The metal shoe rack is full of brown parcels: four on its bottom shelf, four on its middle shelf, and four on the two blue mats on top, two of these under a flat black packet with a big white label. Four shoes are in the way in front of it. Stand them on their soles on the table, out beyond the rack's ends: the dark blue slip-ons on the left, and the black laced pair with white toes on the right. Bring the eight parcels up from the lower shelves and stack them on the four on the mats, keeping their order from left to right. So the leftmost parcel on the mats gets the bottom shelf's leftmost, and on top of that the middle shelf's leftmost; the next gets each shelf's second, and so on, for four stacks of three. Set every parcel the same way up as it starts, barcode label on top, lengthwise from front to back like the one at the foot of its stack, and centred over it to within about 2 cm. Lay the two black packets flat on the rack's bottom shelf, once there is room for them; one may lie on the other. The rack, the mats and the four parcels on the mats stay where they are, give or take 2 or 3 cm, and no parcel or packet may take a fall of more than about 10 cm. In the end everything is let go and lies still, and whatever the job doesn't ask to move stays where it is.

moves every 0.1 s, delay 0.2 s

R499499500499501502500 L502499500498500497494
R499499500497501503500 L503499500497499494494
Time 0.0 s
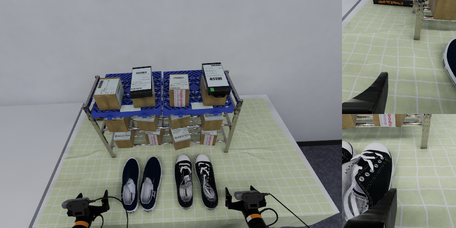C546 R564691327496543590600498505100 L410689324491540591599499510100

R497498501493502508500 L508497502491497486500
R495496502489503511500 L513494503487496478500
R492495504484506517500 L520492505482494471500
R489495506480507520500 L524492507478492466500
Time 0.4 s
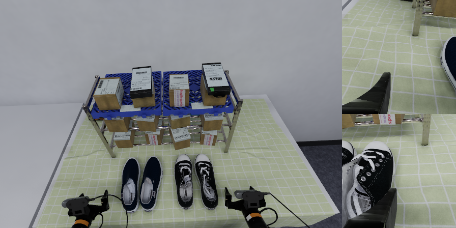C546 R563691327495545589600502504100 L411690323492544589599495511094

R486496508476509523500 L529493509474491465500
R485497510474511523500 L532493510471490465500
R481498512473509519500 L543492513468498474500
R477499513472506515500 L552492514467507482500
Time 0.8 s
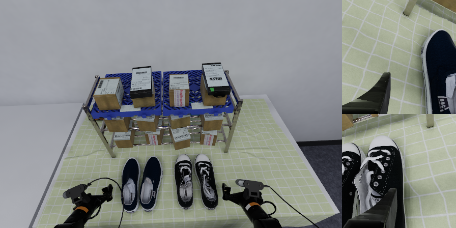C546 R560690329490564576597524493100 L418687326507567574589463525094

R469498515474496504500 L561493515471517496500
R464498515476488494500 L565495515476524507500
R462499515481482485500 L568500515485527518500
R464500515486479480500 L566505516492528524500
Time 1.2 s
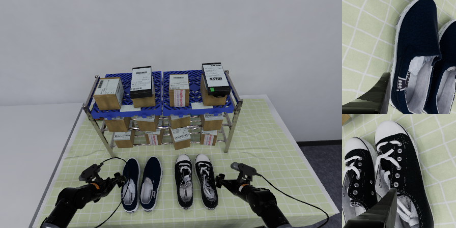C546 R551689333482583553592533480100 L435684331525585545585458531094

R471501513492481479500 L562509515500524526500
R477502511496484481500 L557511515504520525500
R486502507498489485500 L542510511506513518500
R492501505500493489500 L528509509505507512500
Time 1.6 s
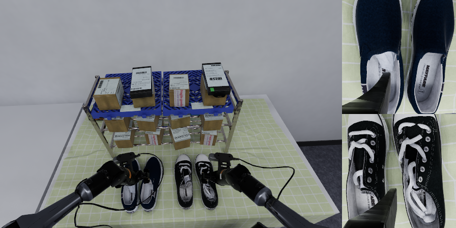C546 R540689337488592536599515496100 L455686336516594529598481508094

R497500503500496493500 L513506504503502507500
R500500502500498496500 L506503502502500504500
L502501501
hold
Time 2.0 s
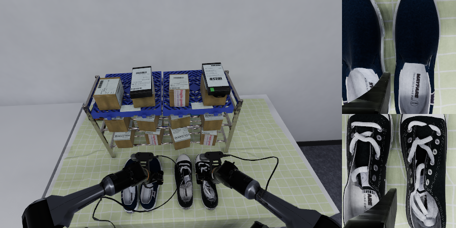C546 R536690339496594534600502506100 L467690339505594533600497495094

hold
hold
hold
hold
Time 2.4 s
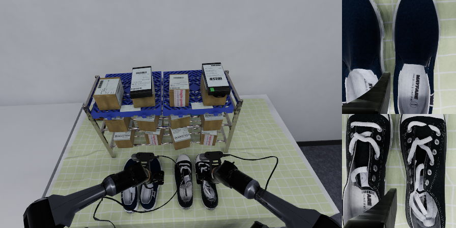C546 R536690339496594534600501506100 L467690339504594534600497495094

hold
hold
hold
R500506502 L499505502499500500500
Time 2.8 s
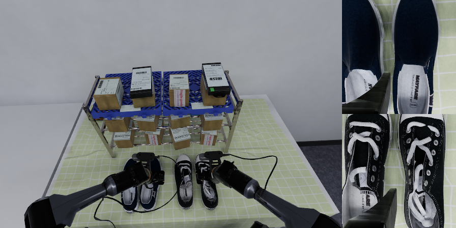C546 R536689339497594534600500507100 L467690339503594534600498495094

R501512503499501500500 L497511503
R501524505497501500500 L497524505496500500500
R500534507496501501500 L497535507495500500500
R500540508495501501500 L500541507494500499500
R499541509495500501500 L501542507494500499500
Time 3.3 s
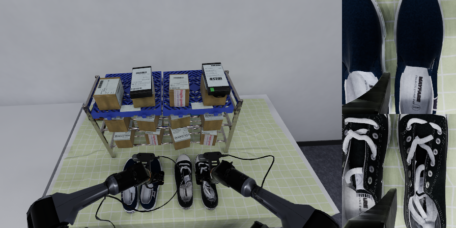C546 R536694340499595532600499507100 L466694340502595532600500496094

R498536507496500502500 L502537506495500498500
R498531506497500502500 L501532505496500498500
R498522504 L501523504497500498500
R499516503 L501516503
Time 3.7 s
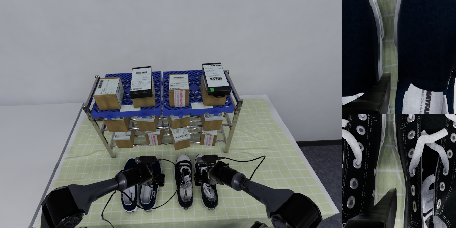C546 R536706342500597526600498507100 L466706343501596526600500496094

R500509502 L500509501
R501505501 L500505500
R501503501 L499504499
R501502500 L499503499
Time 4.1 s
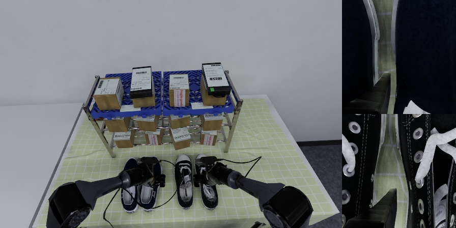C546 R536711343499597525600499507100 L467711343501597525600500495094

R502502500 L499503500
R502502500 L499503500
L499502500
hold
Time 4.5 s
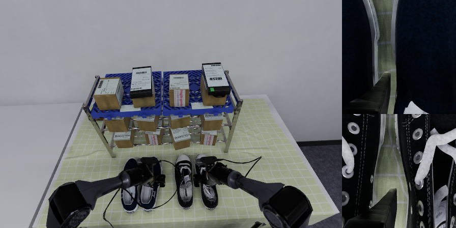C546 R536711343499597525600499507100 L467711343502597525600499496094

hold
hold
hold
R500500500499500500460 L500500500499500500460
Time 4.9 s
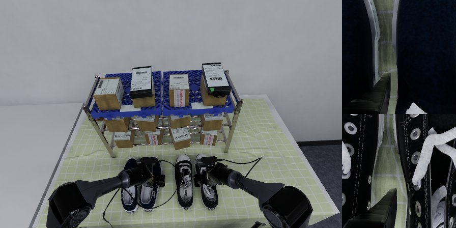C546 R536711343499597525600500506100 L467712343502597524600499496094

R500500500499500500460 L500500500499500500460
R500500500499500500460 L500500500500500500460
R500500500499500499460 L500500500500500500460
R501500500499500499460 L500500500500500500460
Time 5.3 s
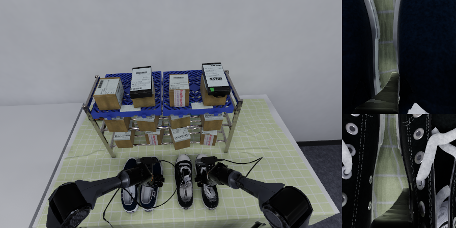C546 R536711343498597525600501506074 L466712343503597524600498496077

R501500500500500499460 L500500500500500500460
R501499500 L500497500
R502497500500501500490 L501494500
R504493500 L501486500
R506489500500502500490 L501477500501500500490
R509483501501504501490 L502464502503500499490
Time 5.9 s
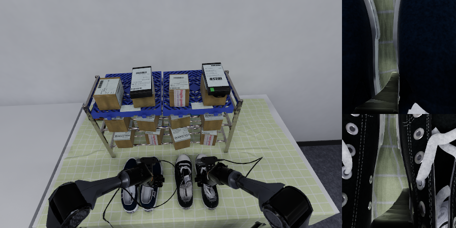C546 R536711343498597525600501506074 L466712343503597524600498496077

R511477501502504501490 L503452504505500497490
R517470503503505502490 L503439505505497491490
R522465506504505503490 L502431504504493486490
R535466506504507503490 L493430501502490482490
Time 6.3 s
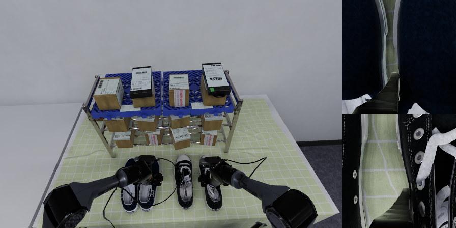C546 R541709341501598521600498502074 L465704342501597522600500498077

R545469504504507502490 L484432499501489481490
R551475503503507501490 L466443497502495486490
R552479503503506501490 L452452495503500492490
R553483504503506500490 L434467494504505499490
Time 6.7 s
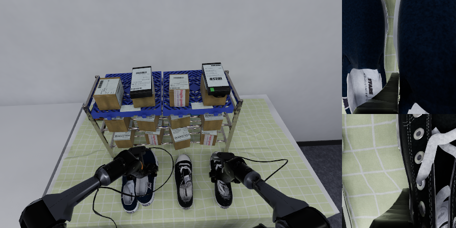C546 R554701341502598520600499492074 L462686342514596523598484509077

R553485506504505499490 L422480492505506504490
R555488509504503499490 L416492492505506508490
R558489511504502498490 L415499493504506511490
R560493514504499498490 L416505496503505512490
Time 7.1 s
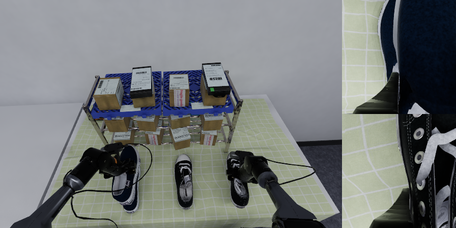C546 R572699340504598517599499484074 L440678340516596523598482507077

R562495515504498498490 L417509498502504512490
R563498517504496498490 L418513502501503510490
R564499519505494497490 L418516506500503509490
R562501520506493497490 L418522512501503506490
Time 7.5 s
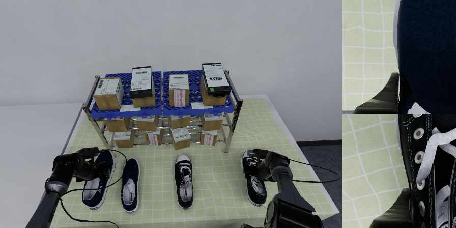C546 R591700342503599516598500483074 L411683337505598520600494504077

R560502520507492497490 L418525514502502505490
R553504520508492496490 L419526518504502503490
R545504519508492496490 L419527521506502503490
R535504517507493496490 L428525521508502503490
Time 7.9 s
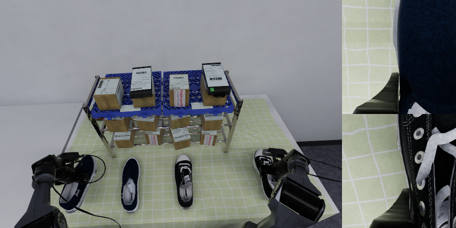C546 R610704346500599517599502490074 L385693337502599516600498503077

R527503516506495496490 L436524520508502504490
R520502515506496496490 L453518517507503504490
R516502514505497496490 L465514515506503503490
R512502512505499496490 L477509513505502503490
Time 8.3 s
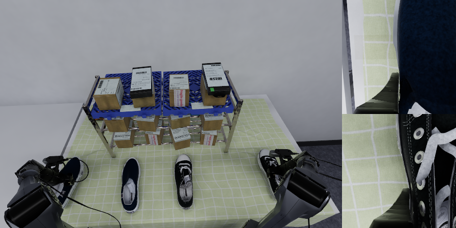C546 R619708348498598519600503497074 L365704341503598519600497502077

R508503510504500497490 L483507511504501502490
R506502509504501498490 L488502510504501502490
R504501507503501498490 L491500508503500502490
R504500507503501498490 L494499507503500502490
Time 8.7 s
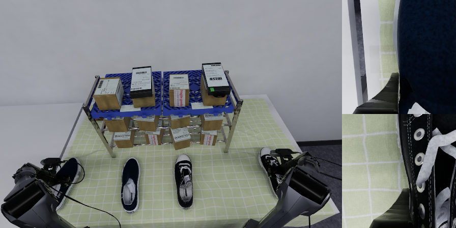C546 R621710351499598522600501501074 L357711343503598521600497498077

R504499506502501498490 L495498506
R504499506502501498490 L496497505
R504499506502501498490 L497496504
R504499506502501498490 L497496504
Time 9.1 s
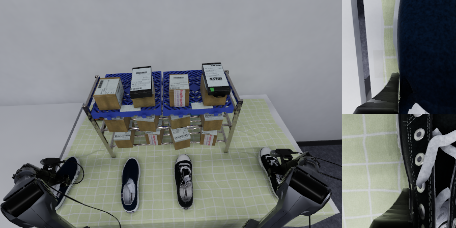C546 R622711351498597522600502501074 L356712344502597523600498497077

R504499506502501498490 L497496504
R504499505502501498490 L497497503
R503499504 L497497503
R503499503 L497497503
R502499503 L498497502
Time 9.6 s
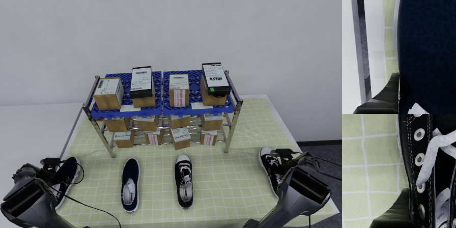C546 R622711352499597523600501500074 L356712344502597523600498497076

R501499502 L499498501
hold
hold
hold
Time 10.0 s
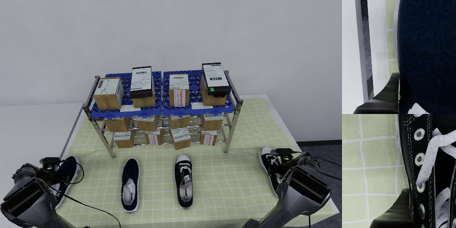C546 R622711352500597524600500500074 L355712345501597524600499498076

hold
R500500500500500500527 L500499500500500500524
R500500500500500500527 L500499500500500500524
R500500500500500500522 L501499500500500500519
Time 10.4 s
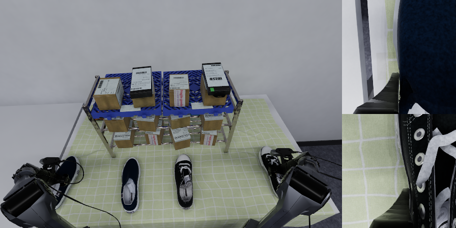C546 R623711352500597524600500500074 L355712345501597524600499498076

R495501497 L503502498
R494502496 L503503497
R494502496 L503503497
R494502496 L503503497
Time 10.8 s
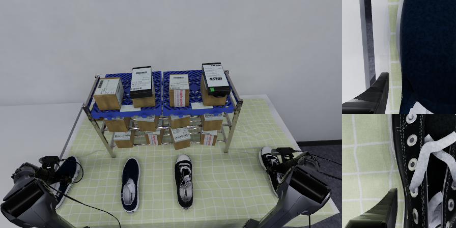C546 R624710353503597526600498499099 L354710346500597525600500498099

R495494496 L503498497
R496487497 L502492498
R496467498501500500500 L502476499500500499500
R499449499502500497500 L501463499
R495443499501499494500 L503454500501501502500
R491446498499499492500 L505452499500501505500
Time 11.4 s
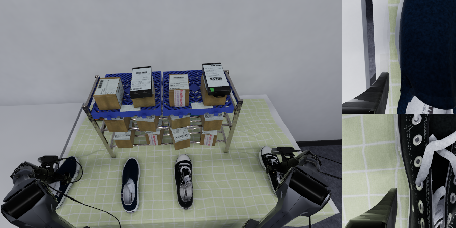C546 R623706353500597525600500498099 L355707346500597526600500499099

R473453496496500492500 L513457498498500506500
R459458495495501493500 L520462498497499506500
R439468494494503495500 L536469496495496505500
R425477492493505497500 L549474495494494504500
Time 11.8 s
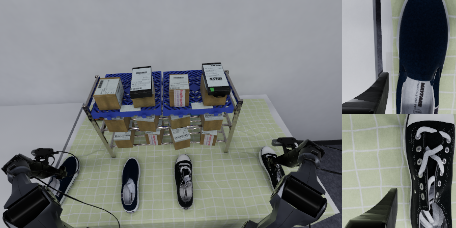C546 R617689354507597525600493499099 L357692346495596527600505500099

R416488490493505499500 L563484493494492503500
R414495489495505500500 L571493491494491501500
R414500488497504500500 L575500489496492500500
R414502488499503501500 L575503489498493500500
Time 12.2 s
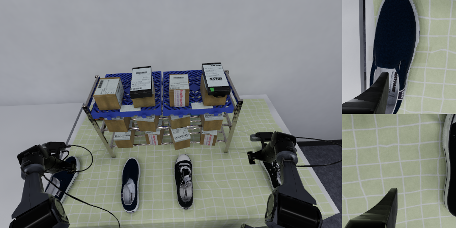C546 R591682353510598517600491498099 L374683346489597522599510505099

R415504487502501501500 L574506489501494499500
R416504488503500502500 L572508489503495499500
R416505487505500502500 L570509489505497497500
R416506489507500503500 L569509491506498496500
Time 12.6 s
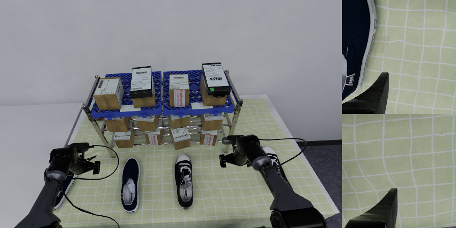C546 R560683349508599515600492498099 L400684343489597520599509511099

R415508489509500504500 L568509492508500495500
R414510491511499505500 L567509493508501494500
R422508492512499506500 L558508494508502494500
R429506495512498507500 L551507495507502495500
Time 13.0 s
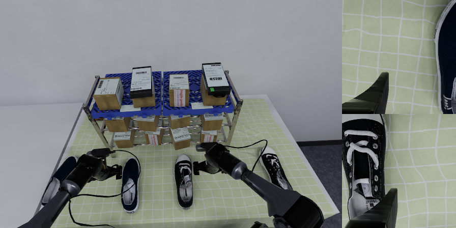C546 R531686343505598521600495500099 L424687340493596526599504512099

R449503498510498505500 L535506497505502497500
R464502501508498503500 L524506499504502499500
R481499503506499501500 L511505500
R491498505504499501500 L505505501
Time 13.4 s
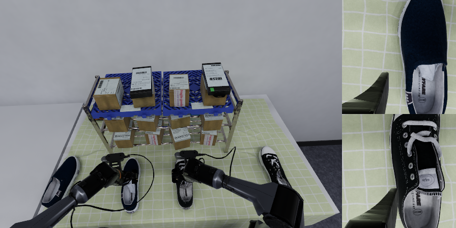C546 R510690339500595530600499501099 L439688338499594533599497511099

R496497506503499501500 L501504502
R497496506503499501500 L501504502
R498497506 L500504502
R498497505 L500504502499502502500
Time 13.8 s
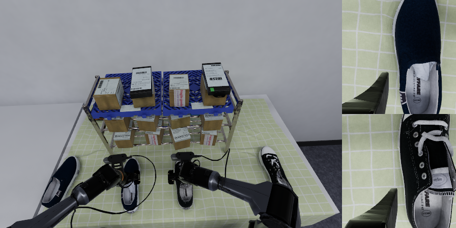C546 R508690339500595532600500502099 L441689337500594534599496511099

R498497504 L500503502
R499498503
R499499502
hold
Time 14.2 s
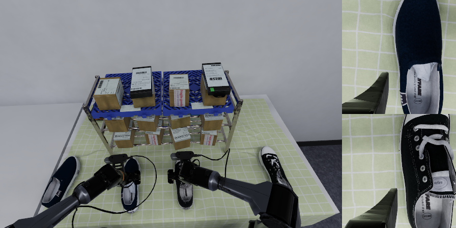C546 R507690340499594534600500502099 L441690338499594533599498510099

hold
hold
hold
R500506501499500500500 L499505502
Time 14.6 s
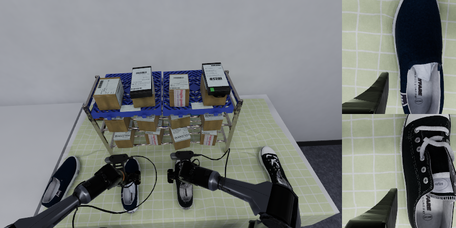C546 R507689340499594535600500503099 L441690338499594533600498509099

R499511503498500500500 L498510503499499500500
R498523505496500500500 L498523505497499500500
R500534506495501500500 L498534505495499500500
R501541505493500499500 L498540505494500499500
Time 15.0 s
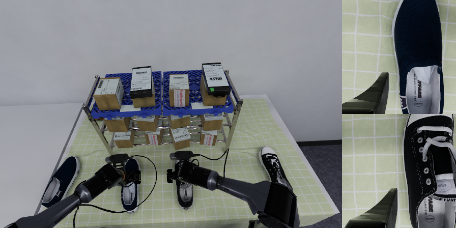C546 R506690340498594534600501503099 L442691338499594534600498509099

R502543505493500499500 L499542505494500499500
R502538504494500500500 L500537504495499499500
R502533503495500500500 L501532503496499499500
R502524502496500500500 L500522501497499499500
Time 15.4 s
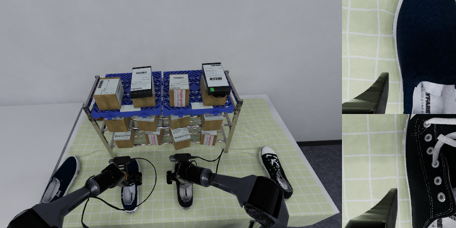C546 R505703343499596529600500503099 L441704341498596528600499509099

R502517500497500500500 L499515500
R503510499 L499508499
R503506498 L499505498
R504504497 L499503497
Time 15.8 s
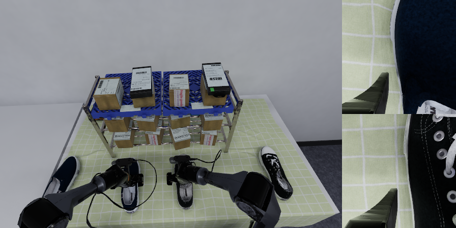C546 R505710345499597526600501503099 L441711342499597525600499509099

R504503497 L499503497
R504503497 L498503497
R504503497 L498502497
R503503498 L499502497
R502501499 L500501498
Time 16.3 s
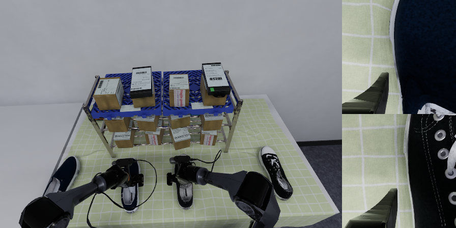C546 R505711344499597526600501503099 L441711342499597525600499509099

hold
hold
hold
R500500500500500500460 L500500499499500500460
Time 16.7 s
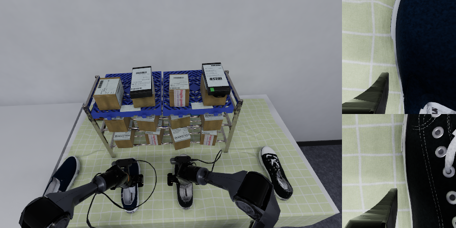C546 R506711344499597525600500503099 L441712342499597525600499509099

R500500500500500500460 L500500499499500500460
R500500500500500500460 L500500500500500500460
R499500500500500500460 L499500500500500500460
R499500500500500500460 L499500500500500500460
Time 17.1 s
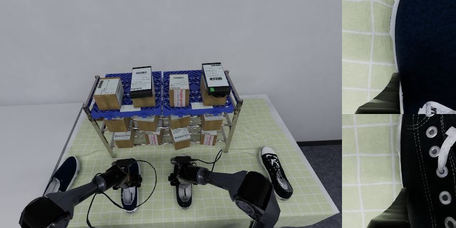C546 R506711344499597524600500502076 L441712342499597524600498510075

R499499500500500500460 L499500500500500500460
R499497497500499500490 L499498500
R499495495500497500490 L498497500
R500487492501495500490 L496493500
R501480488501493500490 L495489500500499500490
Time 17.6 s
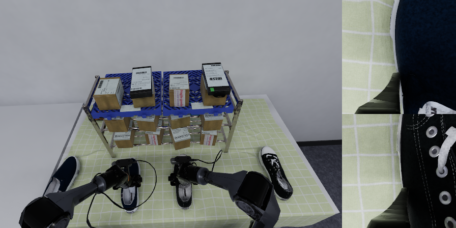C546 R506711344499597524600500502076 L441712342499597524600498509075

R507464482502489501490 L491482501
R512449479503486502490 L489476502501497499490
R526444480503485502490 L481469505503497499490
R538445483502485502490 L476465508504498498490
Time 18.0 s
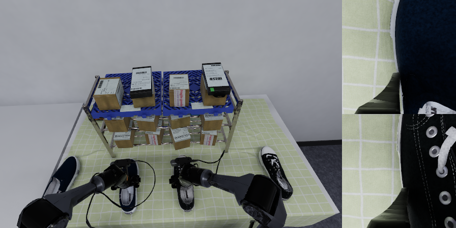C546 R508706340497597524599500510076 L438711340498598521599500510075

R557456491501488500490 L464467510505498498490
R571465499500491499490 L455471509504499499490
R579478506501496498490 L449478508504499500490
R581486509501500497490 L446483508504499501490
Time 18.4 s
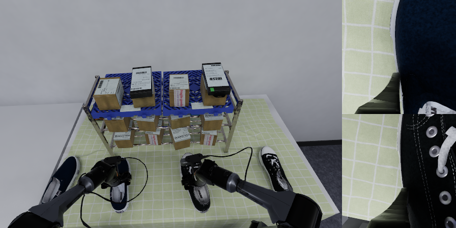C546 R522691335492597523597502525077 L428704340498598520599499515075

R578494513502503497490 L445487509505499501490
R576498515503505497490 L445490510505499501490
R576503517504505497490 L446494512506500501490
R576507520504505496490 L446497515506501502490
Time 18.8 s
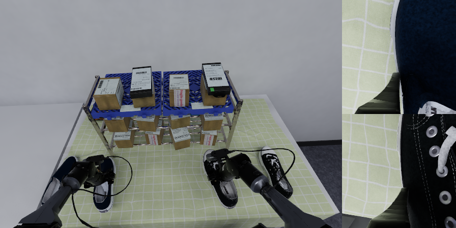C546 R549689338496598520597499523077 L410702339497598518598499518075

R577514525506504497490 L451502518506502502490
R578522529506503497490 L457504519507503503490
R568528529506502498490 L468505519507503503490
R558531528506502499490 L475506518506503503490
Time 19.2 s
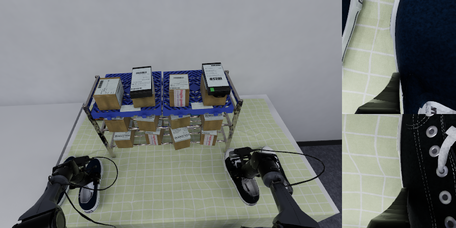C546 R574694342499598520599497516077 L394705340498598518598498518075

R542526524505503500490 L483505518506503502490
R530521520505503501490 L487505517506502502490
R522513516505503500490 L490503516506502502490
R517509514504503500490 L492501515505501502490
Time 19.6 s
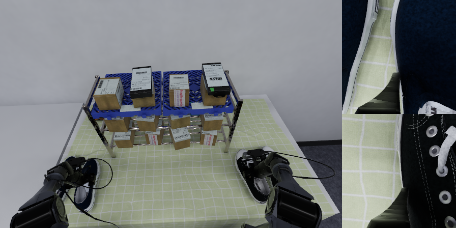C546 R590707348498598520599499513077 L388710342499598519599498514075

R513504512504502499490 L494500512504500501490
R510503509503502499490 L495499510503499501490
R507500507502502499490 L496499508503499501490
R507500507502502499490 L497499507
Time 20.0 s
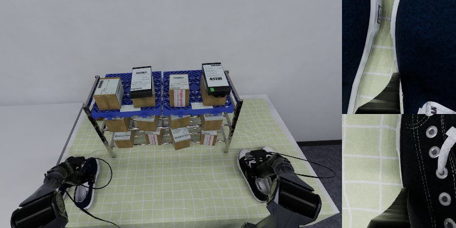C546 R594711350497597522599501512076 L386711344499598522599498513075

R507500507502502499490 L497499506
R507500506502502499490 L497499505
R506500505 L497498505
R506500505 L498498504
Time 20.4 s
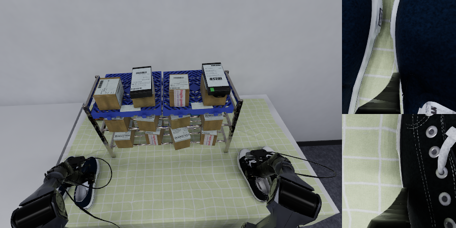C546 R594711351497597522599501512076 L386712345499597523599498513075

R506500505 L498498503
R506500504 L498498503
R505500504 L499498503
R504500503 L499498502
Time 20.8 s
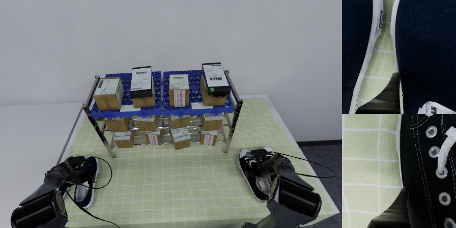C546 R594711351497597523599501511076 L386712346498597523599498513075

R503500503 L499499501
R503500502 L499499501
R503500502
R503500502
R503500502
R502500501
hold
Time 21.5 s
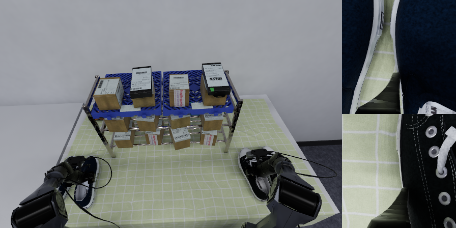C546 R595711351497597523599501511076 L385712346498597524599498513075

hold
hold
R501500500500500499524 L500499501500500500525
R501500500500500499524 L500499501500500500525
R501500500500500499520 L501499501500500500520
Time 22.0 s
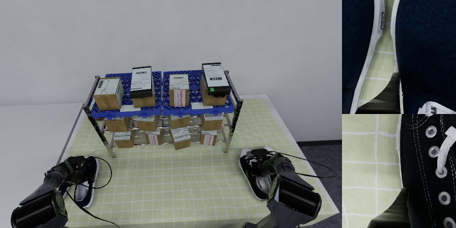C546 R595711352497597524599500510078 L385712346498597524599498514076

R496499497 L503502497
R495500496 L503503495
R495500496 L503503495
R495500496 L503503496
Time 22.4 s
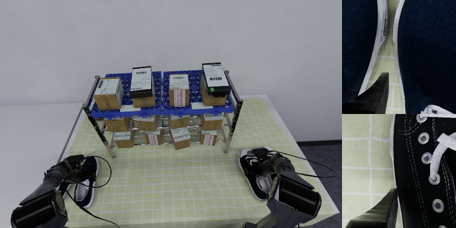C546 R597711353500597526600498509099 L384711347497597525599499514098

R496493498500499502500 L503497497500501499500
R497486501503499502500 L502491499502501500500
R497475506506499501500 L501476503507500501500
R498467510509500500500 L500463507512500502500
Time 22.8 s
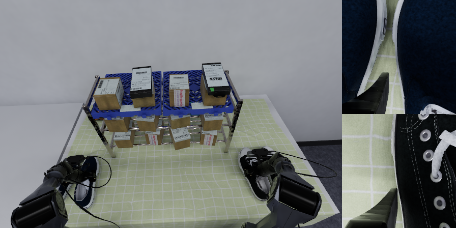C546 R596711353499597525600499509099 L385711347497597525599499514098

R496459514513500499500 L501453511517500504500
R495454516515499497500 L503447515520501506500
R487452518518498495500 L508448519523502508500
R480451521520496493500 L512451523525502510500
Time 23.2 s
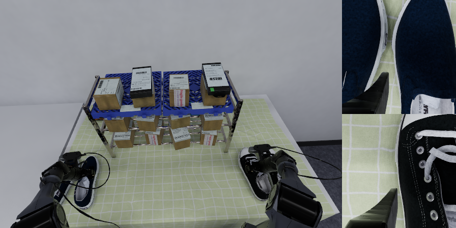C546 R596702355499595532600498509099 L385701349495593536599500514098

R461457526525495494500 L521462528527503509500
R447465529528495495500 L528471530528503507500
R430478529529495500500 L536482532528502503500
R421486529529495503500 L541489532528501501500
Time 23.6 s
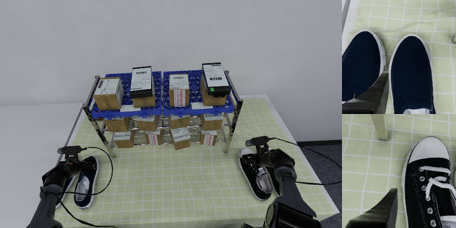C546 R590687361503586551599489513099 L389686356488580559599507511098

R416494526527495507500 L543496531526501498500
R414498523526495510500 L544501529524501497500
R415502519524494511500 L544507528521501496500
R416507516521495512500 L545509526520502497500
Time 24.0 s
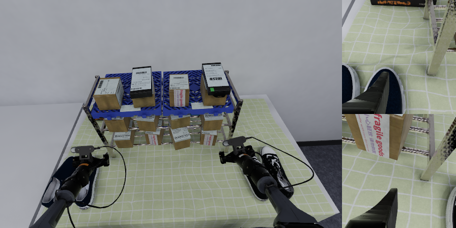C546 R564684369496568573598487517099 L402683365488559580599506510098

R417508513521496512500 L544510523519502497500
R417508510522496512500 L543510520519502497500
R428506506521498511500 L538509516517502498500
R438504504520499511500 L532507513515502498500
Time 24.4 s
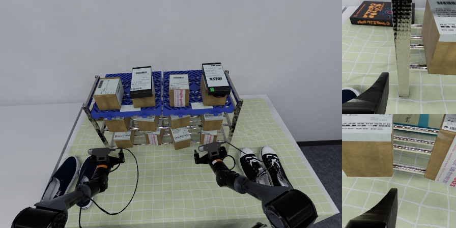C546 R534687375482548586597493524099 L417687374493542591600502507098

R456498504517500509500 L522504509511501498500
R471496503514501507500 L516502506508501499500
R486495502509501505500 L509500504505500499500
R495495501505501503500 L505498503504500499500
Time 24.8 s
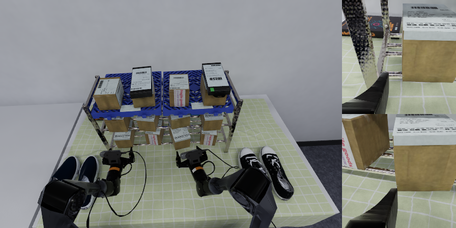C546 R511692376475528593596498527099 L429691379496527596600500505098

R499495501503501501500 L503497503503500499500
R500495500 L502497503
R500495500 L503498502
R500496500 L503498502
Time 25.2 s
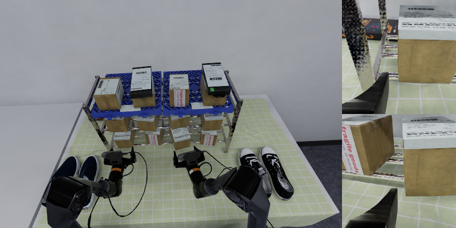C546 R508692376474523594596500527099 L430691379495525597600500505098

R500496500 L503498502
R500497501 L501498501
L501499501
hold
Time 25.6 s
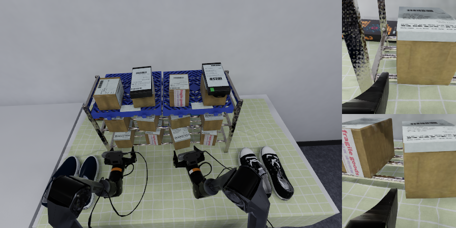C546 R508691376474522594597500526099 L430691379496524597600499505098

hold
hold
hold
R500501507 L499500507
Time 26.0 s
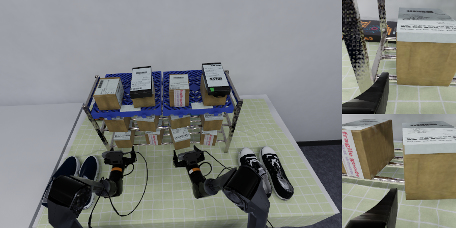C546 R508690376475521594597500526099 L430691380496523597600499505098

R499501515 L498500514
R495500528501500501500 L497501526
R492502537 L496503535
R491504538 L497505536499500500500
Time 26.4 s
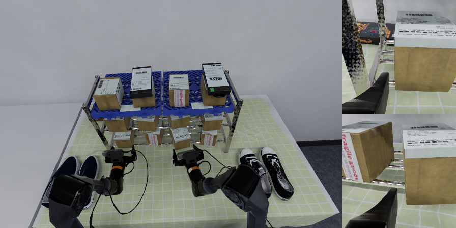C546 R508690379475520595597500525099 L430690383496522598600499505098

R491504535499499499500 L497506533
R494505525 L498507523
R496505517 L497506516
R498505508 L497505508
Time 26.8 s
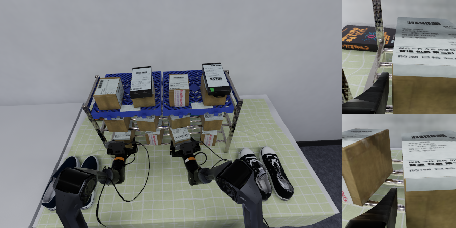C546 R505690391475518595597501525099 L430690394496520598600498505098

R500504504 L497504503
R500503502 L498504501
R501503501 L498504500
R501503501 L498504500
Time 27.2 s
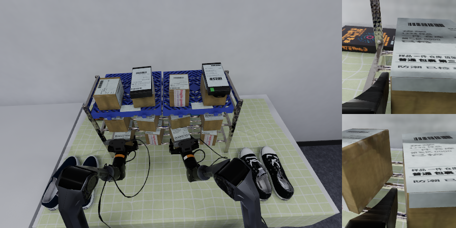C546 R504690394475518595597501525099 L430691397496521598600498505098

R501504501 L498504500
R501503501 L498503500
L498502500
hold
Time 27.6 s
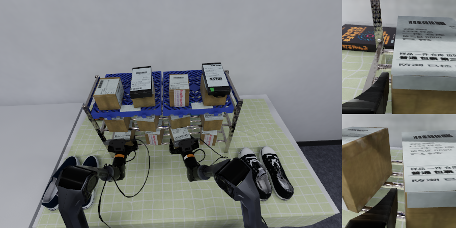C546 R504691394475519595597500525099 L430691397496521598600498505098

hold
hold
hold
R500500500501500501460 L500500500501500500460
R500500500501500501460 L500500500501500500460
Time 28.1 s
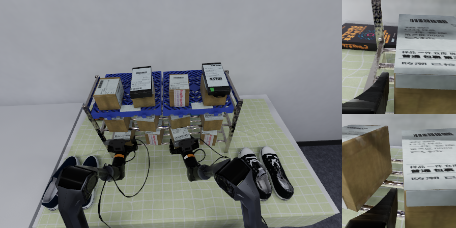C546 R504691394475520595597500526099 L429692397496522597600499505098

R500499500501500501460 L500499500501500500460
R500500500501500500460 L500499500501500500460
R500500500501500500460 L500499500501500500460
R500499500501500500460 L500499500501500500460
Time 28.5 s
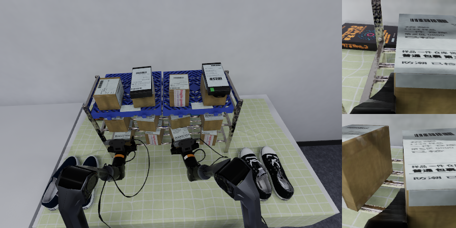C546 R504691394474519595597500526079 L429692397496522597600499505079

R500499500500500500460
R500498498 L501497498
R500496496 L501495496500501500490
R499492490500497500490 L502490489500503500490
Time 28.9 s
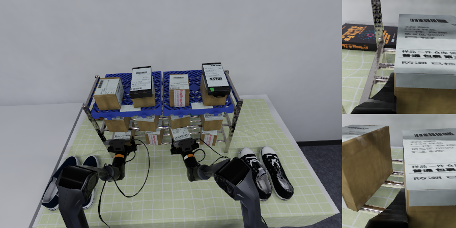C546 R504691394474519595596500526078 L429692397496522597600499505079

R499488484500496500490 L504486482499505500490
R499483472497493501490 L509482467496509498490
R498478463494491502490 L513477457493512496490
R496472448490487505490 L520474446491516495490
R494467438488484507490 L525471440490518495490
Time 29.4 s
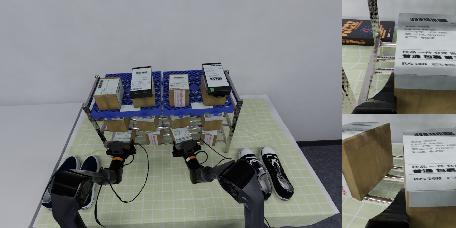C546 R505691390472522594596500528078 L430691392500526597600498500078

R494459435489482509490 L532466435490521498490
R494452436492482509490 L536459435492523501490
R494441443498482507490 L537447440496522504490
R493430449504482506490 L534438445500519507490
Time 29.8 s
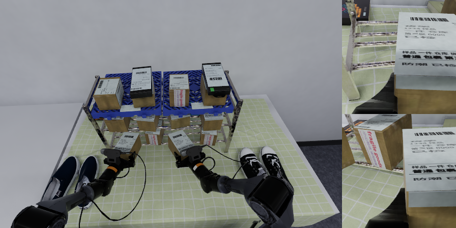C546 R506685369456538581589512543078 L439686369522543587597492479078

R492417460511484503490 L524423458503512506490
R492408468515486502490 L516411468505505505490
R493400478519489501490 L503402478506496502490
R494395484520491501490 L492398485507490500490
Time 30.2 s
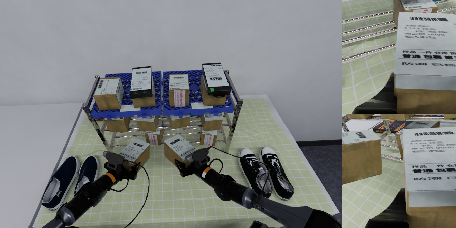C546 R505668353441538571580516558078 L449671351535553577592498460078

R495394491520494501490 L480397493507484497490
R496394494519497502490 L473398497507480495490
R498395499518501502490 L467399504509478492490
R500395503516504504490 L465403510511478491490
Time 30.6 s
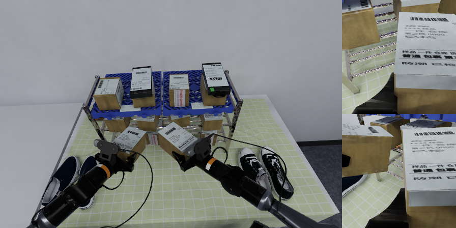C546 R502641350434529569574505568078 L448642347525551582595502470078

R502397511515508504490 L466406517515481493490
R502402516513510504490 L468407522519485496490
R502417518510511504490 L473417527520489499490
R503430519508511504490 L476426530520491503490
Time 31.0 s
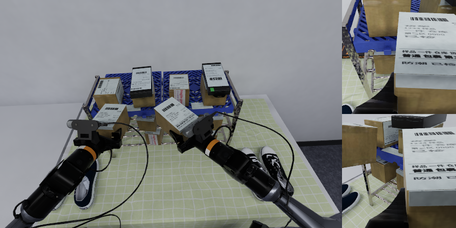C546 R501616353438520575576496564078 L440616351510543590599497490078

R504448513507508504490 L485445525517495504490
R504461508506506504490 L491459520514498504490
R503472500505502504490 L495471509510500502490
R503476496505500504490 L497477502508501501490
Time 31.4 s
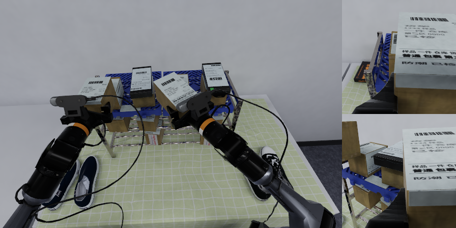C546 R500597362448515584584493553078 L432596361498528596600498503078

R503478493505499503490 L498480497506502500490
R503478492505499503490 L499481495506502499490
R504478491505499504490 L499481495506502499490
R504478491505498504490 L499481495506502499490
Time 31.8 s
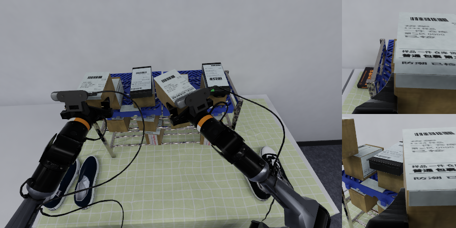C546 R500595364451515586586493550078 L431594365495525597600501504078

R503481492505498503490 L499483495506501499490
R503484493504499503490 L499488496504501499490
R502488494503499502490 L498493497
R501493497 L498495497
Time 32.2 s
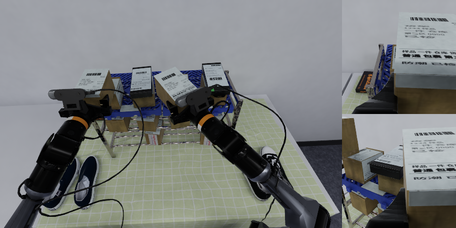C546 R500593363451513586586493551078 L432591365497521598600500503078

R500497499 L498497497
L498498497
L499499499
hold
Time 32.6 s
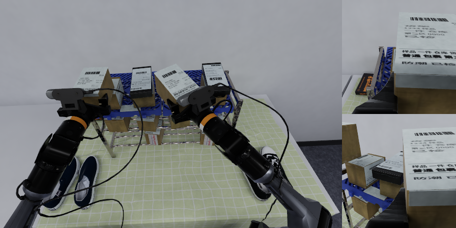C546 R501590362450510586586493551078 L431590364497520598600500503078

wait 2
R500498504497502502490 L499498504
R501495508495504503490 L498495509499500499490
R502486519493510504490 L497487521501500499490
R502482528491514504490 L498483533502501499490
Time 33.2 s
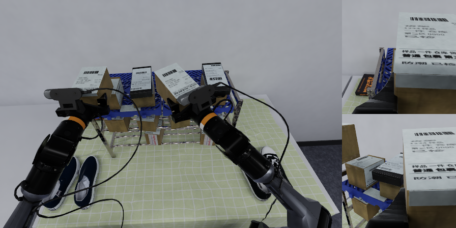C546 R501589362450509586586494551078 L431589364497519598600499503078

R503479540496520504490 L500485544504502501490
R505477547501523503490 L501489549506503502490
R505488550504524502490 L502503550505503502490
R505500550504523502490 L502515549503502502490
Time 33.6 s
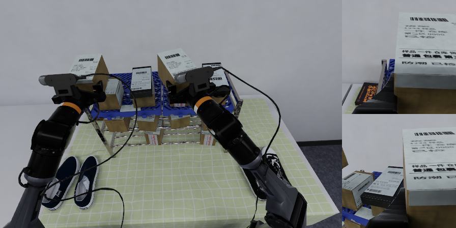C546 R501579369460510591592501540078 L428582371496516599600498504078

R504524549499520500490 L503528544498502500490
R503541549494518499490 L503537540494501500490
R504549541490515498490 L503536531493501499490
R505548533488512498490 L503532524493500499490
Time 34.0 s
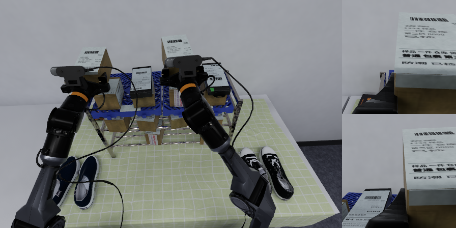C546 R500575384481502598598502519078 L427584386497511599600501503078

R506538522490509499490 L502524517495500498490
R508529515492507499490 L502519513496500498490
R508521510494506500490 L501515510497500497490
R507519509494505499490 L502514509497500497490
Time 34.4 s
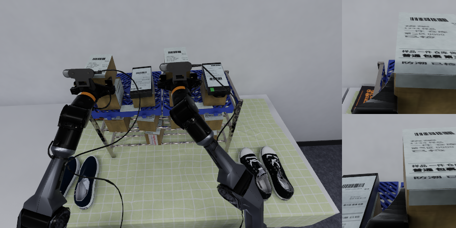C546 R499590395493513599600500507078 L427594394497518598600502503078

R506519508495504499490 L502512507497501497490
R506517507495504499490 L502511506497501497490
R506513505496503499490 L502509505498501498490
R506508503498503499490 L502507504
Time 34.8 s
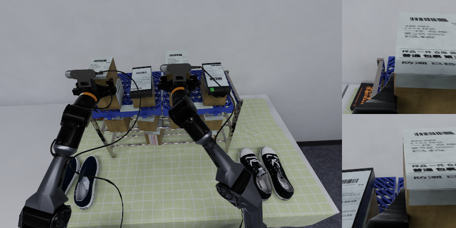C546 R500595397496517598600501504078 L427597396497521598600500503077

R506507503498503499490 L502507504
R506506502498503499490 L502506504
R507505502498503499490 L502506504
R507505502498503500490 L502505503
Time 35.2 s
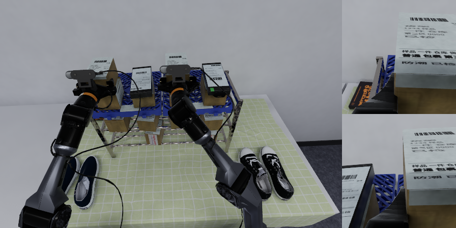C546 R500596398496518598600501504078 L427598396497521598600499503077

R506504502499503500490 L501503502
R505503502
R504503501
R503503501
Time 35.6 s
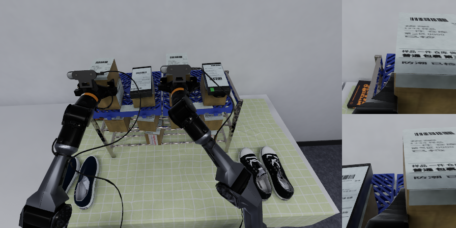C546 R500596398497519598600501503078 L427599397498522597600499503077

R502503501
R501503500
R501502500
R501502500
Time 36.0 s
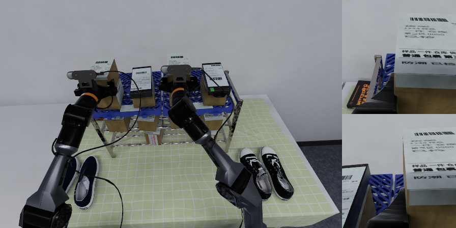C546 R501597398498518598600500502078 L427599397498522597600499503078

hold
hold
hold
hold
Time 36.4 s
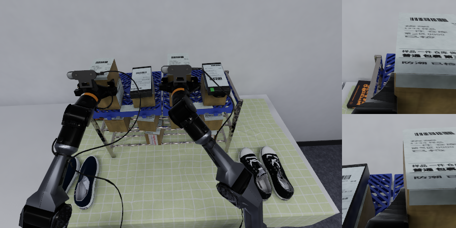C546 R501597398498519598600500502078 L427599397498522597600499503078

R500501501499500500522 L500500500500500500522
R500501501499500500522 L500500500500500500522
R500501500499500500518 L500500500500500500518
R497506501 L498509500496499500500
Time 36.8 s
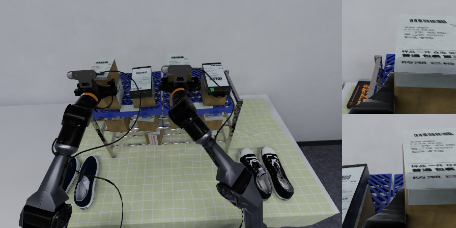C546 R502596398498518598600501501089 L428598397498520598600498502089

R495507501 L498512500495498500500
R495507501 L498512500495498500500
R495506501 L499510500496499500500
R495505495 L500507494497500501500
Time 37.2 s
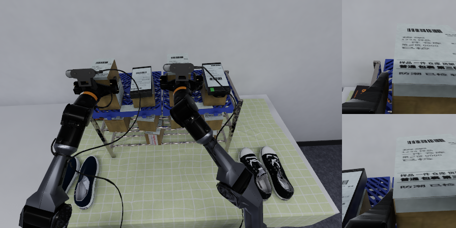C546 R503595398499518598600501501099 L428596397498519598600498502099

R494502487 L502505488497500501500
R495499472 L502504473495500500500
R498492459 L503501460494500500500
R505490459502498500500 L509501456494500500500
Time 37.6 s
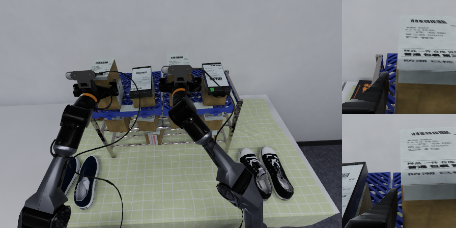C546 R502597396499520598600499501099 L427599395497523597600499503099

R510490465502498500500 L514501458494500500500
R527493469500497495500 L531505462494502500500
R540496469499496491500 L544508463493504499500
R558501470498496491500 L560510472495502499500
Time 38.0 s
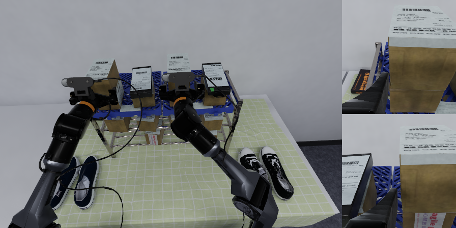C546 R504595384498520598600498503099 L431598381498529596600499502099

R569506471498496494500 L569511481497499499500
R567513480497499502500 L566509493501494499500
R558517486497501508500 L561511502503491500500
R538515494497502510500 L545510505504492501500
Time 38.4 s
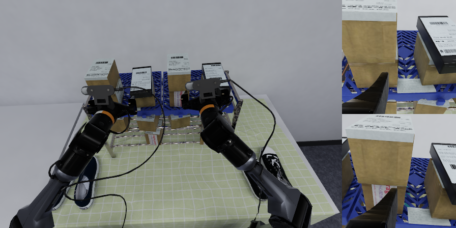C546 R520596375497524597599489506099 L448600372502533594600498498099

R524512498498501509500 L531506504505493501500
R510506500500500506500 L516503503503495500500
R503501500501499503500 L507500501502497500500
R499498500 L503500501
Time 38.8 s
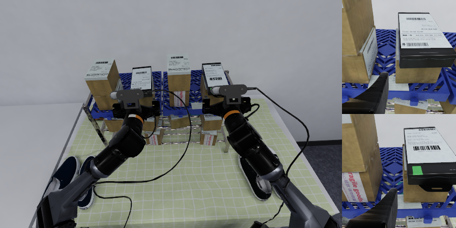C546 R538602372499529596600499502099 L466603373495530595600499506099

R499497499 L503501500
R499497499 L503501500
R499497499 L503502500
R499498500 L503502500
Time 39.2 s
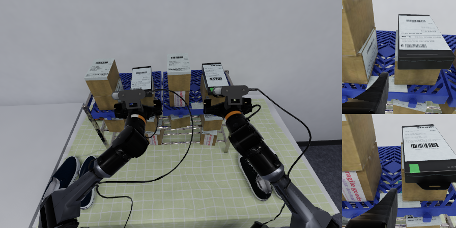C546 R539602372498529596600499502099 L466603373493529596600498508099

L502501500
L502501500
hold
hold
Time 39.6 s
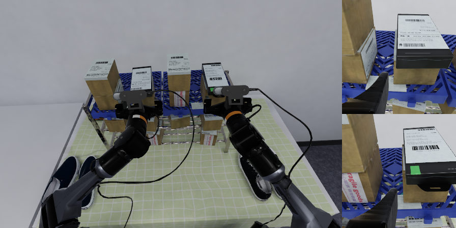C546 R538602372497528596600500503099 L467603373493528596600499508099

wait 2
R500500505 L498500506
R499500509 L496500511
R499500520500501500500 L495500523500499500500
R497500530 L496501532
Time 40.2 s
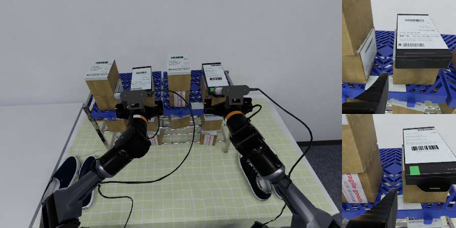C546 R539602373497528596600500503099 L467603373493528596600499508099

R496500537 L498501537
R496500538 L500501538
R496500533 L500501533
R497500528501500498500 L500501529
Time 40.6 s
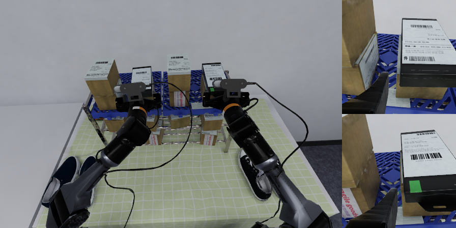C546 R539602382499528596600502501099 L465603383490529595599498511099

R497500520 L500500521
R498499515 L501499515
R498499509 L501499508
R499499505 L501498504
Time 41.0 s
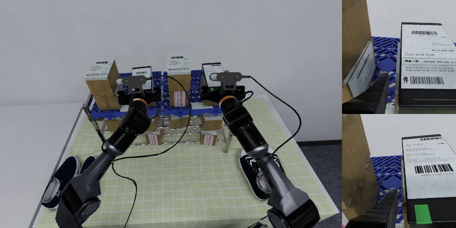C546 R538602390499528596600502501099 L464604391490529595599498511099

R498500503 L501498503
R498500503 L501498503
R498500503 L501499502
R498500503 L501499502
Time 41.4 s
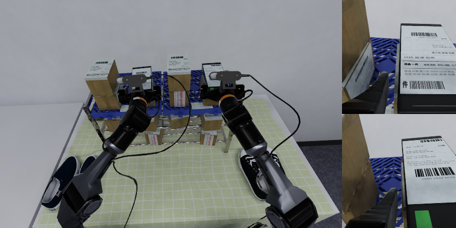C546 R538602391499528596600501501099 L464604392491529595599498510099

R499500503 L501499502
R499500502
hold
hold
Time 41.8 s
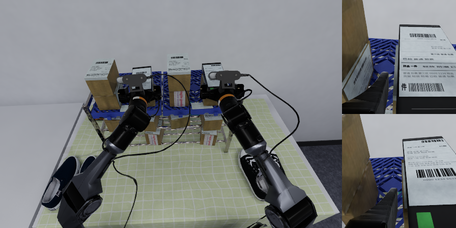C546 R538602391499528596600501501099 L465604393492529595600498509099

hold
hold
R500500500500500500460 L500500500501500500460
R500500500500500500460 L500500500501500500460
R500500500500500500460 L499500500501500500460
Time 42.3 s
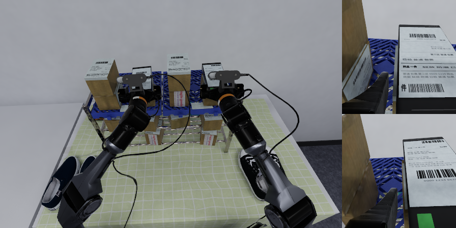C546 R538602391499527596600500501099 L465604393492529595600498509099

R500500500500500500460 L499500499500500500460
R500500500500500500460 L499500499500500500460
R500500500500500500460 L499500499500500501460
R500500499500500500460 L499500499500500500460
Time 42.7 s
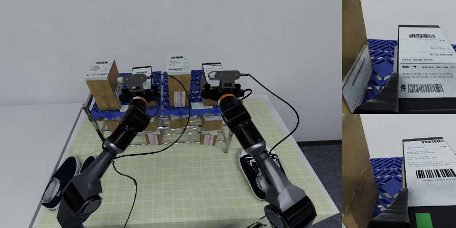C546 R538602392499527596600500501077 L465604393492528596600498508077

R499497498 L500498498501500501490
R498495497502499500490 L500495497
R499488493504499500490 L500488494504501502490
R499482489507500499490 L500481492507501503490
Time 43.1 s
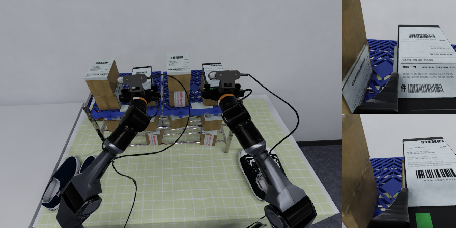C546 R538602392499527596600500501077 L465604393493528596600498508077

R499474474509500498490 L499471479509504504490
R500467460512501498490 L499463467511507504490
R502466439512501498490 L499460446510512503490
R504469424511502499490 L497458430509516502490
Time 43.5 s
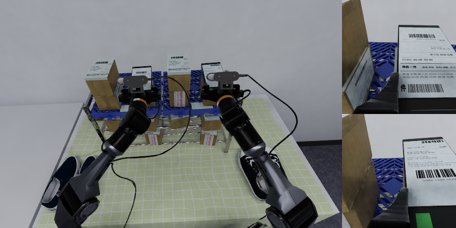C546 R537601389500525597600498501077 L465603391493526596600503507077

R503481420509499500490 L496470419506520501490
R502492423507496502490 L494482416503522501490
R495506434504490502490 L493502421498523500490
R489515443502486501490 L493517426494523499490
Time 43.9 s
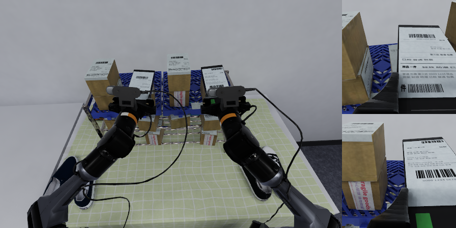C546 R534595369498518598600495503077 L466597372506522597600506493077

R479530452497482499490 L491537438487520499490
R471541458493479497490 L491550447483517499490
R471555468487481496490 L488562463482511501490
R474564474482483495490 L487568474482507502490
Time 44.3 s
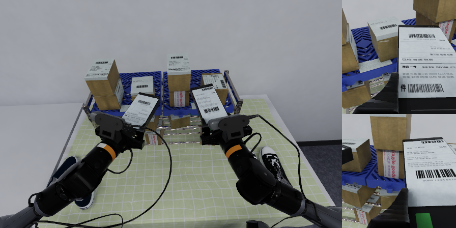C546 R527603346479519596597493523077 L464606345531532589594505465077

R481572484480486495490 L485570489485502503490
R484575491481487496490 L484569500489500502490
R488573503485488498490 L480564510494498500490
R490570511489488500490 L477560516497497498490
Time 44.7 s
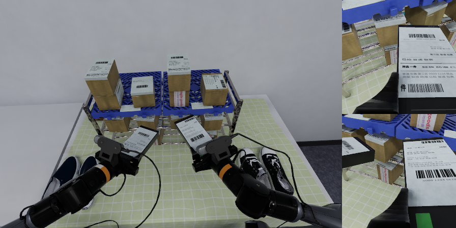C546 R519623338466539585591493540077 L459629337534552579591502460077

R491562521493490504490 L473554521500495495490
R490555527497491508490 L471549525502493493490
R489541532500494510490 L473535526505493492490
R488532533502497510490 L476523527507493492490
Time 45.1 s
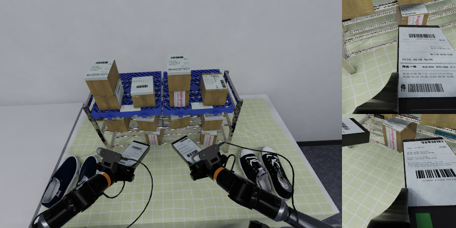C546 R518654342459557571586499550077 L447659342525562574595501468077

R490516528504499509490 L485507523508495493490
R492505521505500508490 L493498521508497495490
R494495512505499506490 L500492515507499496490
R495490507505499505490 L504488511506501496490
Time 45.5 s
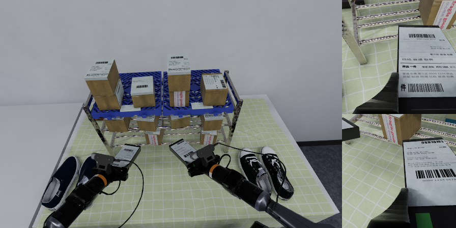C546 R516669351454557568585506552077 L437672348520560577597497477077

R496489503504499504490 L505487508505501497490
R497489502504499503490 L505486507505501498490
R497490502503499503490 L505487506504501497490
R497490502503499503490 L505487506504501497490
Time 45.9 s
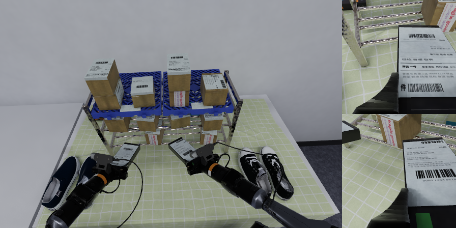C546 R515670353453555569585508552077 L436673349520559578597496478077

R497491502503500503490 L505487506504501498490
R498492501502500502490 L504489505503501498490
R499494501 L502493503
R500495500 L501497501
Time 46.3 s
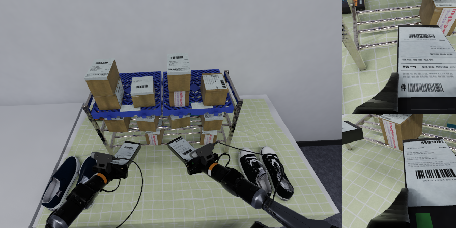C546 R514669353452554569585508553077 L437672350521557579597496477077

R499496500
R499497500
R500498500
hold
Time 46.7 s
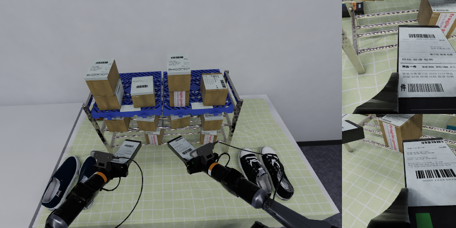C546 R514668354452553570585509552077 L437670351523555580597495476077

hold
hold
hold
hold
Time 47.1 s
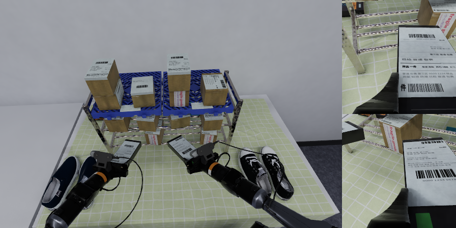C546 R514668354452553570585508552077 L437670351523555580597495476077

R499501504503499500490 L498500504503500500490
R499501508506498500490 L496500507505499500490
R497505522511499501490 L493502519510499499490
R495511535514501501490 L491506529513498499490
R494518547514506502490 L492510542515498499490
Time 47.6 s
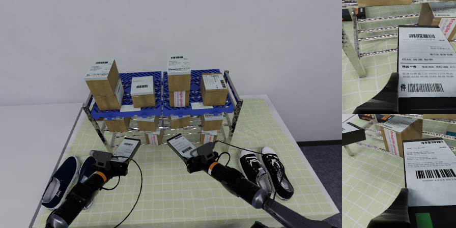C546 R514667355450549572584507554077 L436669353522552583597495477077

R495520554513511504490 L494513550516498499490
R497522557511516504490 L496515554515495499490
R496521557510518504490 L497517555513493498490
R494521556509520504490 L498520554511491498490
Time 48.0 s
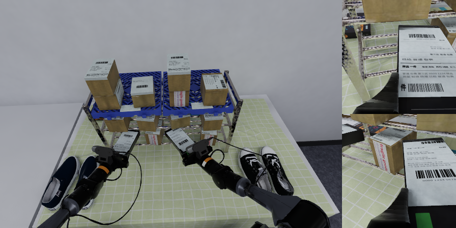C546 R511673370453537580587503550077 L434673367521540589598497478077

R491523554508521504490 L499520554511489498490
R490527548507520503490 L501522550510489498490
R491531543505519502490 L501525546508488499490
R494529532503514501490 L501524534505491500490
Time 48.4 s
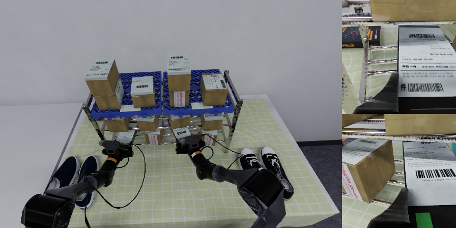C546 R508681388470528591595503530077 L433683385512530595599497488077

R497526522501510500490 L502521524503493500490
R499521514500506498490 L502516514501496500490
R500518509499504498490 L504513509500498500490
R501515506499502497490 L504509506499500501490
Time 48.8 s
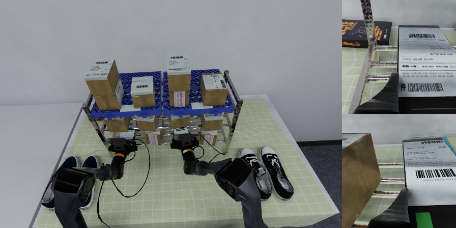C546 R506691399485526595599504514077 L432692397501527596600498499077

R501513504499501497490 L504507504
R501510502499500497490 L504504502
R501507501 L504503500500501500490
R501506500 L503503499
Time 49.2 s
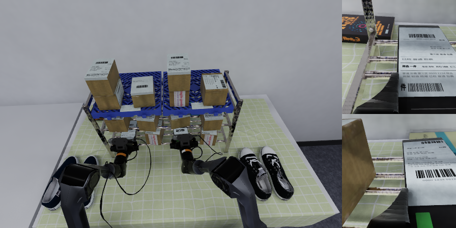C546 R506695401488528595599502512077 L432696400499528596600498501077

R501506500 L503502498
R501506499 L504502498
R501506499 L503502498
R501506499 L504502498
R501505499 L503502498
R501505499 L503502498
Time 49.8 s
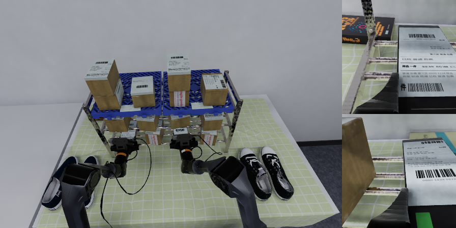C546 R506695402488527595599502512077 L432697400499528596600499501077

R501504499 L503502498
R501504499 L503502498
R500504499 L502502498
R501504499 L501502498
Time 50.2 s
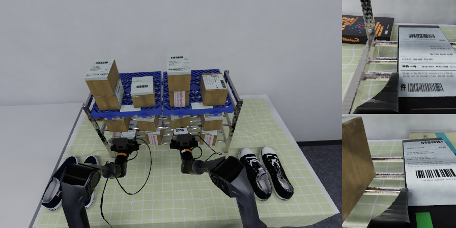C546 R506695402488527596599501512077 L432697400499528596600499501077

R501503499 L500502498
R500503499 L500502499
R500503499
R500503499
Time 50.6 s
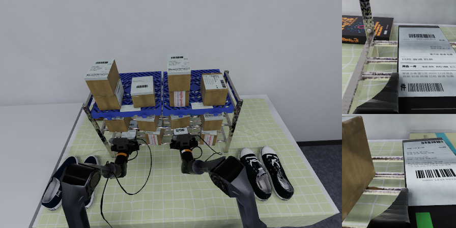C546 R506695402488527596599501512077 L432697400500528596600499501077

R500502499
R500502499
R500502499
R500502499
R500502499
R500502499
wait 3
R500501500499500500524 L500501499499500500523
R500502500499500499524 L500501499499500500523
R500501500499500500520 L500501499499500500519
hold
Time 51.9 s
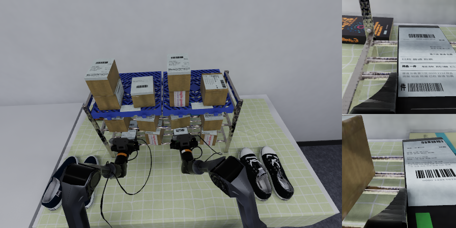C546 R506695402488527596599501512080 L432697400500528596600499501080

hold
hold
hold
R499497494 L500496494
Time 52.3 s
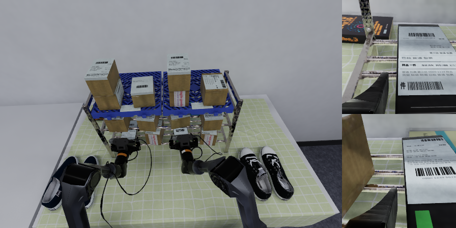C546 R506696402488528595599501512099 L433697400500528596600499500099

R498496488501500499500 L500492487501499500500
R501494474 L500482474503499500500
R502491462 L498474465506499500500
R506488460502499501500 L497473468507498500500
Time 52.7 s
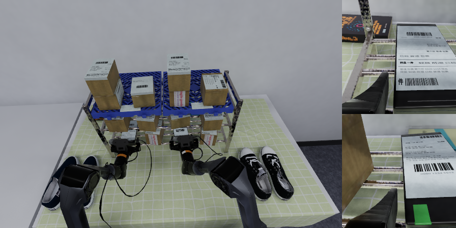C546 R506697400489529595599500512099 L433696398501529596600499500099

R509487463 L497475475508497500500
R519487470502502502500 L509484485506497502500
R528488475503505502500 L521490491505499503500
R547488483504512502500 L544495495504504504500
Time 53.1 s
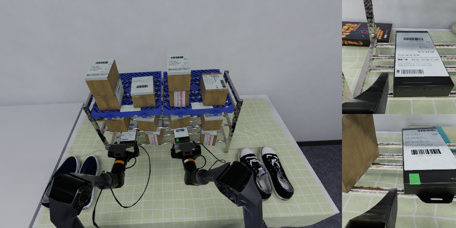C546 R508695388488530595599498513099 L434689387500524597600499500099

R562488488505517502500 L561498497503508504500
R564488494505519502500 L569503499502510501500
R562488498505519502500 L567508499500509498500
R546490500505515501500 L549509500500506496500
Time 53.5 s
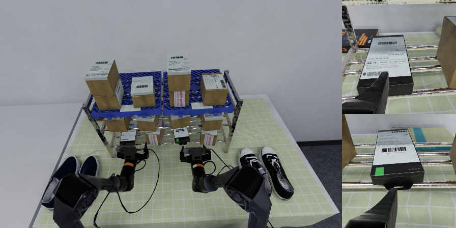C546 R520693381496529596600498505099 L447687384505521598600503495099

R533491500504511501500 L533508501499503496500
R518493500503506501500 L516505502499500497500
R510494500503503501500 L506503502
R505495500503502501500 L501504502
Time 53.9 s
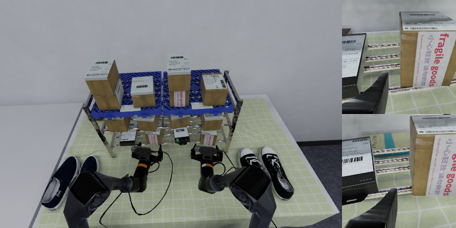C546 R537691381513526596599499487099 L466689383515521597599501484099

R504495500503501501500 L500504502
R503495500 L500504502
R503496500 L500504502
R502496500 L501503502
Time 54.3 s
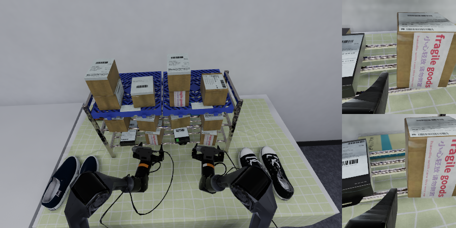C546 R538690381514525596599500485099 L467689383515521597599500485099

R501497500 L501501502
R500498500
hold
hold
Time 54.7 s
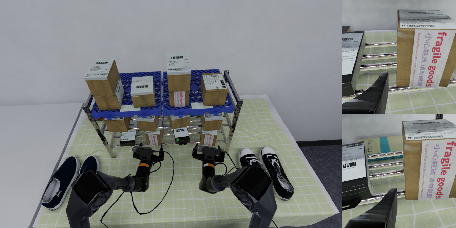C546 R539689381515524596599500485099 L467690384514521597599499485099

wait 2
R501500507 L501500507501499500500
R503500515500501500500 L501501515
R504500529 L503501528
R504504539500500500500 L502501539500498501500
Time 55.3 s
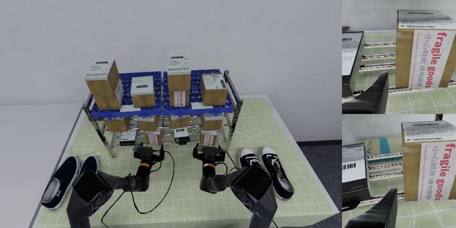C546 R540689381515523596599500484099 L468690385514521597599499486099

R503507540 L503501540
R502508538499499499500 L503502537
R500507528 L502502527
R498507520 L500502519
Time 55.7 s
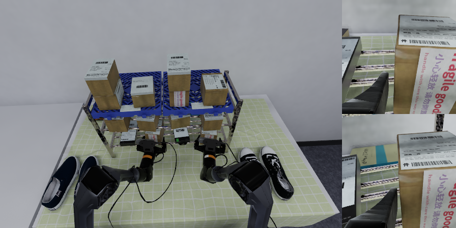C546 R542688393517521596598502482099 L469690396512520597599497488099

R497507511 L500502510
R497507506 L499501505
R497507503 L498500502
R496506502 L498500502
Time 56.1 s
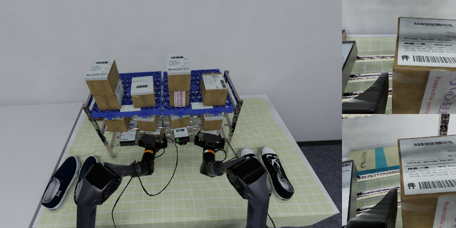C546 R543688399517520597598502482099 L470691402512521597599497488099

R496506502 L498500502
R496506502 L498500502
R497505502 L498500501
R498503501
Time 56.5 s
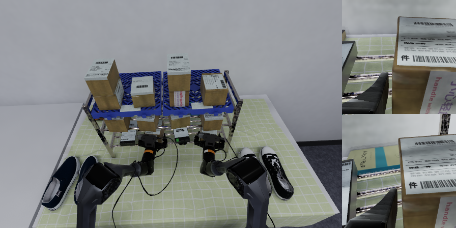C546 R542689399517521596598502483099 L470691402512521597599498488099

hold
hold
hold
hold
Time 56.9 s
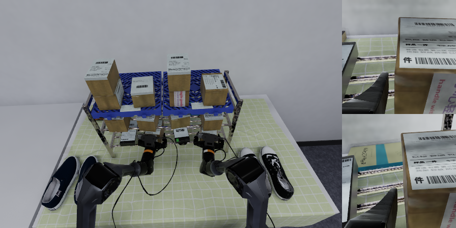C546 R542690399516522596599501483099 L470691403513521597599499487099

R500500500500500500460 L500500500500500499460
R500500500500500500460 L500500500500500500460
R500500500500500500460 L500500500500500500460
R500500500500500500460 L500500500500500500460
R500500500500500500460 L500500500500500500460
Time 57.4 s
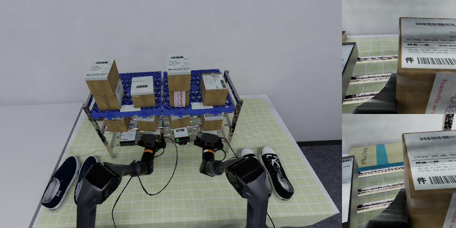C546 R542690399516522596599501484078 L470691403512521597599499487077

R500500500500500500460 L500500500500500500460
R500500500500500500460 L500500500500500500460
R499498498501499500490 L501498498
R498496496 L503496495501501500490
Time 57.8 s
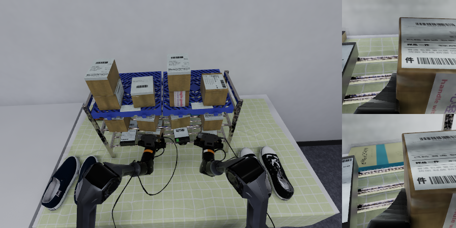C546 R542690399516522596599501484077 L470691403513521597599499487076

R497492488500496499490 L505491489501503500490
R496487482500494499490 L506487483500505500490
R492484467497489501490 L511484468498511501490
R488480457495486503490 L517480457497516502490
R483478445493482506490 L524477443494522503490
R481475439492480509490 L528474434493526503490
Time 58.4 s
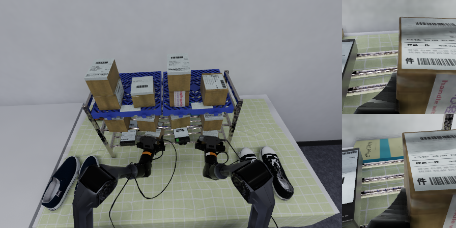C546 R542689394512526596599500488077 L469691398516524596599500484076

R481470437494478511490 L527467435494526502490
R481467436494478512490 L524463439496525501490
R481459444498479509490 L518447447500521498490
R482452453501480506490 L513434451503518495490
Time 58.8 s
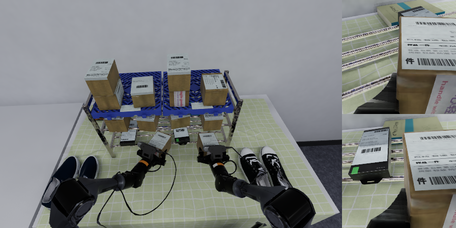C546 R536684371485541590599509512077 L477688375541540582589501455076

R484435468506482502490 L507418459505514492490
R486420479510483498490 L503408465507511490490
R490405491513487495490 L500400475509507490490
R494397497516491494490 L499394482511504490490
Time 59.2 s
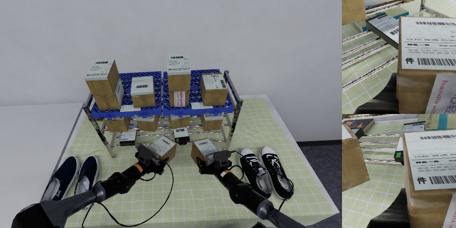C546 R530672355462543582592516535077 L481672359557542571579499438076

R499395501516496494490 L497391490512501490490
R502396502516500496490 L495391493512499491490
R506395503516503498490 L492392500513495493490
R507396504517504500490 L490393504513493494490
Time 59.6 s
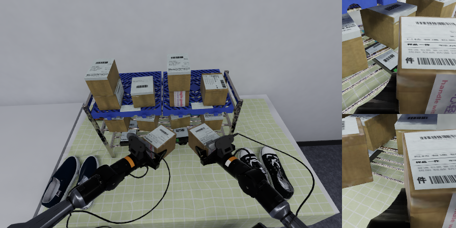C546 R527644355455538581588504547077 L480644354562534571576499435076

R510399508517506501490 L487395512513489494490
R512401511517507502490 L487400519512487495490
R514412518514510503490 L488418525510485496490
R515423522513511504490 L489433527508485497490
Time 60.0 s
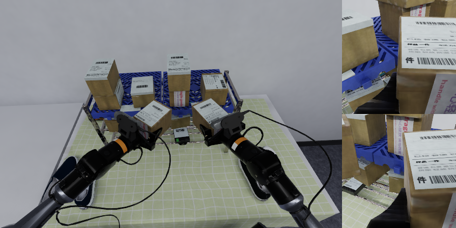C546 R529614358461527588590493542077 L476614358555524580582505443076

R513445520510510505490 L492453521506488497490
R509461516507507504490 L495466515505492496490
R506474508506504504490 L498476506504497496490
R504480502505502503490 L500480500504500496490
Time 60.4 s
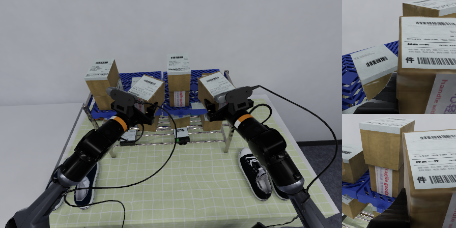C546 R532594366470519594594491532077 L473597368540520589590508458076

R503481497506501503490 L501481497505501496490
R503481496506500503490 L501481496505501496490
R503481495506500504490 L501481496505502496490
R502481495506499503490 L501482495505502496490
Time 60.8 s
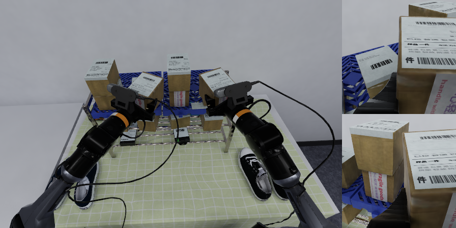C546 R533594369473520594595491529077 L472596369537521590592508461076

R501483496506499503490 L501484496505502497490
R501486496505499503490 L501488496504502497490
R500490497504499502490 L501490496503501498490
R501494497 L500493497
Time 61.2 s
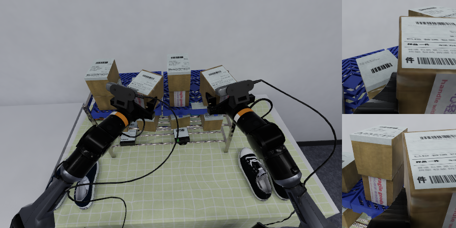C546 R533591369473517595595492529077 L473594369538518591591508460076

R501497498 L498495498
L498498499
L498499499
hold
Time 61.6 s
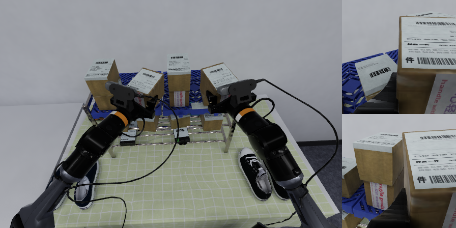C546 R533589368472513595595493529077 L473592369539516591591507460076

hold
hold
hold
hold
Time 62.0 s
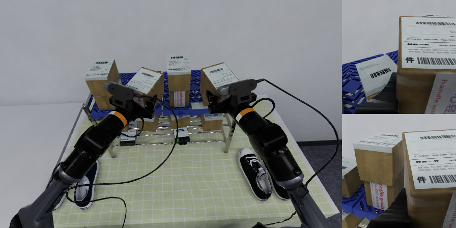C546 R533589368472513595595493529077 L473591368539515591591507460076

R501500505498502502490 L498498505498497498490
R502498510496503505490 L496495510496495496490
R505496526494507506490 L490490524494488495490
R508497540492511505490 L487489537493482496490
R510502553492514504490 L484495550495476497490
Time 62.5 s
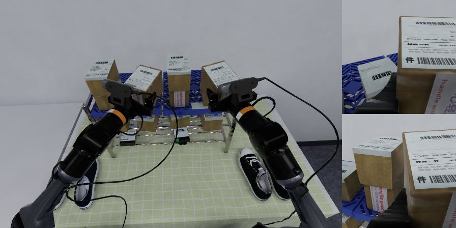C546 R534587369473512596596495528077 L472588369537514592592503462076

R512505559494515501490 L482500557498473499490
R512511558496514500490 L484514558499474501490
R511515554498513500490 L487526555498477502490
R509519541498510501490 L491533544496483501490
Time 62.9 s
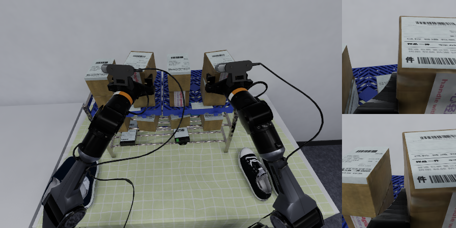C546 R535585383483516597599501517077 L468583382519514597598498481076

R506520530498507501490 L494535534494487501490
R504517519498504500490 L495530523494491501490
R502515512498502500490 L495525517495493501490
R502514509497502499490 L495520512496495500490
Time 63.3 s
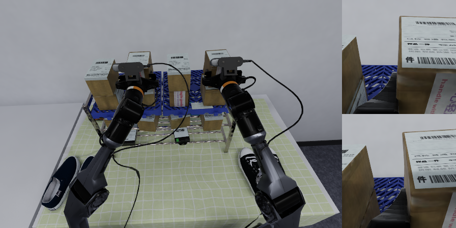C546 R538591398495519598600501505077 L465592398499516599600498502076

R501514508497502499490 L495518510496496501490
R501512506 L496516508496496501490
R502511505 L498514507496497502490
R501508504 L498513506497497502490
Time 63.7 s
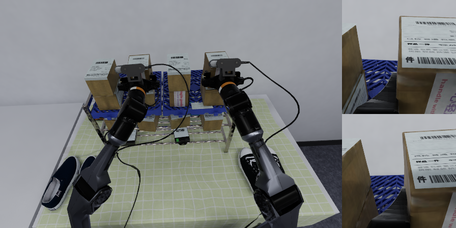C546 R538594400496521598600501504077 L465595400495519598600497505076

R501505503 L497510504497498502490
R502503502 L497509503498498502490
R502503502 L496508503498498502490
R502503502 L497507503498498501490
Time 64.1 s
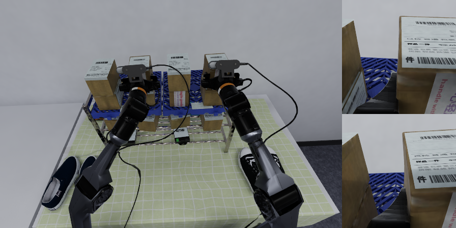C546 R538596401496522598600501504077 L465597402495520598600498506076

R501502501 L496503501
R501502501 L497502501
R500502501 L498502501
R500502501
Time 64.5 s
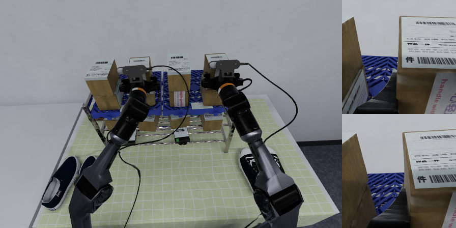C546 R538596401497522598600500503077 L464599402493521598600498507076

hold
hold
hold
hold
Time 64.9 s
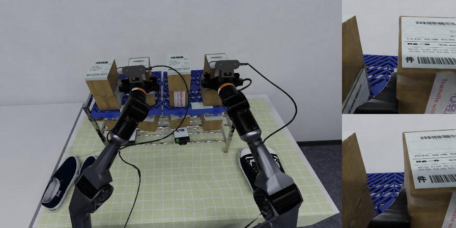C546 R538597402497522598600500503077 L464599402493522597600499508076

R500500499500500500524 L500500500500500501524
R500500500500500500524 L500500500500500501524
R500500500499500500520 L500500500500500500519
R501504500 L502505500
R501507500 L503507500
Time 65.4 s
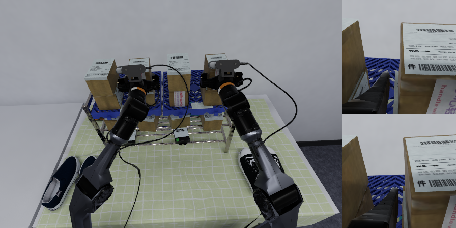C546 R538595401497520598600500503098 L463597402492520598600498508098

R500510501497501500500 L502507501
R500509501497501500500 L502506501
R499508496 L503506494497501500500
R498506491498500500500 L505506487496501500500
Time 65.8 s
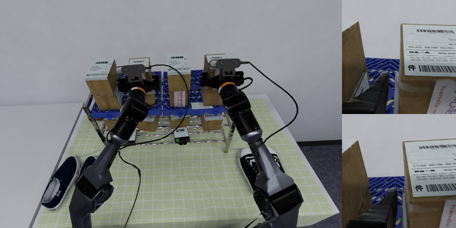C546 R538595401497520598600501503099 L463597402492520598600499508099

R499506480497500500500 L504510473494500500500
R498506469 L505513461493501499500
R499509464498497500500 L504518458491506498500
R500512464499495499500 L503522459490511498500
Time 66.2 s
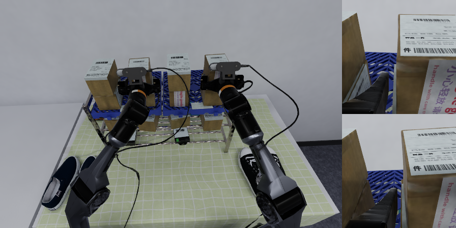C546 R539597398497523597600501503099 L465600397493524597600500507099

R500520468500492498500 L503529462490519497500
R497525471502488498500 L508535463490527494500
R494533476505486500500 L511540467494530491500
R494537479507485502500 L510541470497529487500
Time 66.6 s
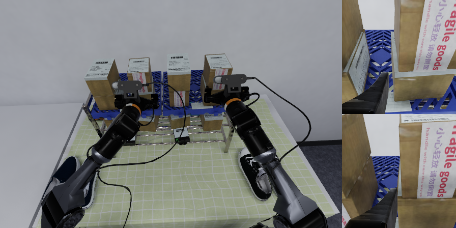C546 R540603385493526596600499507099 L465608383507535593600498493099

R494541484509487505500 L509542476502524483500
R495543488511490507500 L508540480505519480500
R496542492512494509500 L505537489508510481500
R497541494512498509500 L502534496510503482500
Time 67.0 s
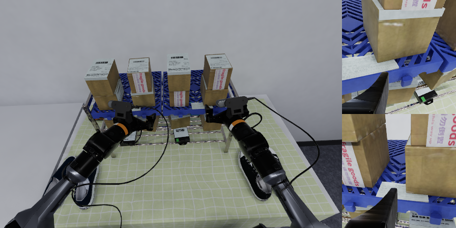C546 R540616379480523595598501521099 L466622374536538585593487467099

R499540498511502508500 L500529502511499486500
R502522500508505506500 L499517504509495491500
R504524502508507505500 L497518508510491494500
R504533504506510501500 L493525515512484502500
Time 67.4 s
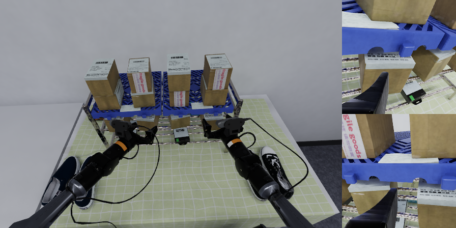C546 R538634376474511596596508526099 L467637371549522584586473457099

R503545505505512499500 L491538520513478509500
R505542505503513495500 L490539521511477515500
R506535505502514494500 L490534519509477518500
R505523504502511494500 L493523514506483515500
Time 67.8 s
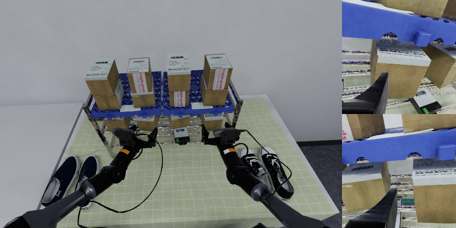C546 R539645376483506598598508517099 L466645375535510593592480467099

R504516502502508495500 L495516510504487511500
R503509501501504496500 L498509505502493506500
R500505500501502497500 L501504503501497503500
R499503500 L503502502
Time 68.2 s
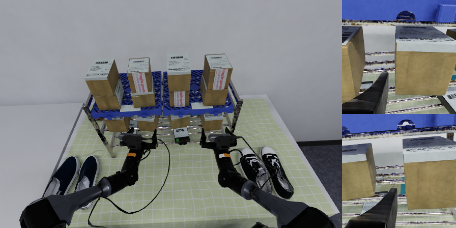C546 R541653377494505600600503506099 L463652379516507598599498484099

R499502500 L504503502
R499502500 L504503502
R499503500 L504503502
R499502500 L504502501
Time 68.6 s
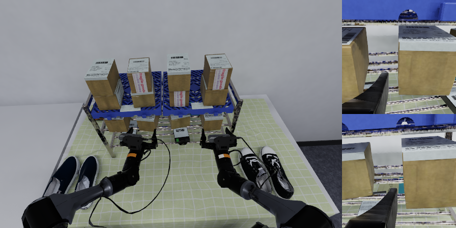C546 R541653377495504600600501505099 L462652379514507599599499486099

L502500501
L501500500
hold
hold
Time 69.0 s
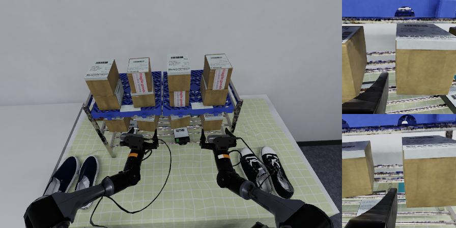C546 R541654377495504600600500505099 L463653379515507599599499485099

hold
R501501508 L500501508502499499500
R502501515501501500500 L501503515504497499500
R501500528 L502505528508497499500
R500498538504501501500 L503505537511498498500
R499496540505500502500 L503504539513499498500
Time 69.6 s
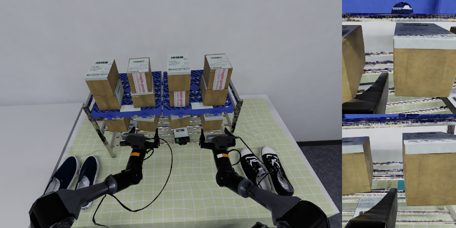C546 R540656380495505600600499505099 L464654382513505599599499487099

R499496537506500502500 L503503536513500498500
R500495527505499502500 L501500526510501498500
R501494520504500501500 L500498518507501498500
R501493511503500501500 L499497509504501499500
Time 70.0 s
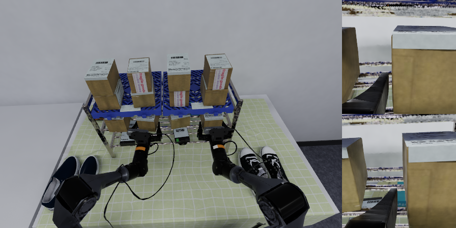C546 R540657392496502600600499504099 L465657394511493599599500489099

R502493506 L499497504
R502493503 L498497502
R502494502 L497497501
R502494502 L497498501
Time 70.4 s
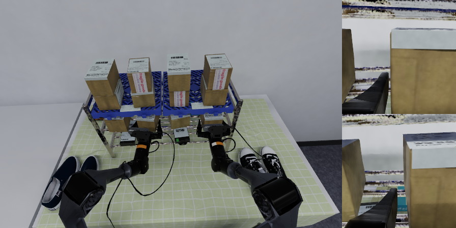C546 R539657395496501600600499504099 L466658397512489599599500488099

R502494502 L497498501
R502495502 L498498501
R501496501
R501498501
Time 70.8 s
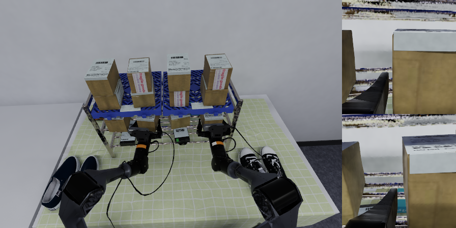C546 R540656396496500600600500504099 L466657398512489599599500488099

hold
hold
hold
hold
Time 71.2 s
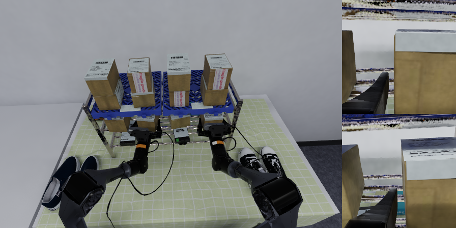C546 R540656396496499600600500504099 L465657398512489599599500488099

R500500500500500500460 L500500500501500499460
R499500500500500500460 L500500500501500499460
R499500500500500500460 L500500500500500500460
R500500500500500500460 L500500500500500500460
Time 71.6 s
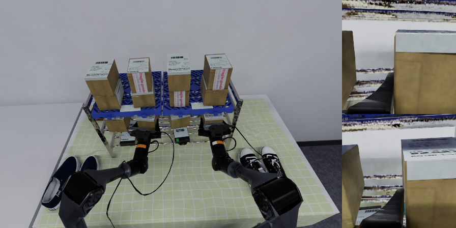C546 R540656396496499600600500504083 L465657398512488599599500488082

R500500500500500500460 L500500500500500500460
R500500500500500500460 L500500500500500500460
R500500499500500500460 L500500500500500500460
R498498497 L500498498
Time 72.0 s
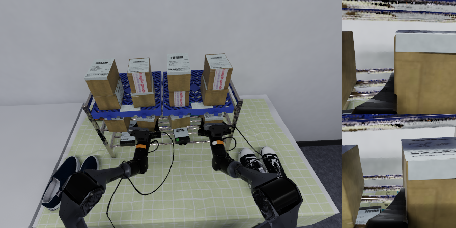C546 R540656396496499600600500504079 L465657398512488599599500488078

R497496495501499500490 L501496495501501500490
R497493488502499500490 L503492487502504500490
R495490481503500500490 L504489480502506499490
R492489465502499500490 L506488464501511499490
R491489454 L509488452500516499490
R490490444502498500490 L513487440499521499490
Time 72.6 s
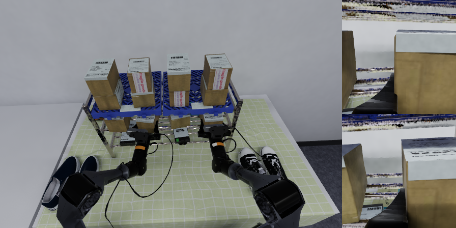C546 R539656394496500600600500504079 L465657396514488598599499486078

R489490439502497500490 L516487434498524500490
R489491436501494503490 L517487433496525497490
R488491435500492505490 L517486434494525496490
R489483443501491507490 L516480434492525494490
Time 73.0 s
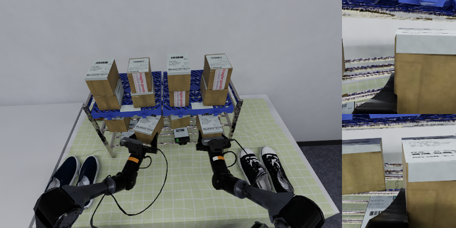C546 R534656375491502600600500509078 L468656377535493593594498465078

R490474451503490508490 L516475433491525494490
R492453464509490508490 L513455442497521495490
R491438472513490507490 L510438451504518495490
R494420483517492505490 L506416465511512497490
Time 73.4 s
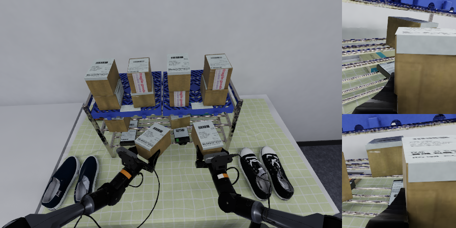C546 R529653356479503598598507521078 L473655356559504581581488442078

R496406489520493504490 L503400475515508498490
R500399496520493501490 L499389486517503498490
R504397500520494499490 L496387493518499498490
R505398501518493497490 L493390501517495498490
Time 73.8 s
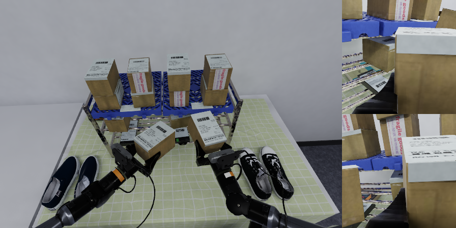C546 R526631352470488595594510532078 L475635346568502573573492432078

R505399500515492495490 L491392506516493498490
R505401500510492495490 L491398514515489499490
R505405501507494494490 L491403520515486500490
R506422506503498493490 L491417525513484500490
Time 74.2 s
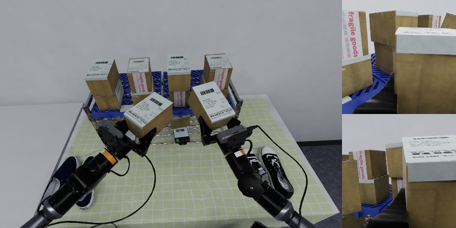C546 R527600355462474589591503540078 L473602350564491577577503436078

R507437510501501494490 L489427526511483498490
R507458509500503497490 L491447520508486497490
R507471507499504499490 L493462513505490497490
R507481502501504500490 L495476504503495498490
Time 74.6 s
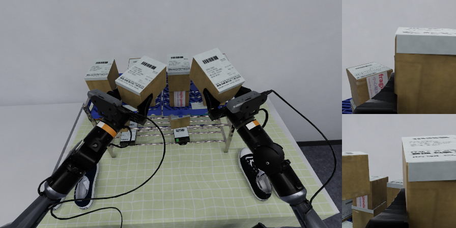C546 R528576359456475586590495544078 L471578360549483585587511452078

R506484498502502502490 L496483497503499498490
R505484494504501502490 L497486493503501499490
R505483492505500503490 L497486492503501498490
R505482491506500503490 L497486492504501498490
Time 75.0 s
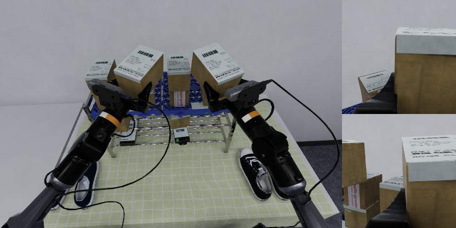C546 R529575363458481589591494541078 L470574364543482588590511458078

R505482490506501503490 L496485492504501498490
R505484491505501503490 L497487492503501498490
R504486493505501503490 L498489493503501499490
R503490494504500502490 L499493494
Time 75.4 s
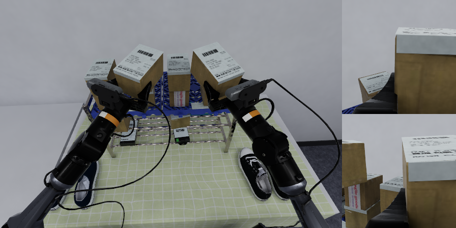C546 R529575363458481589591494542078 L470574364543481588590511458078

R501494495 L500496496
R500498497 L500497496
L499497497
L499498498
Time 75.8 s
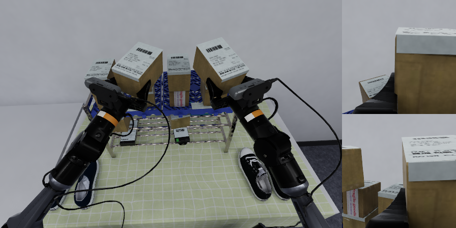C546 R530571362460476588591494540078 L470572363543480588590511458078

hold
hold
hold
hold
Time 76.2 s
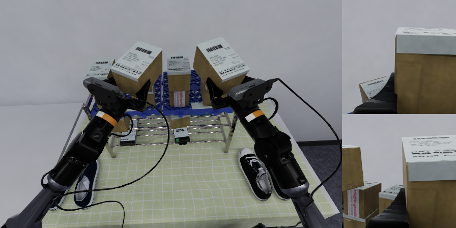C546 R530571361460475588591494540078 L470571362544479587590512458078

hold
R501500504496500500490 L499498504497499497490
R502498507493501500490 L497495507494497493490
R506490517488504500490 L492486520492490491490
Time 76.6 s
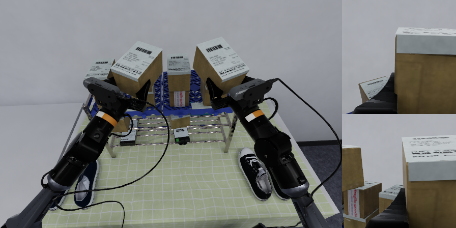C546 R530571361459475588591494541078 L470571362544478587590511458078

R511486528484508499490 L490482533491484491490
R517480541487515500490 L488479546496477494490
R520477549492520501490 L486479552501473497490
R520481553498522502490 L489490554504473501490
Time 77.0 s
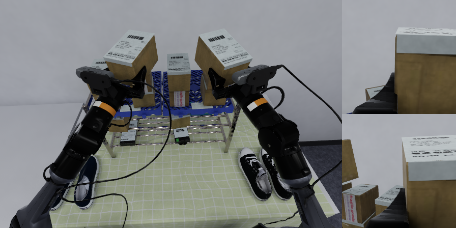C546 R532564365463483591593498537078 L467562367532478592594499467078

R517488553503521502490 L492501552505475503490
R513508552500517501490 L496523552500479504490
R510524551496514500490 L498539552495482504490
R506533542492510499490 L499545543491487502490
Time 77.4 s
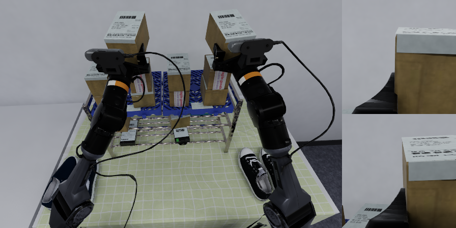C546 R538557381485483597599500515078 L464556382508472596600499491078

R504536533490507499490 L499544534489491500490
R505531522491505499490 L497535523490493499490
R506527516491505500490 L496529517492494499490
R506522512493504500490 L496524514493496499490
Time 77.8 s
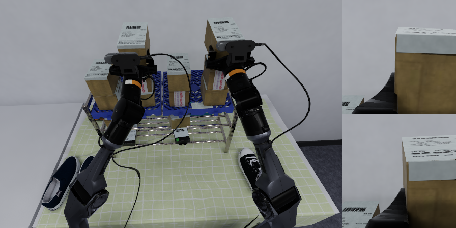C546 R537566394493489599600501508078 L465567394498478598600501502078

R506519510494504500490 L497521512494496499490
R506515507495504499490 L497519511495497500490
R506512506496504499490 L498518510496497501490
R506509505497503499490 L498514509497497501490
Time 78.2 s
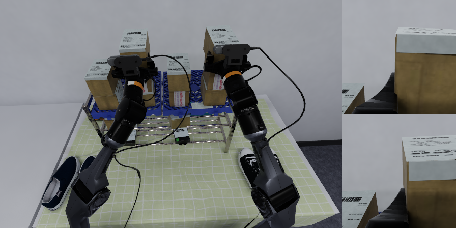C546 R537573397494497600600501506078 L465573397496485599600499504078

R505507504497503499490 L497509506498497501490
R505506503498503499490 L495505504499497501490
R505506503498503499490 L495505504499497501490
R505505502 L495505504499497501490
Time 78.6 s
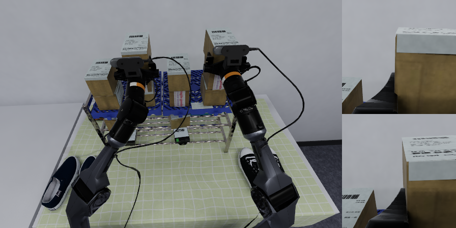C546 R537574398495498600600501505078 L465576398495487599600499504078

R505504502 L496505504499497501490
R504504502 L497505504
R503503501 L499504503
R502502501 L500502501
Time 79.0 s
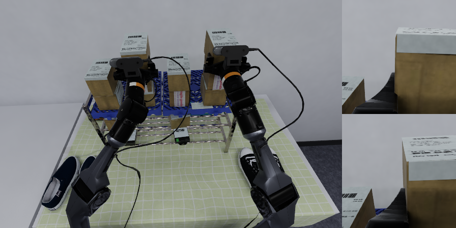C546 R538575398496499600600500504078 L464577399494488599600499506078

hold
hold
hold
R500500500500500500522 L500500500499500500523
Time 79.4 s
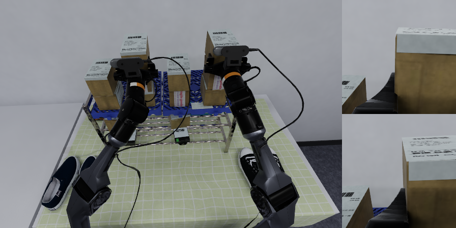C546 R539575398497500600600500503078 L464577399493488599600499507078

R500500500500500500523 L500500500499500500523
R500500500500500500518 L500500500500500500518
R500505502 L503507503
R500508504497500501500 L504509504
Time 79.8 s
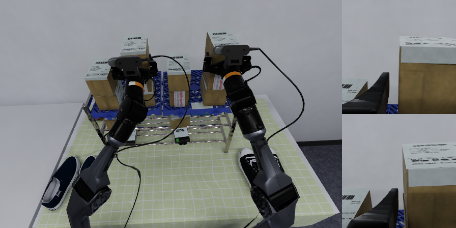C546 R539574398497498600600500503097 L463575398492486599600499507097

R500508504497500501500 L503507503
R500508503 L501505502
R498508497496500500500 L503505495497501499500
R497509492496500500500 L504504488496501499500
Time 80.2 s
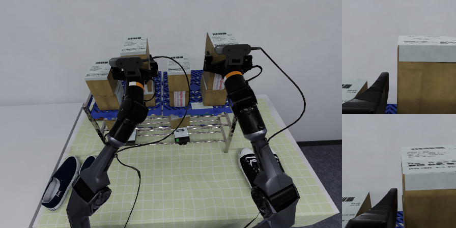C546 R539573397497497600600500503099 L463576398492486599600500508099

R497513479494499500500 L503507476494500498500
R498515468493499500500 L502510466491500498500
R498521464492497500500 L500519466489502499500
R498527465492495500500 L498526469487503500500
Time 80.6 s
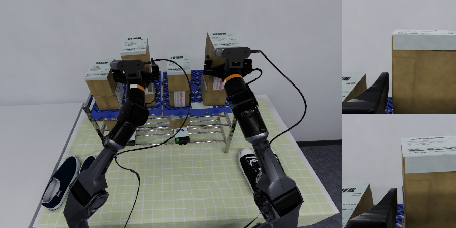C546 R539576394497502600600501503099 L465578395494491599600500506099

R492541468491490502500 L493539473484509501500
R485551470491485504500 L491549475481514502500
R473559474493480509500 L486558476482519502500
R467562478495478512500 L482561477485522501500
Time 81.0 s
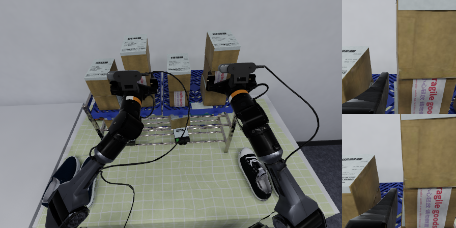C546 R539586382491512599600502509099 L464587384500506600600501500099

R462564483497479516500 L478563479490521497500
R461564487499481519500 L477562480494519494500
R462563493500486520500 L475561484499513490500
R464562497501491519500 L472559488503508487500
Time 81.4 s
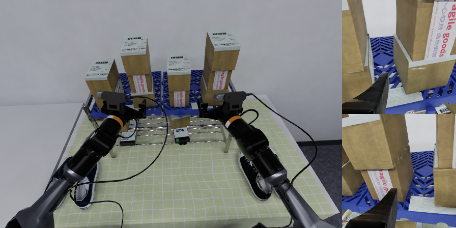C546 R529609374467518593594518530099 L456609377521524595598500479099

R466553502503496513500 L469556495507500487500
R477536504504501506500 L479532499507498491500
R481539510504506501500 L477530502508494492500
R480546518507511491500 L474532507510490496500
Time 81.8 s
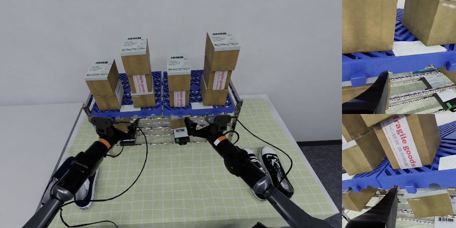C546 R517630373454511588585535540099 L446632373530522593595489472099

R484535515506509490500 L477525507509489498500
R483538518507512483500 L471531512509485501500
R485532517508512481500 L471534516507483505500
R484532518509513478500 L471540518506482510500
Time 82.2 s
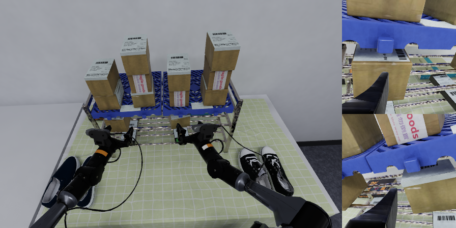C546 R511642377461509592589529535099 L440641373525514596596486477099

R489520514508511483500 L477531515504485510500
R493510509507508488500 L484521511503489509500
R496503504504504493500 L492510507502494505500
R498500502502502496500 L497505504501497503500
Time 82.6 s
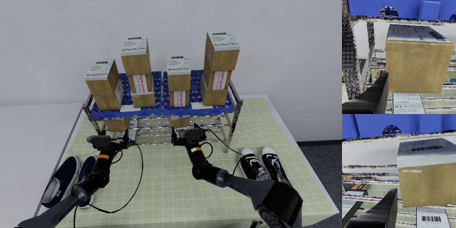C546 R507653382475508597597506524099 L430653378505508600600496495099

R497500500 L500504502
R497500500 L501504501
R497500500 L502504501
R497500500 L502504501
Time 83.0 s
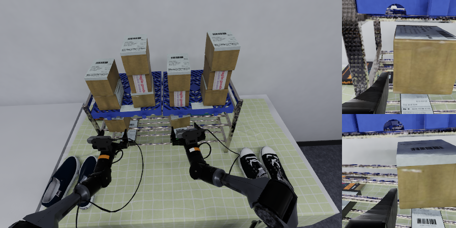C546 R507653383478507597598502522099 L429654379502506600600499498099

R498500500 L501504501
L500502501
hold
hold
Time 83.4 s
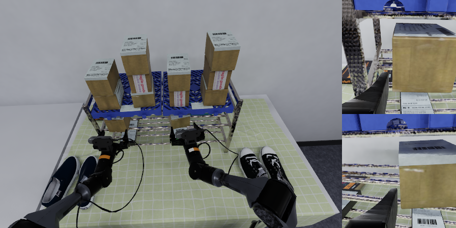C546 R506653383478507597598501522099 L429655379501507600600499499099

hold
R499502507503500501500 L499500507
R497503514505501501500 L498500514501499500500
R495505526509500503500 L498499527503499500500
R494505535513500504500 L498496537505499499500
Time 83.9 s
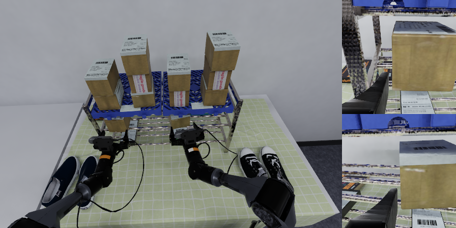C546 R506654384478506597598500522099 L429656380501507600600500499099

R494505537514500504500 L499496538506500499500
R494504534514500504500 L499497535505500499500
R497501524511499503500 L499497525504500499500
R499499516509499503500 L498497518503500499500
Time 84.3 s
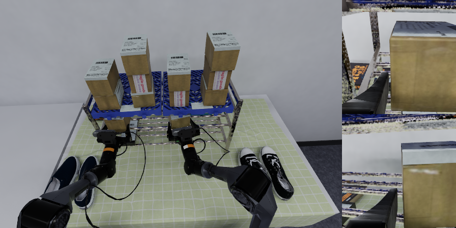C546 R502657395479493597598500521099 L429658391500505600600500500099

R501497508505499502500 L498496510
R502497504503500502500 L498494505
R502498503 L498493502
R503499502 L498493502
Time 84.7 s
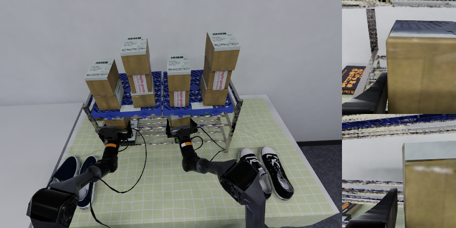C546 R501658400478484596598500522099 L429659396501504600600499500099

R503499502 L498493502
R503499501 L498494502
R503500501 L498495501
R502500501 L499497501
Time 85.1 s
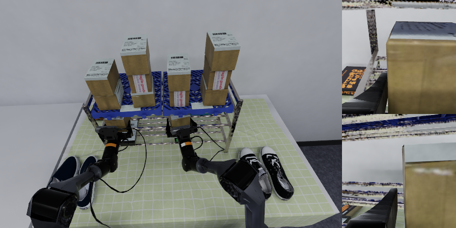C546 R501658400479483596598500522099 L429659397500503600600499500099

L499498500
hold
hold
hold
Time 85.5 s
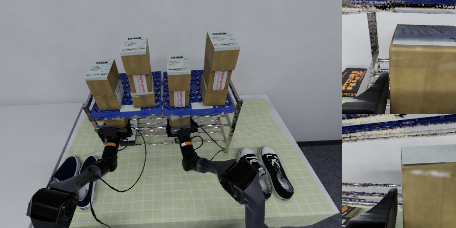C546 R501657400479483596598500522099 L429658397500502600600499500099

R501501500499500500460 L500499500501500500460
R501501500499500500460 L500499500501500500460
R500501500500500500460 L500500500500500500460
R499501500500500500460 L500500500500500500460
R499501500500499500460 L500500500500500500460
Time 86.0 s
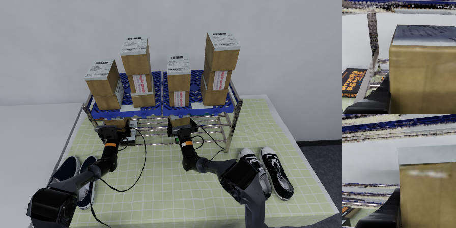C546 R502657400479483596598501521089 L429657397500502600600499500086

R499501500500499499460 L500500500500500500460
R499498497 L502497498501500500490
R498496495 L503495495
R496492488500496499490 L505492488502500500490
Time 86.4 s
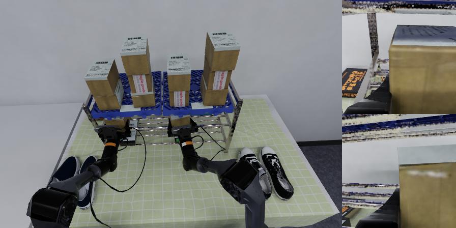C546 R502657401479483596598501522088 L429657397500502600600499500085

R495488481501494499490 L506488480503499500490
R493486465499489499490 L510487464503499499490
R490484451497484498490 L512487453503498499490
R488483438495479499490 L514488442503499498490
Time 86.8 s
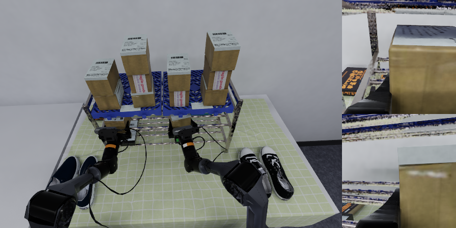C546 R502657397476485596597501525088 L430657393500502600600499500085

R486483432493477501490 L514490437502500498490
R487480429491476504490 L515490434502502496490
R488480428490475506490 L515491434501504495490
R490471430491476506490 L514482443503506495490
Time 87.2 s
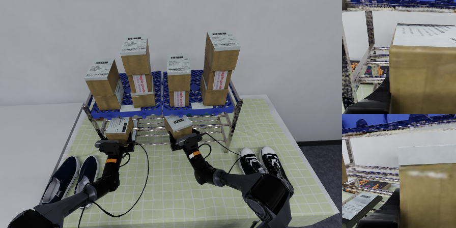C546 R501656379456496590590504544088 L436657375501504600600498499086

R491464432493477506490 L512472451505507496490
R494441442502480505490 L510448464511507497490
R497425451509484504490 L509431473515507497490
R501408465515489502490 L505413484518507498490
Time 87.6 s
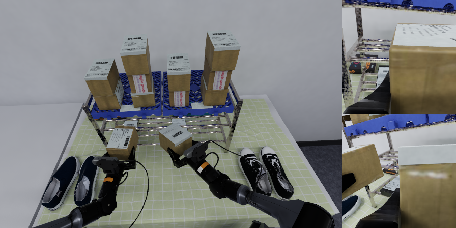C546 R499653359437507578578516561088 L442656358509505599599493491086

R503396476519494501490 L502401492520507499490
R506390487521499501490 L500397498519508500490
R509390494520503501490 L499397502518508502490
R510392501519506500490 L497398502515510504490
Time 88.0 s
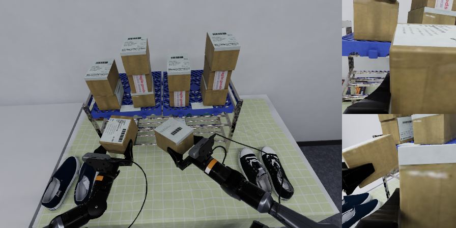C546 R498632348427504568568511572088 L445634352517490598598493482086

R511394506518509500490 L496399500512511505490
R510400516517513500490 L492403501508508507490
R511405524516517500490 L490409504504505509490
R511419529512518502490 L488428512499500509490
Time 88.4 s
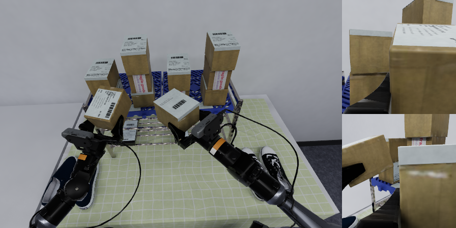C546 R501601350431493572573498569088 L443602355525475593596497473086

R510431529510518503490 L488444517497497508490
R507451521507513503490 L490465516496495504490
R504465513505509503490 L491478513496495502490
R502477503505504502490 L493485506499497500490
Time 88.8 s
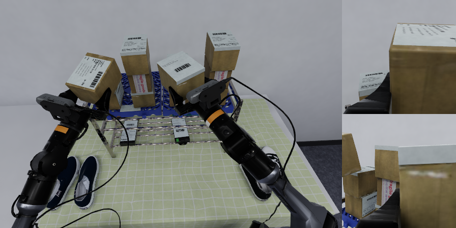C546 R504576362448485584585489551088 L439576359530475592595507471086

R501482496505501502490 L495487499
R501483492505499502490 L497486495503500499490
R501483491505498502490 L498485493504500498490
R501483490505498502490 L499484492505500498490
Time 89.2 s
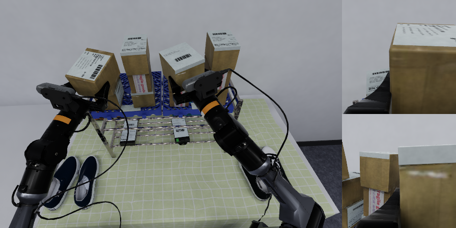C546 R504572368456484588590490543088 L437575365527483595596508474086

R501484490505498501490 L499485492505500498490
R500486491504498501490 L499486493504500498490
R500489493503498501490 L500488494504500499490
R500492495 L500492495503500499490
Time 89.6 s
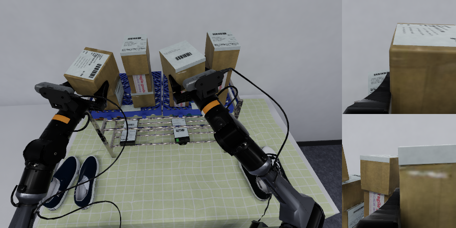C546 R504570367456482588590490543088 L436574364526483595597508475086

R500496497 L500496497
R500498498 L500499498
hold
hold
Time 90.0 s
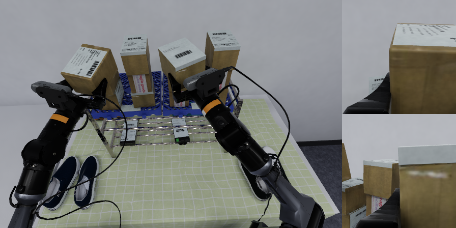C546 R504568366454480587589490544088 L436571364526480594597508475086

hold
R503497503498501503490 L498500503497500499490
R504494506496502506490 L496500508493500498490
R508486518495509509490 L489495521488496497490
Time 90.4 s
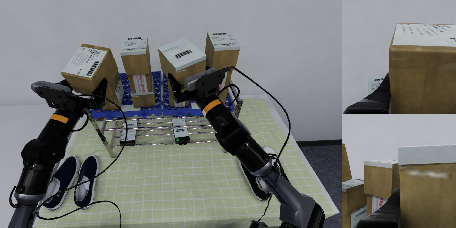C546 R504568365454480587589490545088 L436571363526479594597508475086

R510483531493515509490 L484494536484492496490
R510485543496521507490 L478491550486487496490
R510489550500524503490 L474490558490483498490
R504502552502523501490 L475493560497482498490
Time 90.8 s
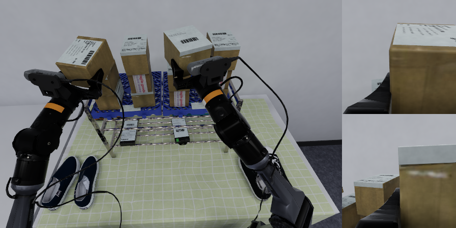C546 R507559370464476590593500537088 L434565368522485597598502478086

R499514552501521501490 L478496558501482498490
R494531550497517500490 L487511550500486499490
R491543549494514500490 L495523543497490500490
R492543540493510499490 L502532533493495501490
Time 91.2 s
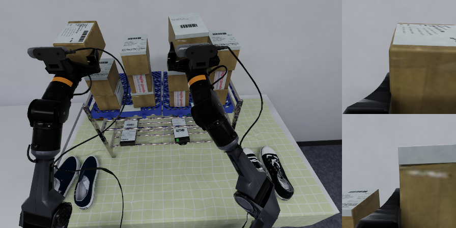C546 R506557384485472595599502516088 L426561386503487599600498497086

R495538531493508499490 L505535525491498501490
R499529522494507499490 L506533518490499501490
R501523517495506499490 L505530513491499501490
R502519514496505499490 L503525510492499501490
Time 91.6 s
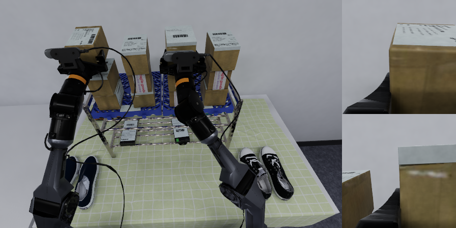C546 R502569395492479597600502508088 L426569396497493600600498503086

R503516512497505499490 L501523508493499501490
R505513509497505499490 L500518505494499501490
R505513509497505499490 L500514504495499501490
R505511508498504499490 L498509502496499501490
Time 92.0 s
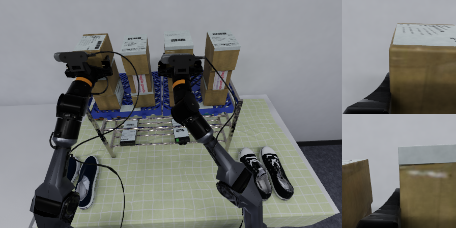C546 R501574398494482598600502507088 L428575398498499600600498502086

R505509507498504499490 L498506501497499501490
R505508506499504499490 L498506501
R505507505499504498490 L498505501
R505507505499504499490 L498505501
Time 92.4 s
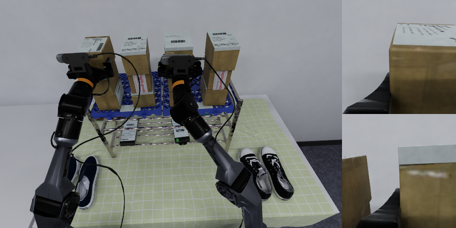C546 R500575399495483598600502506088 L428577399498501600600499502086

R505506505499503499490 L498504501
R505505504499503499490 L499503501
R504505503
R502503502
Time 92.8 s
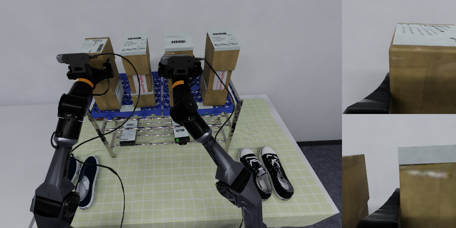C546 R501576399496483598600501504088 L428578399497502600600499503086

hold
hold
hold
R500500500500500500514 L500500500500500500514
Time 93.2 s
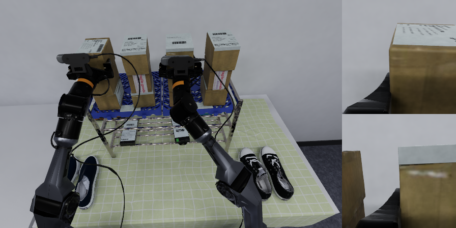C546 R502577400498483599600500502088 L428578399497503600600499503086

R500500500500500500512 L499500501500500500514
R500500500500500500511 L500500501500500500512
R499502501 L499506502
R498504501 L499511503497499500500
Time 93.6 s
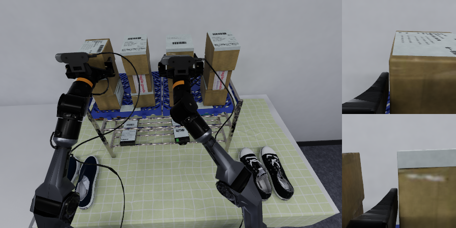C546 R502576400498482598600500502099 L428576398497500600600499503098

R498504502 L499511503496499500500
R497502495498499500500 L499510500496499500500
R496499489 L499507496497499500500
R497501479494499500500 L499508488495499500500
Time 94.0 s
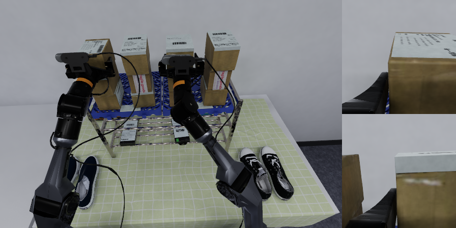C546 R503575399498482598600500502099 L428576398497500600600499503099

R498504470491500500500 L500508480494499500500
R499511468487498499500 L501508473493500500500
R500516469484496498500 L501509471493500499500
R510520471482491497500 L499512468493502499500
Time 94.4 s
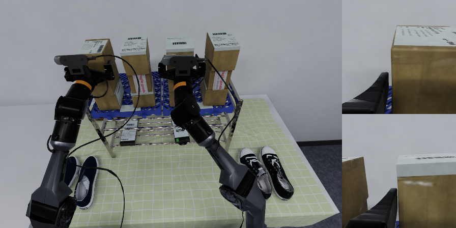C546 R503574394498485599600501503099 L428578395497504600600500503099

R519522472480488495500 L498515467492503500500
R531524469481484494500 L494518461492505500500
R542525466483482493500 L492521455492507501500
R549526465488484494500 L490521455493507501500
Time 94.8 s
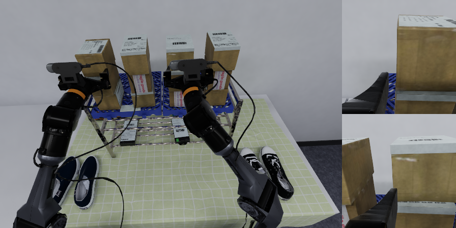C546 R508577382487504599599500513099 L427580383499510599600499501099

R550523464493485496500 L490520457494506501500
R545520469498490499500 L492518465496505500500
R540518473501493500500 L493517472497503500500
R527513481502496501500 L496513482498502500500
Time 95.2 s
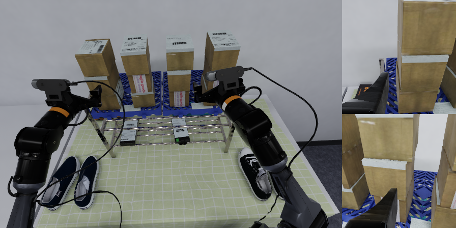C546 R528584371474518595596498527099 L424585368506516599600500494099

R517509488502498501500 L498509488
R506505495 L499505495
R501503499 L500503498
R498502501 L500502500
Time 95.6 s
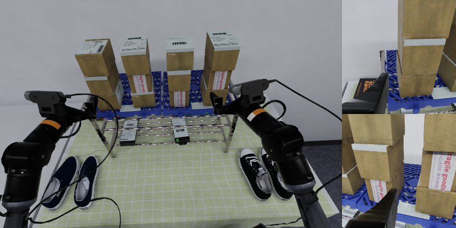C546 R538588364470517594595499530099 L422588361508517598600500492099

R497502502 L500503501
R497502502 L500503501
R497502502 L500502501
R498502501
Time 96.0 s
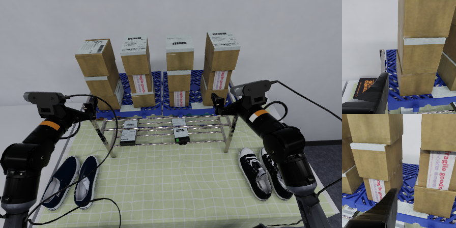C546 R539588364470516594595499530099 L422588360508517598600500492099

R499502501
R499502501
hold
hold
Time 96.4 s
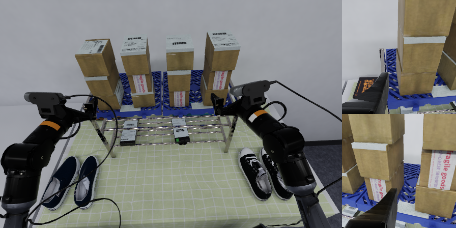C546 R539588364470516594595499531099 L422589361508518598600499492099

hold
hold
hold
hold
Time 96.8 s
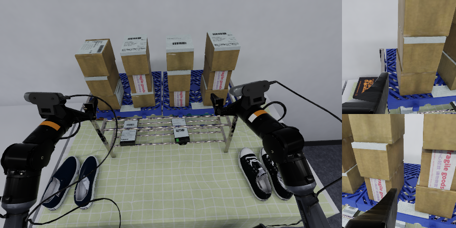C546 R538588364470516594595499531099 L422589361508518598600499492099

hold
hold
hold
hold
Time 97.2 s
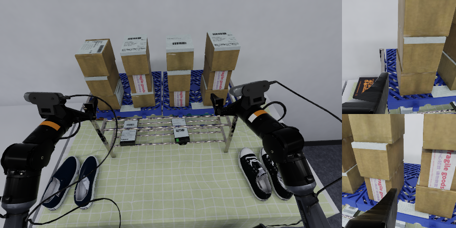C546 R538589364470516594595499531099 L422589361508518598600499492099

hold
hold
hold
hold
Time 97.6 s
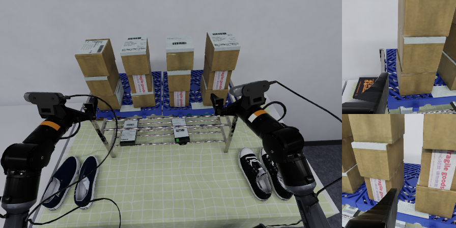C546 R538589364470516594595499531099 L422589361508518598600499492099

done
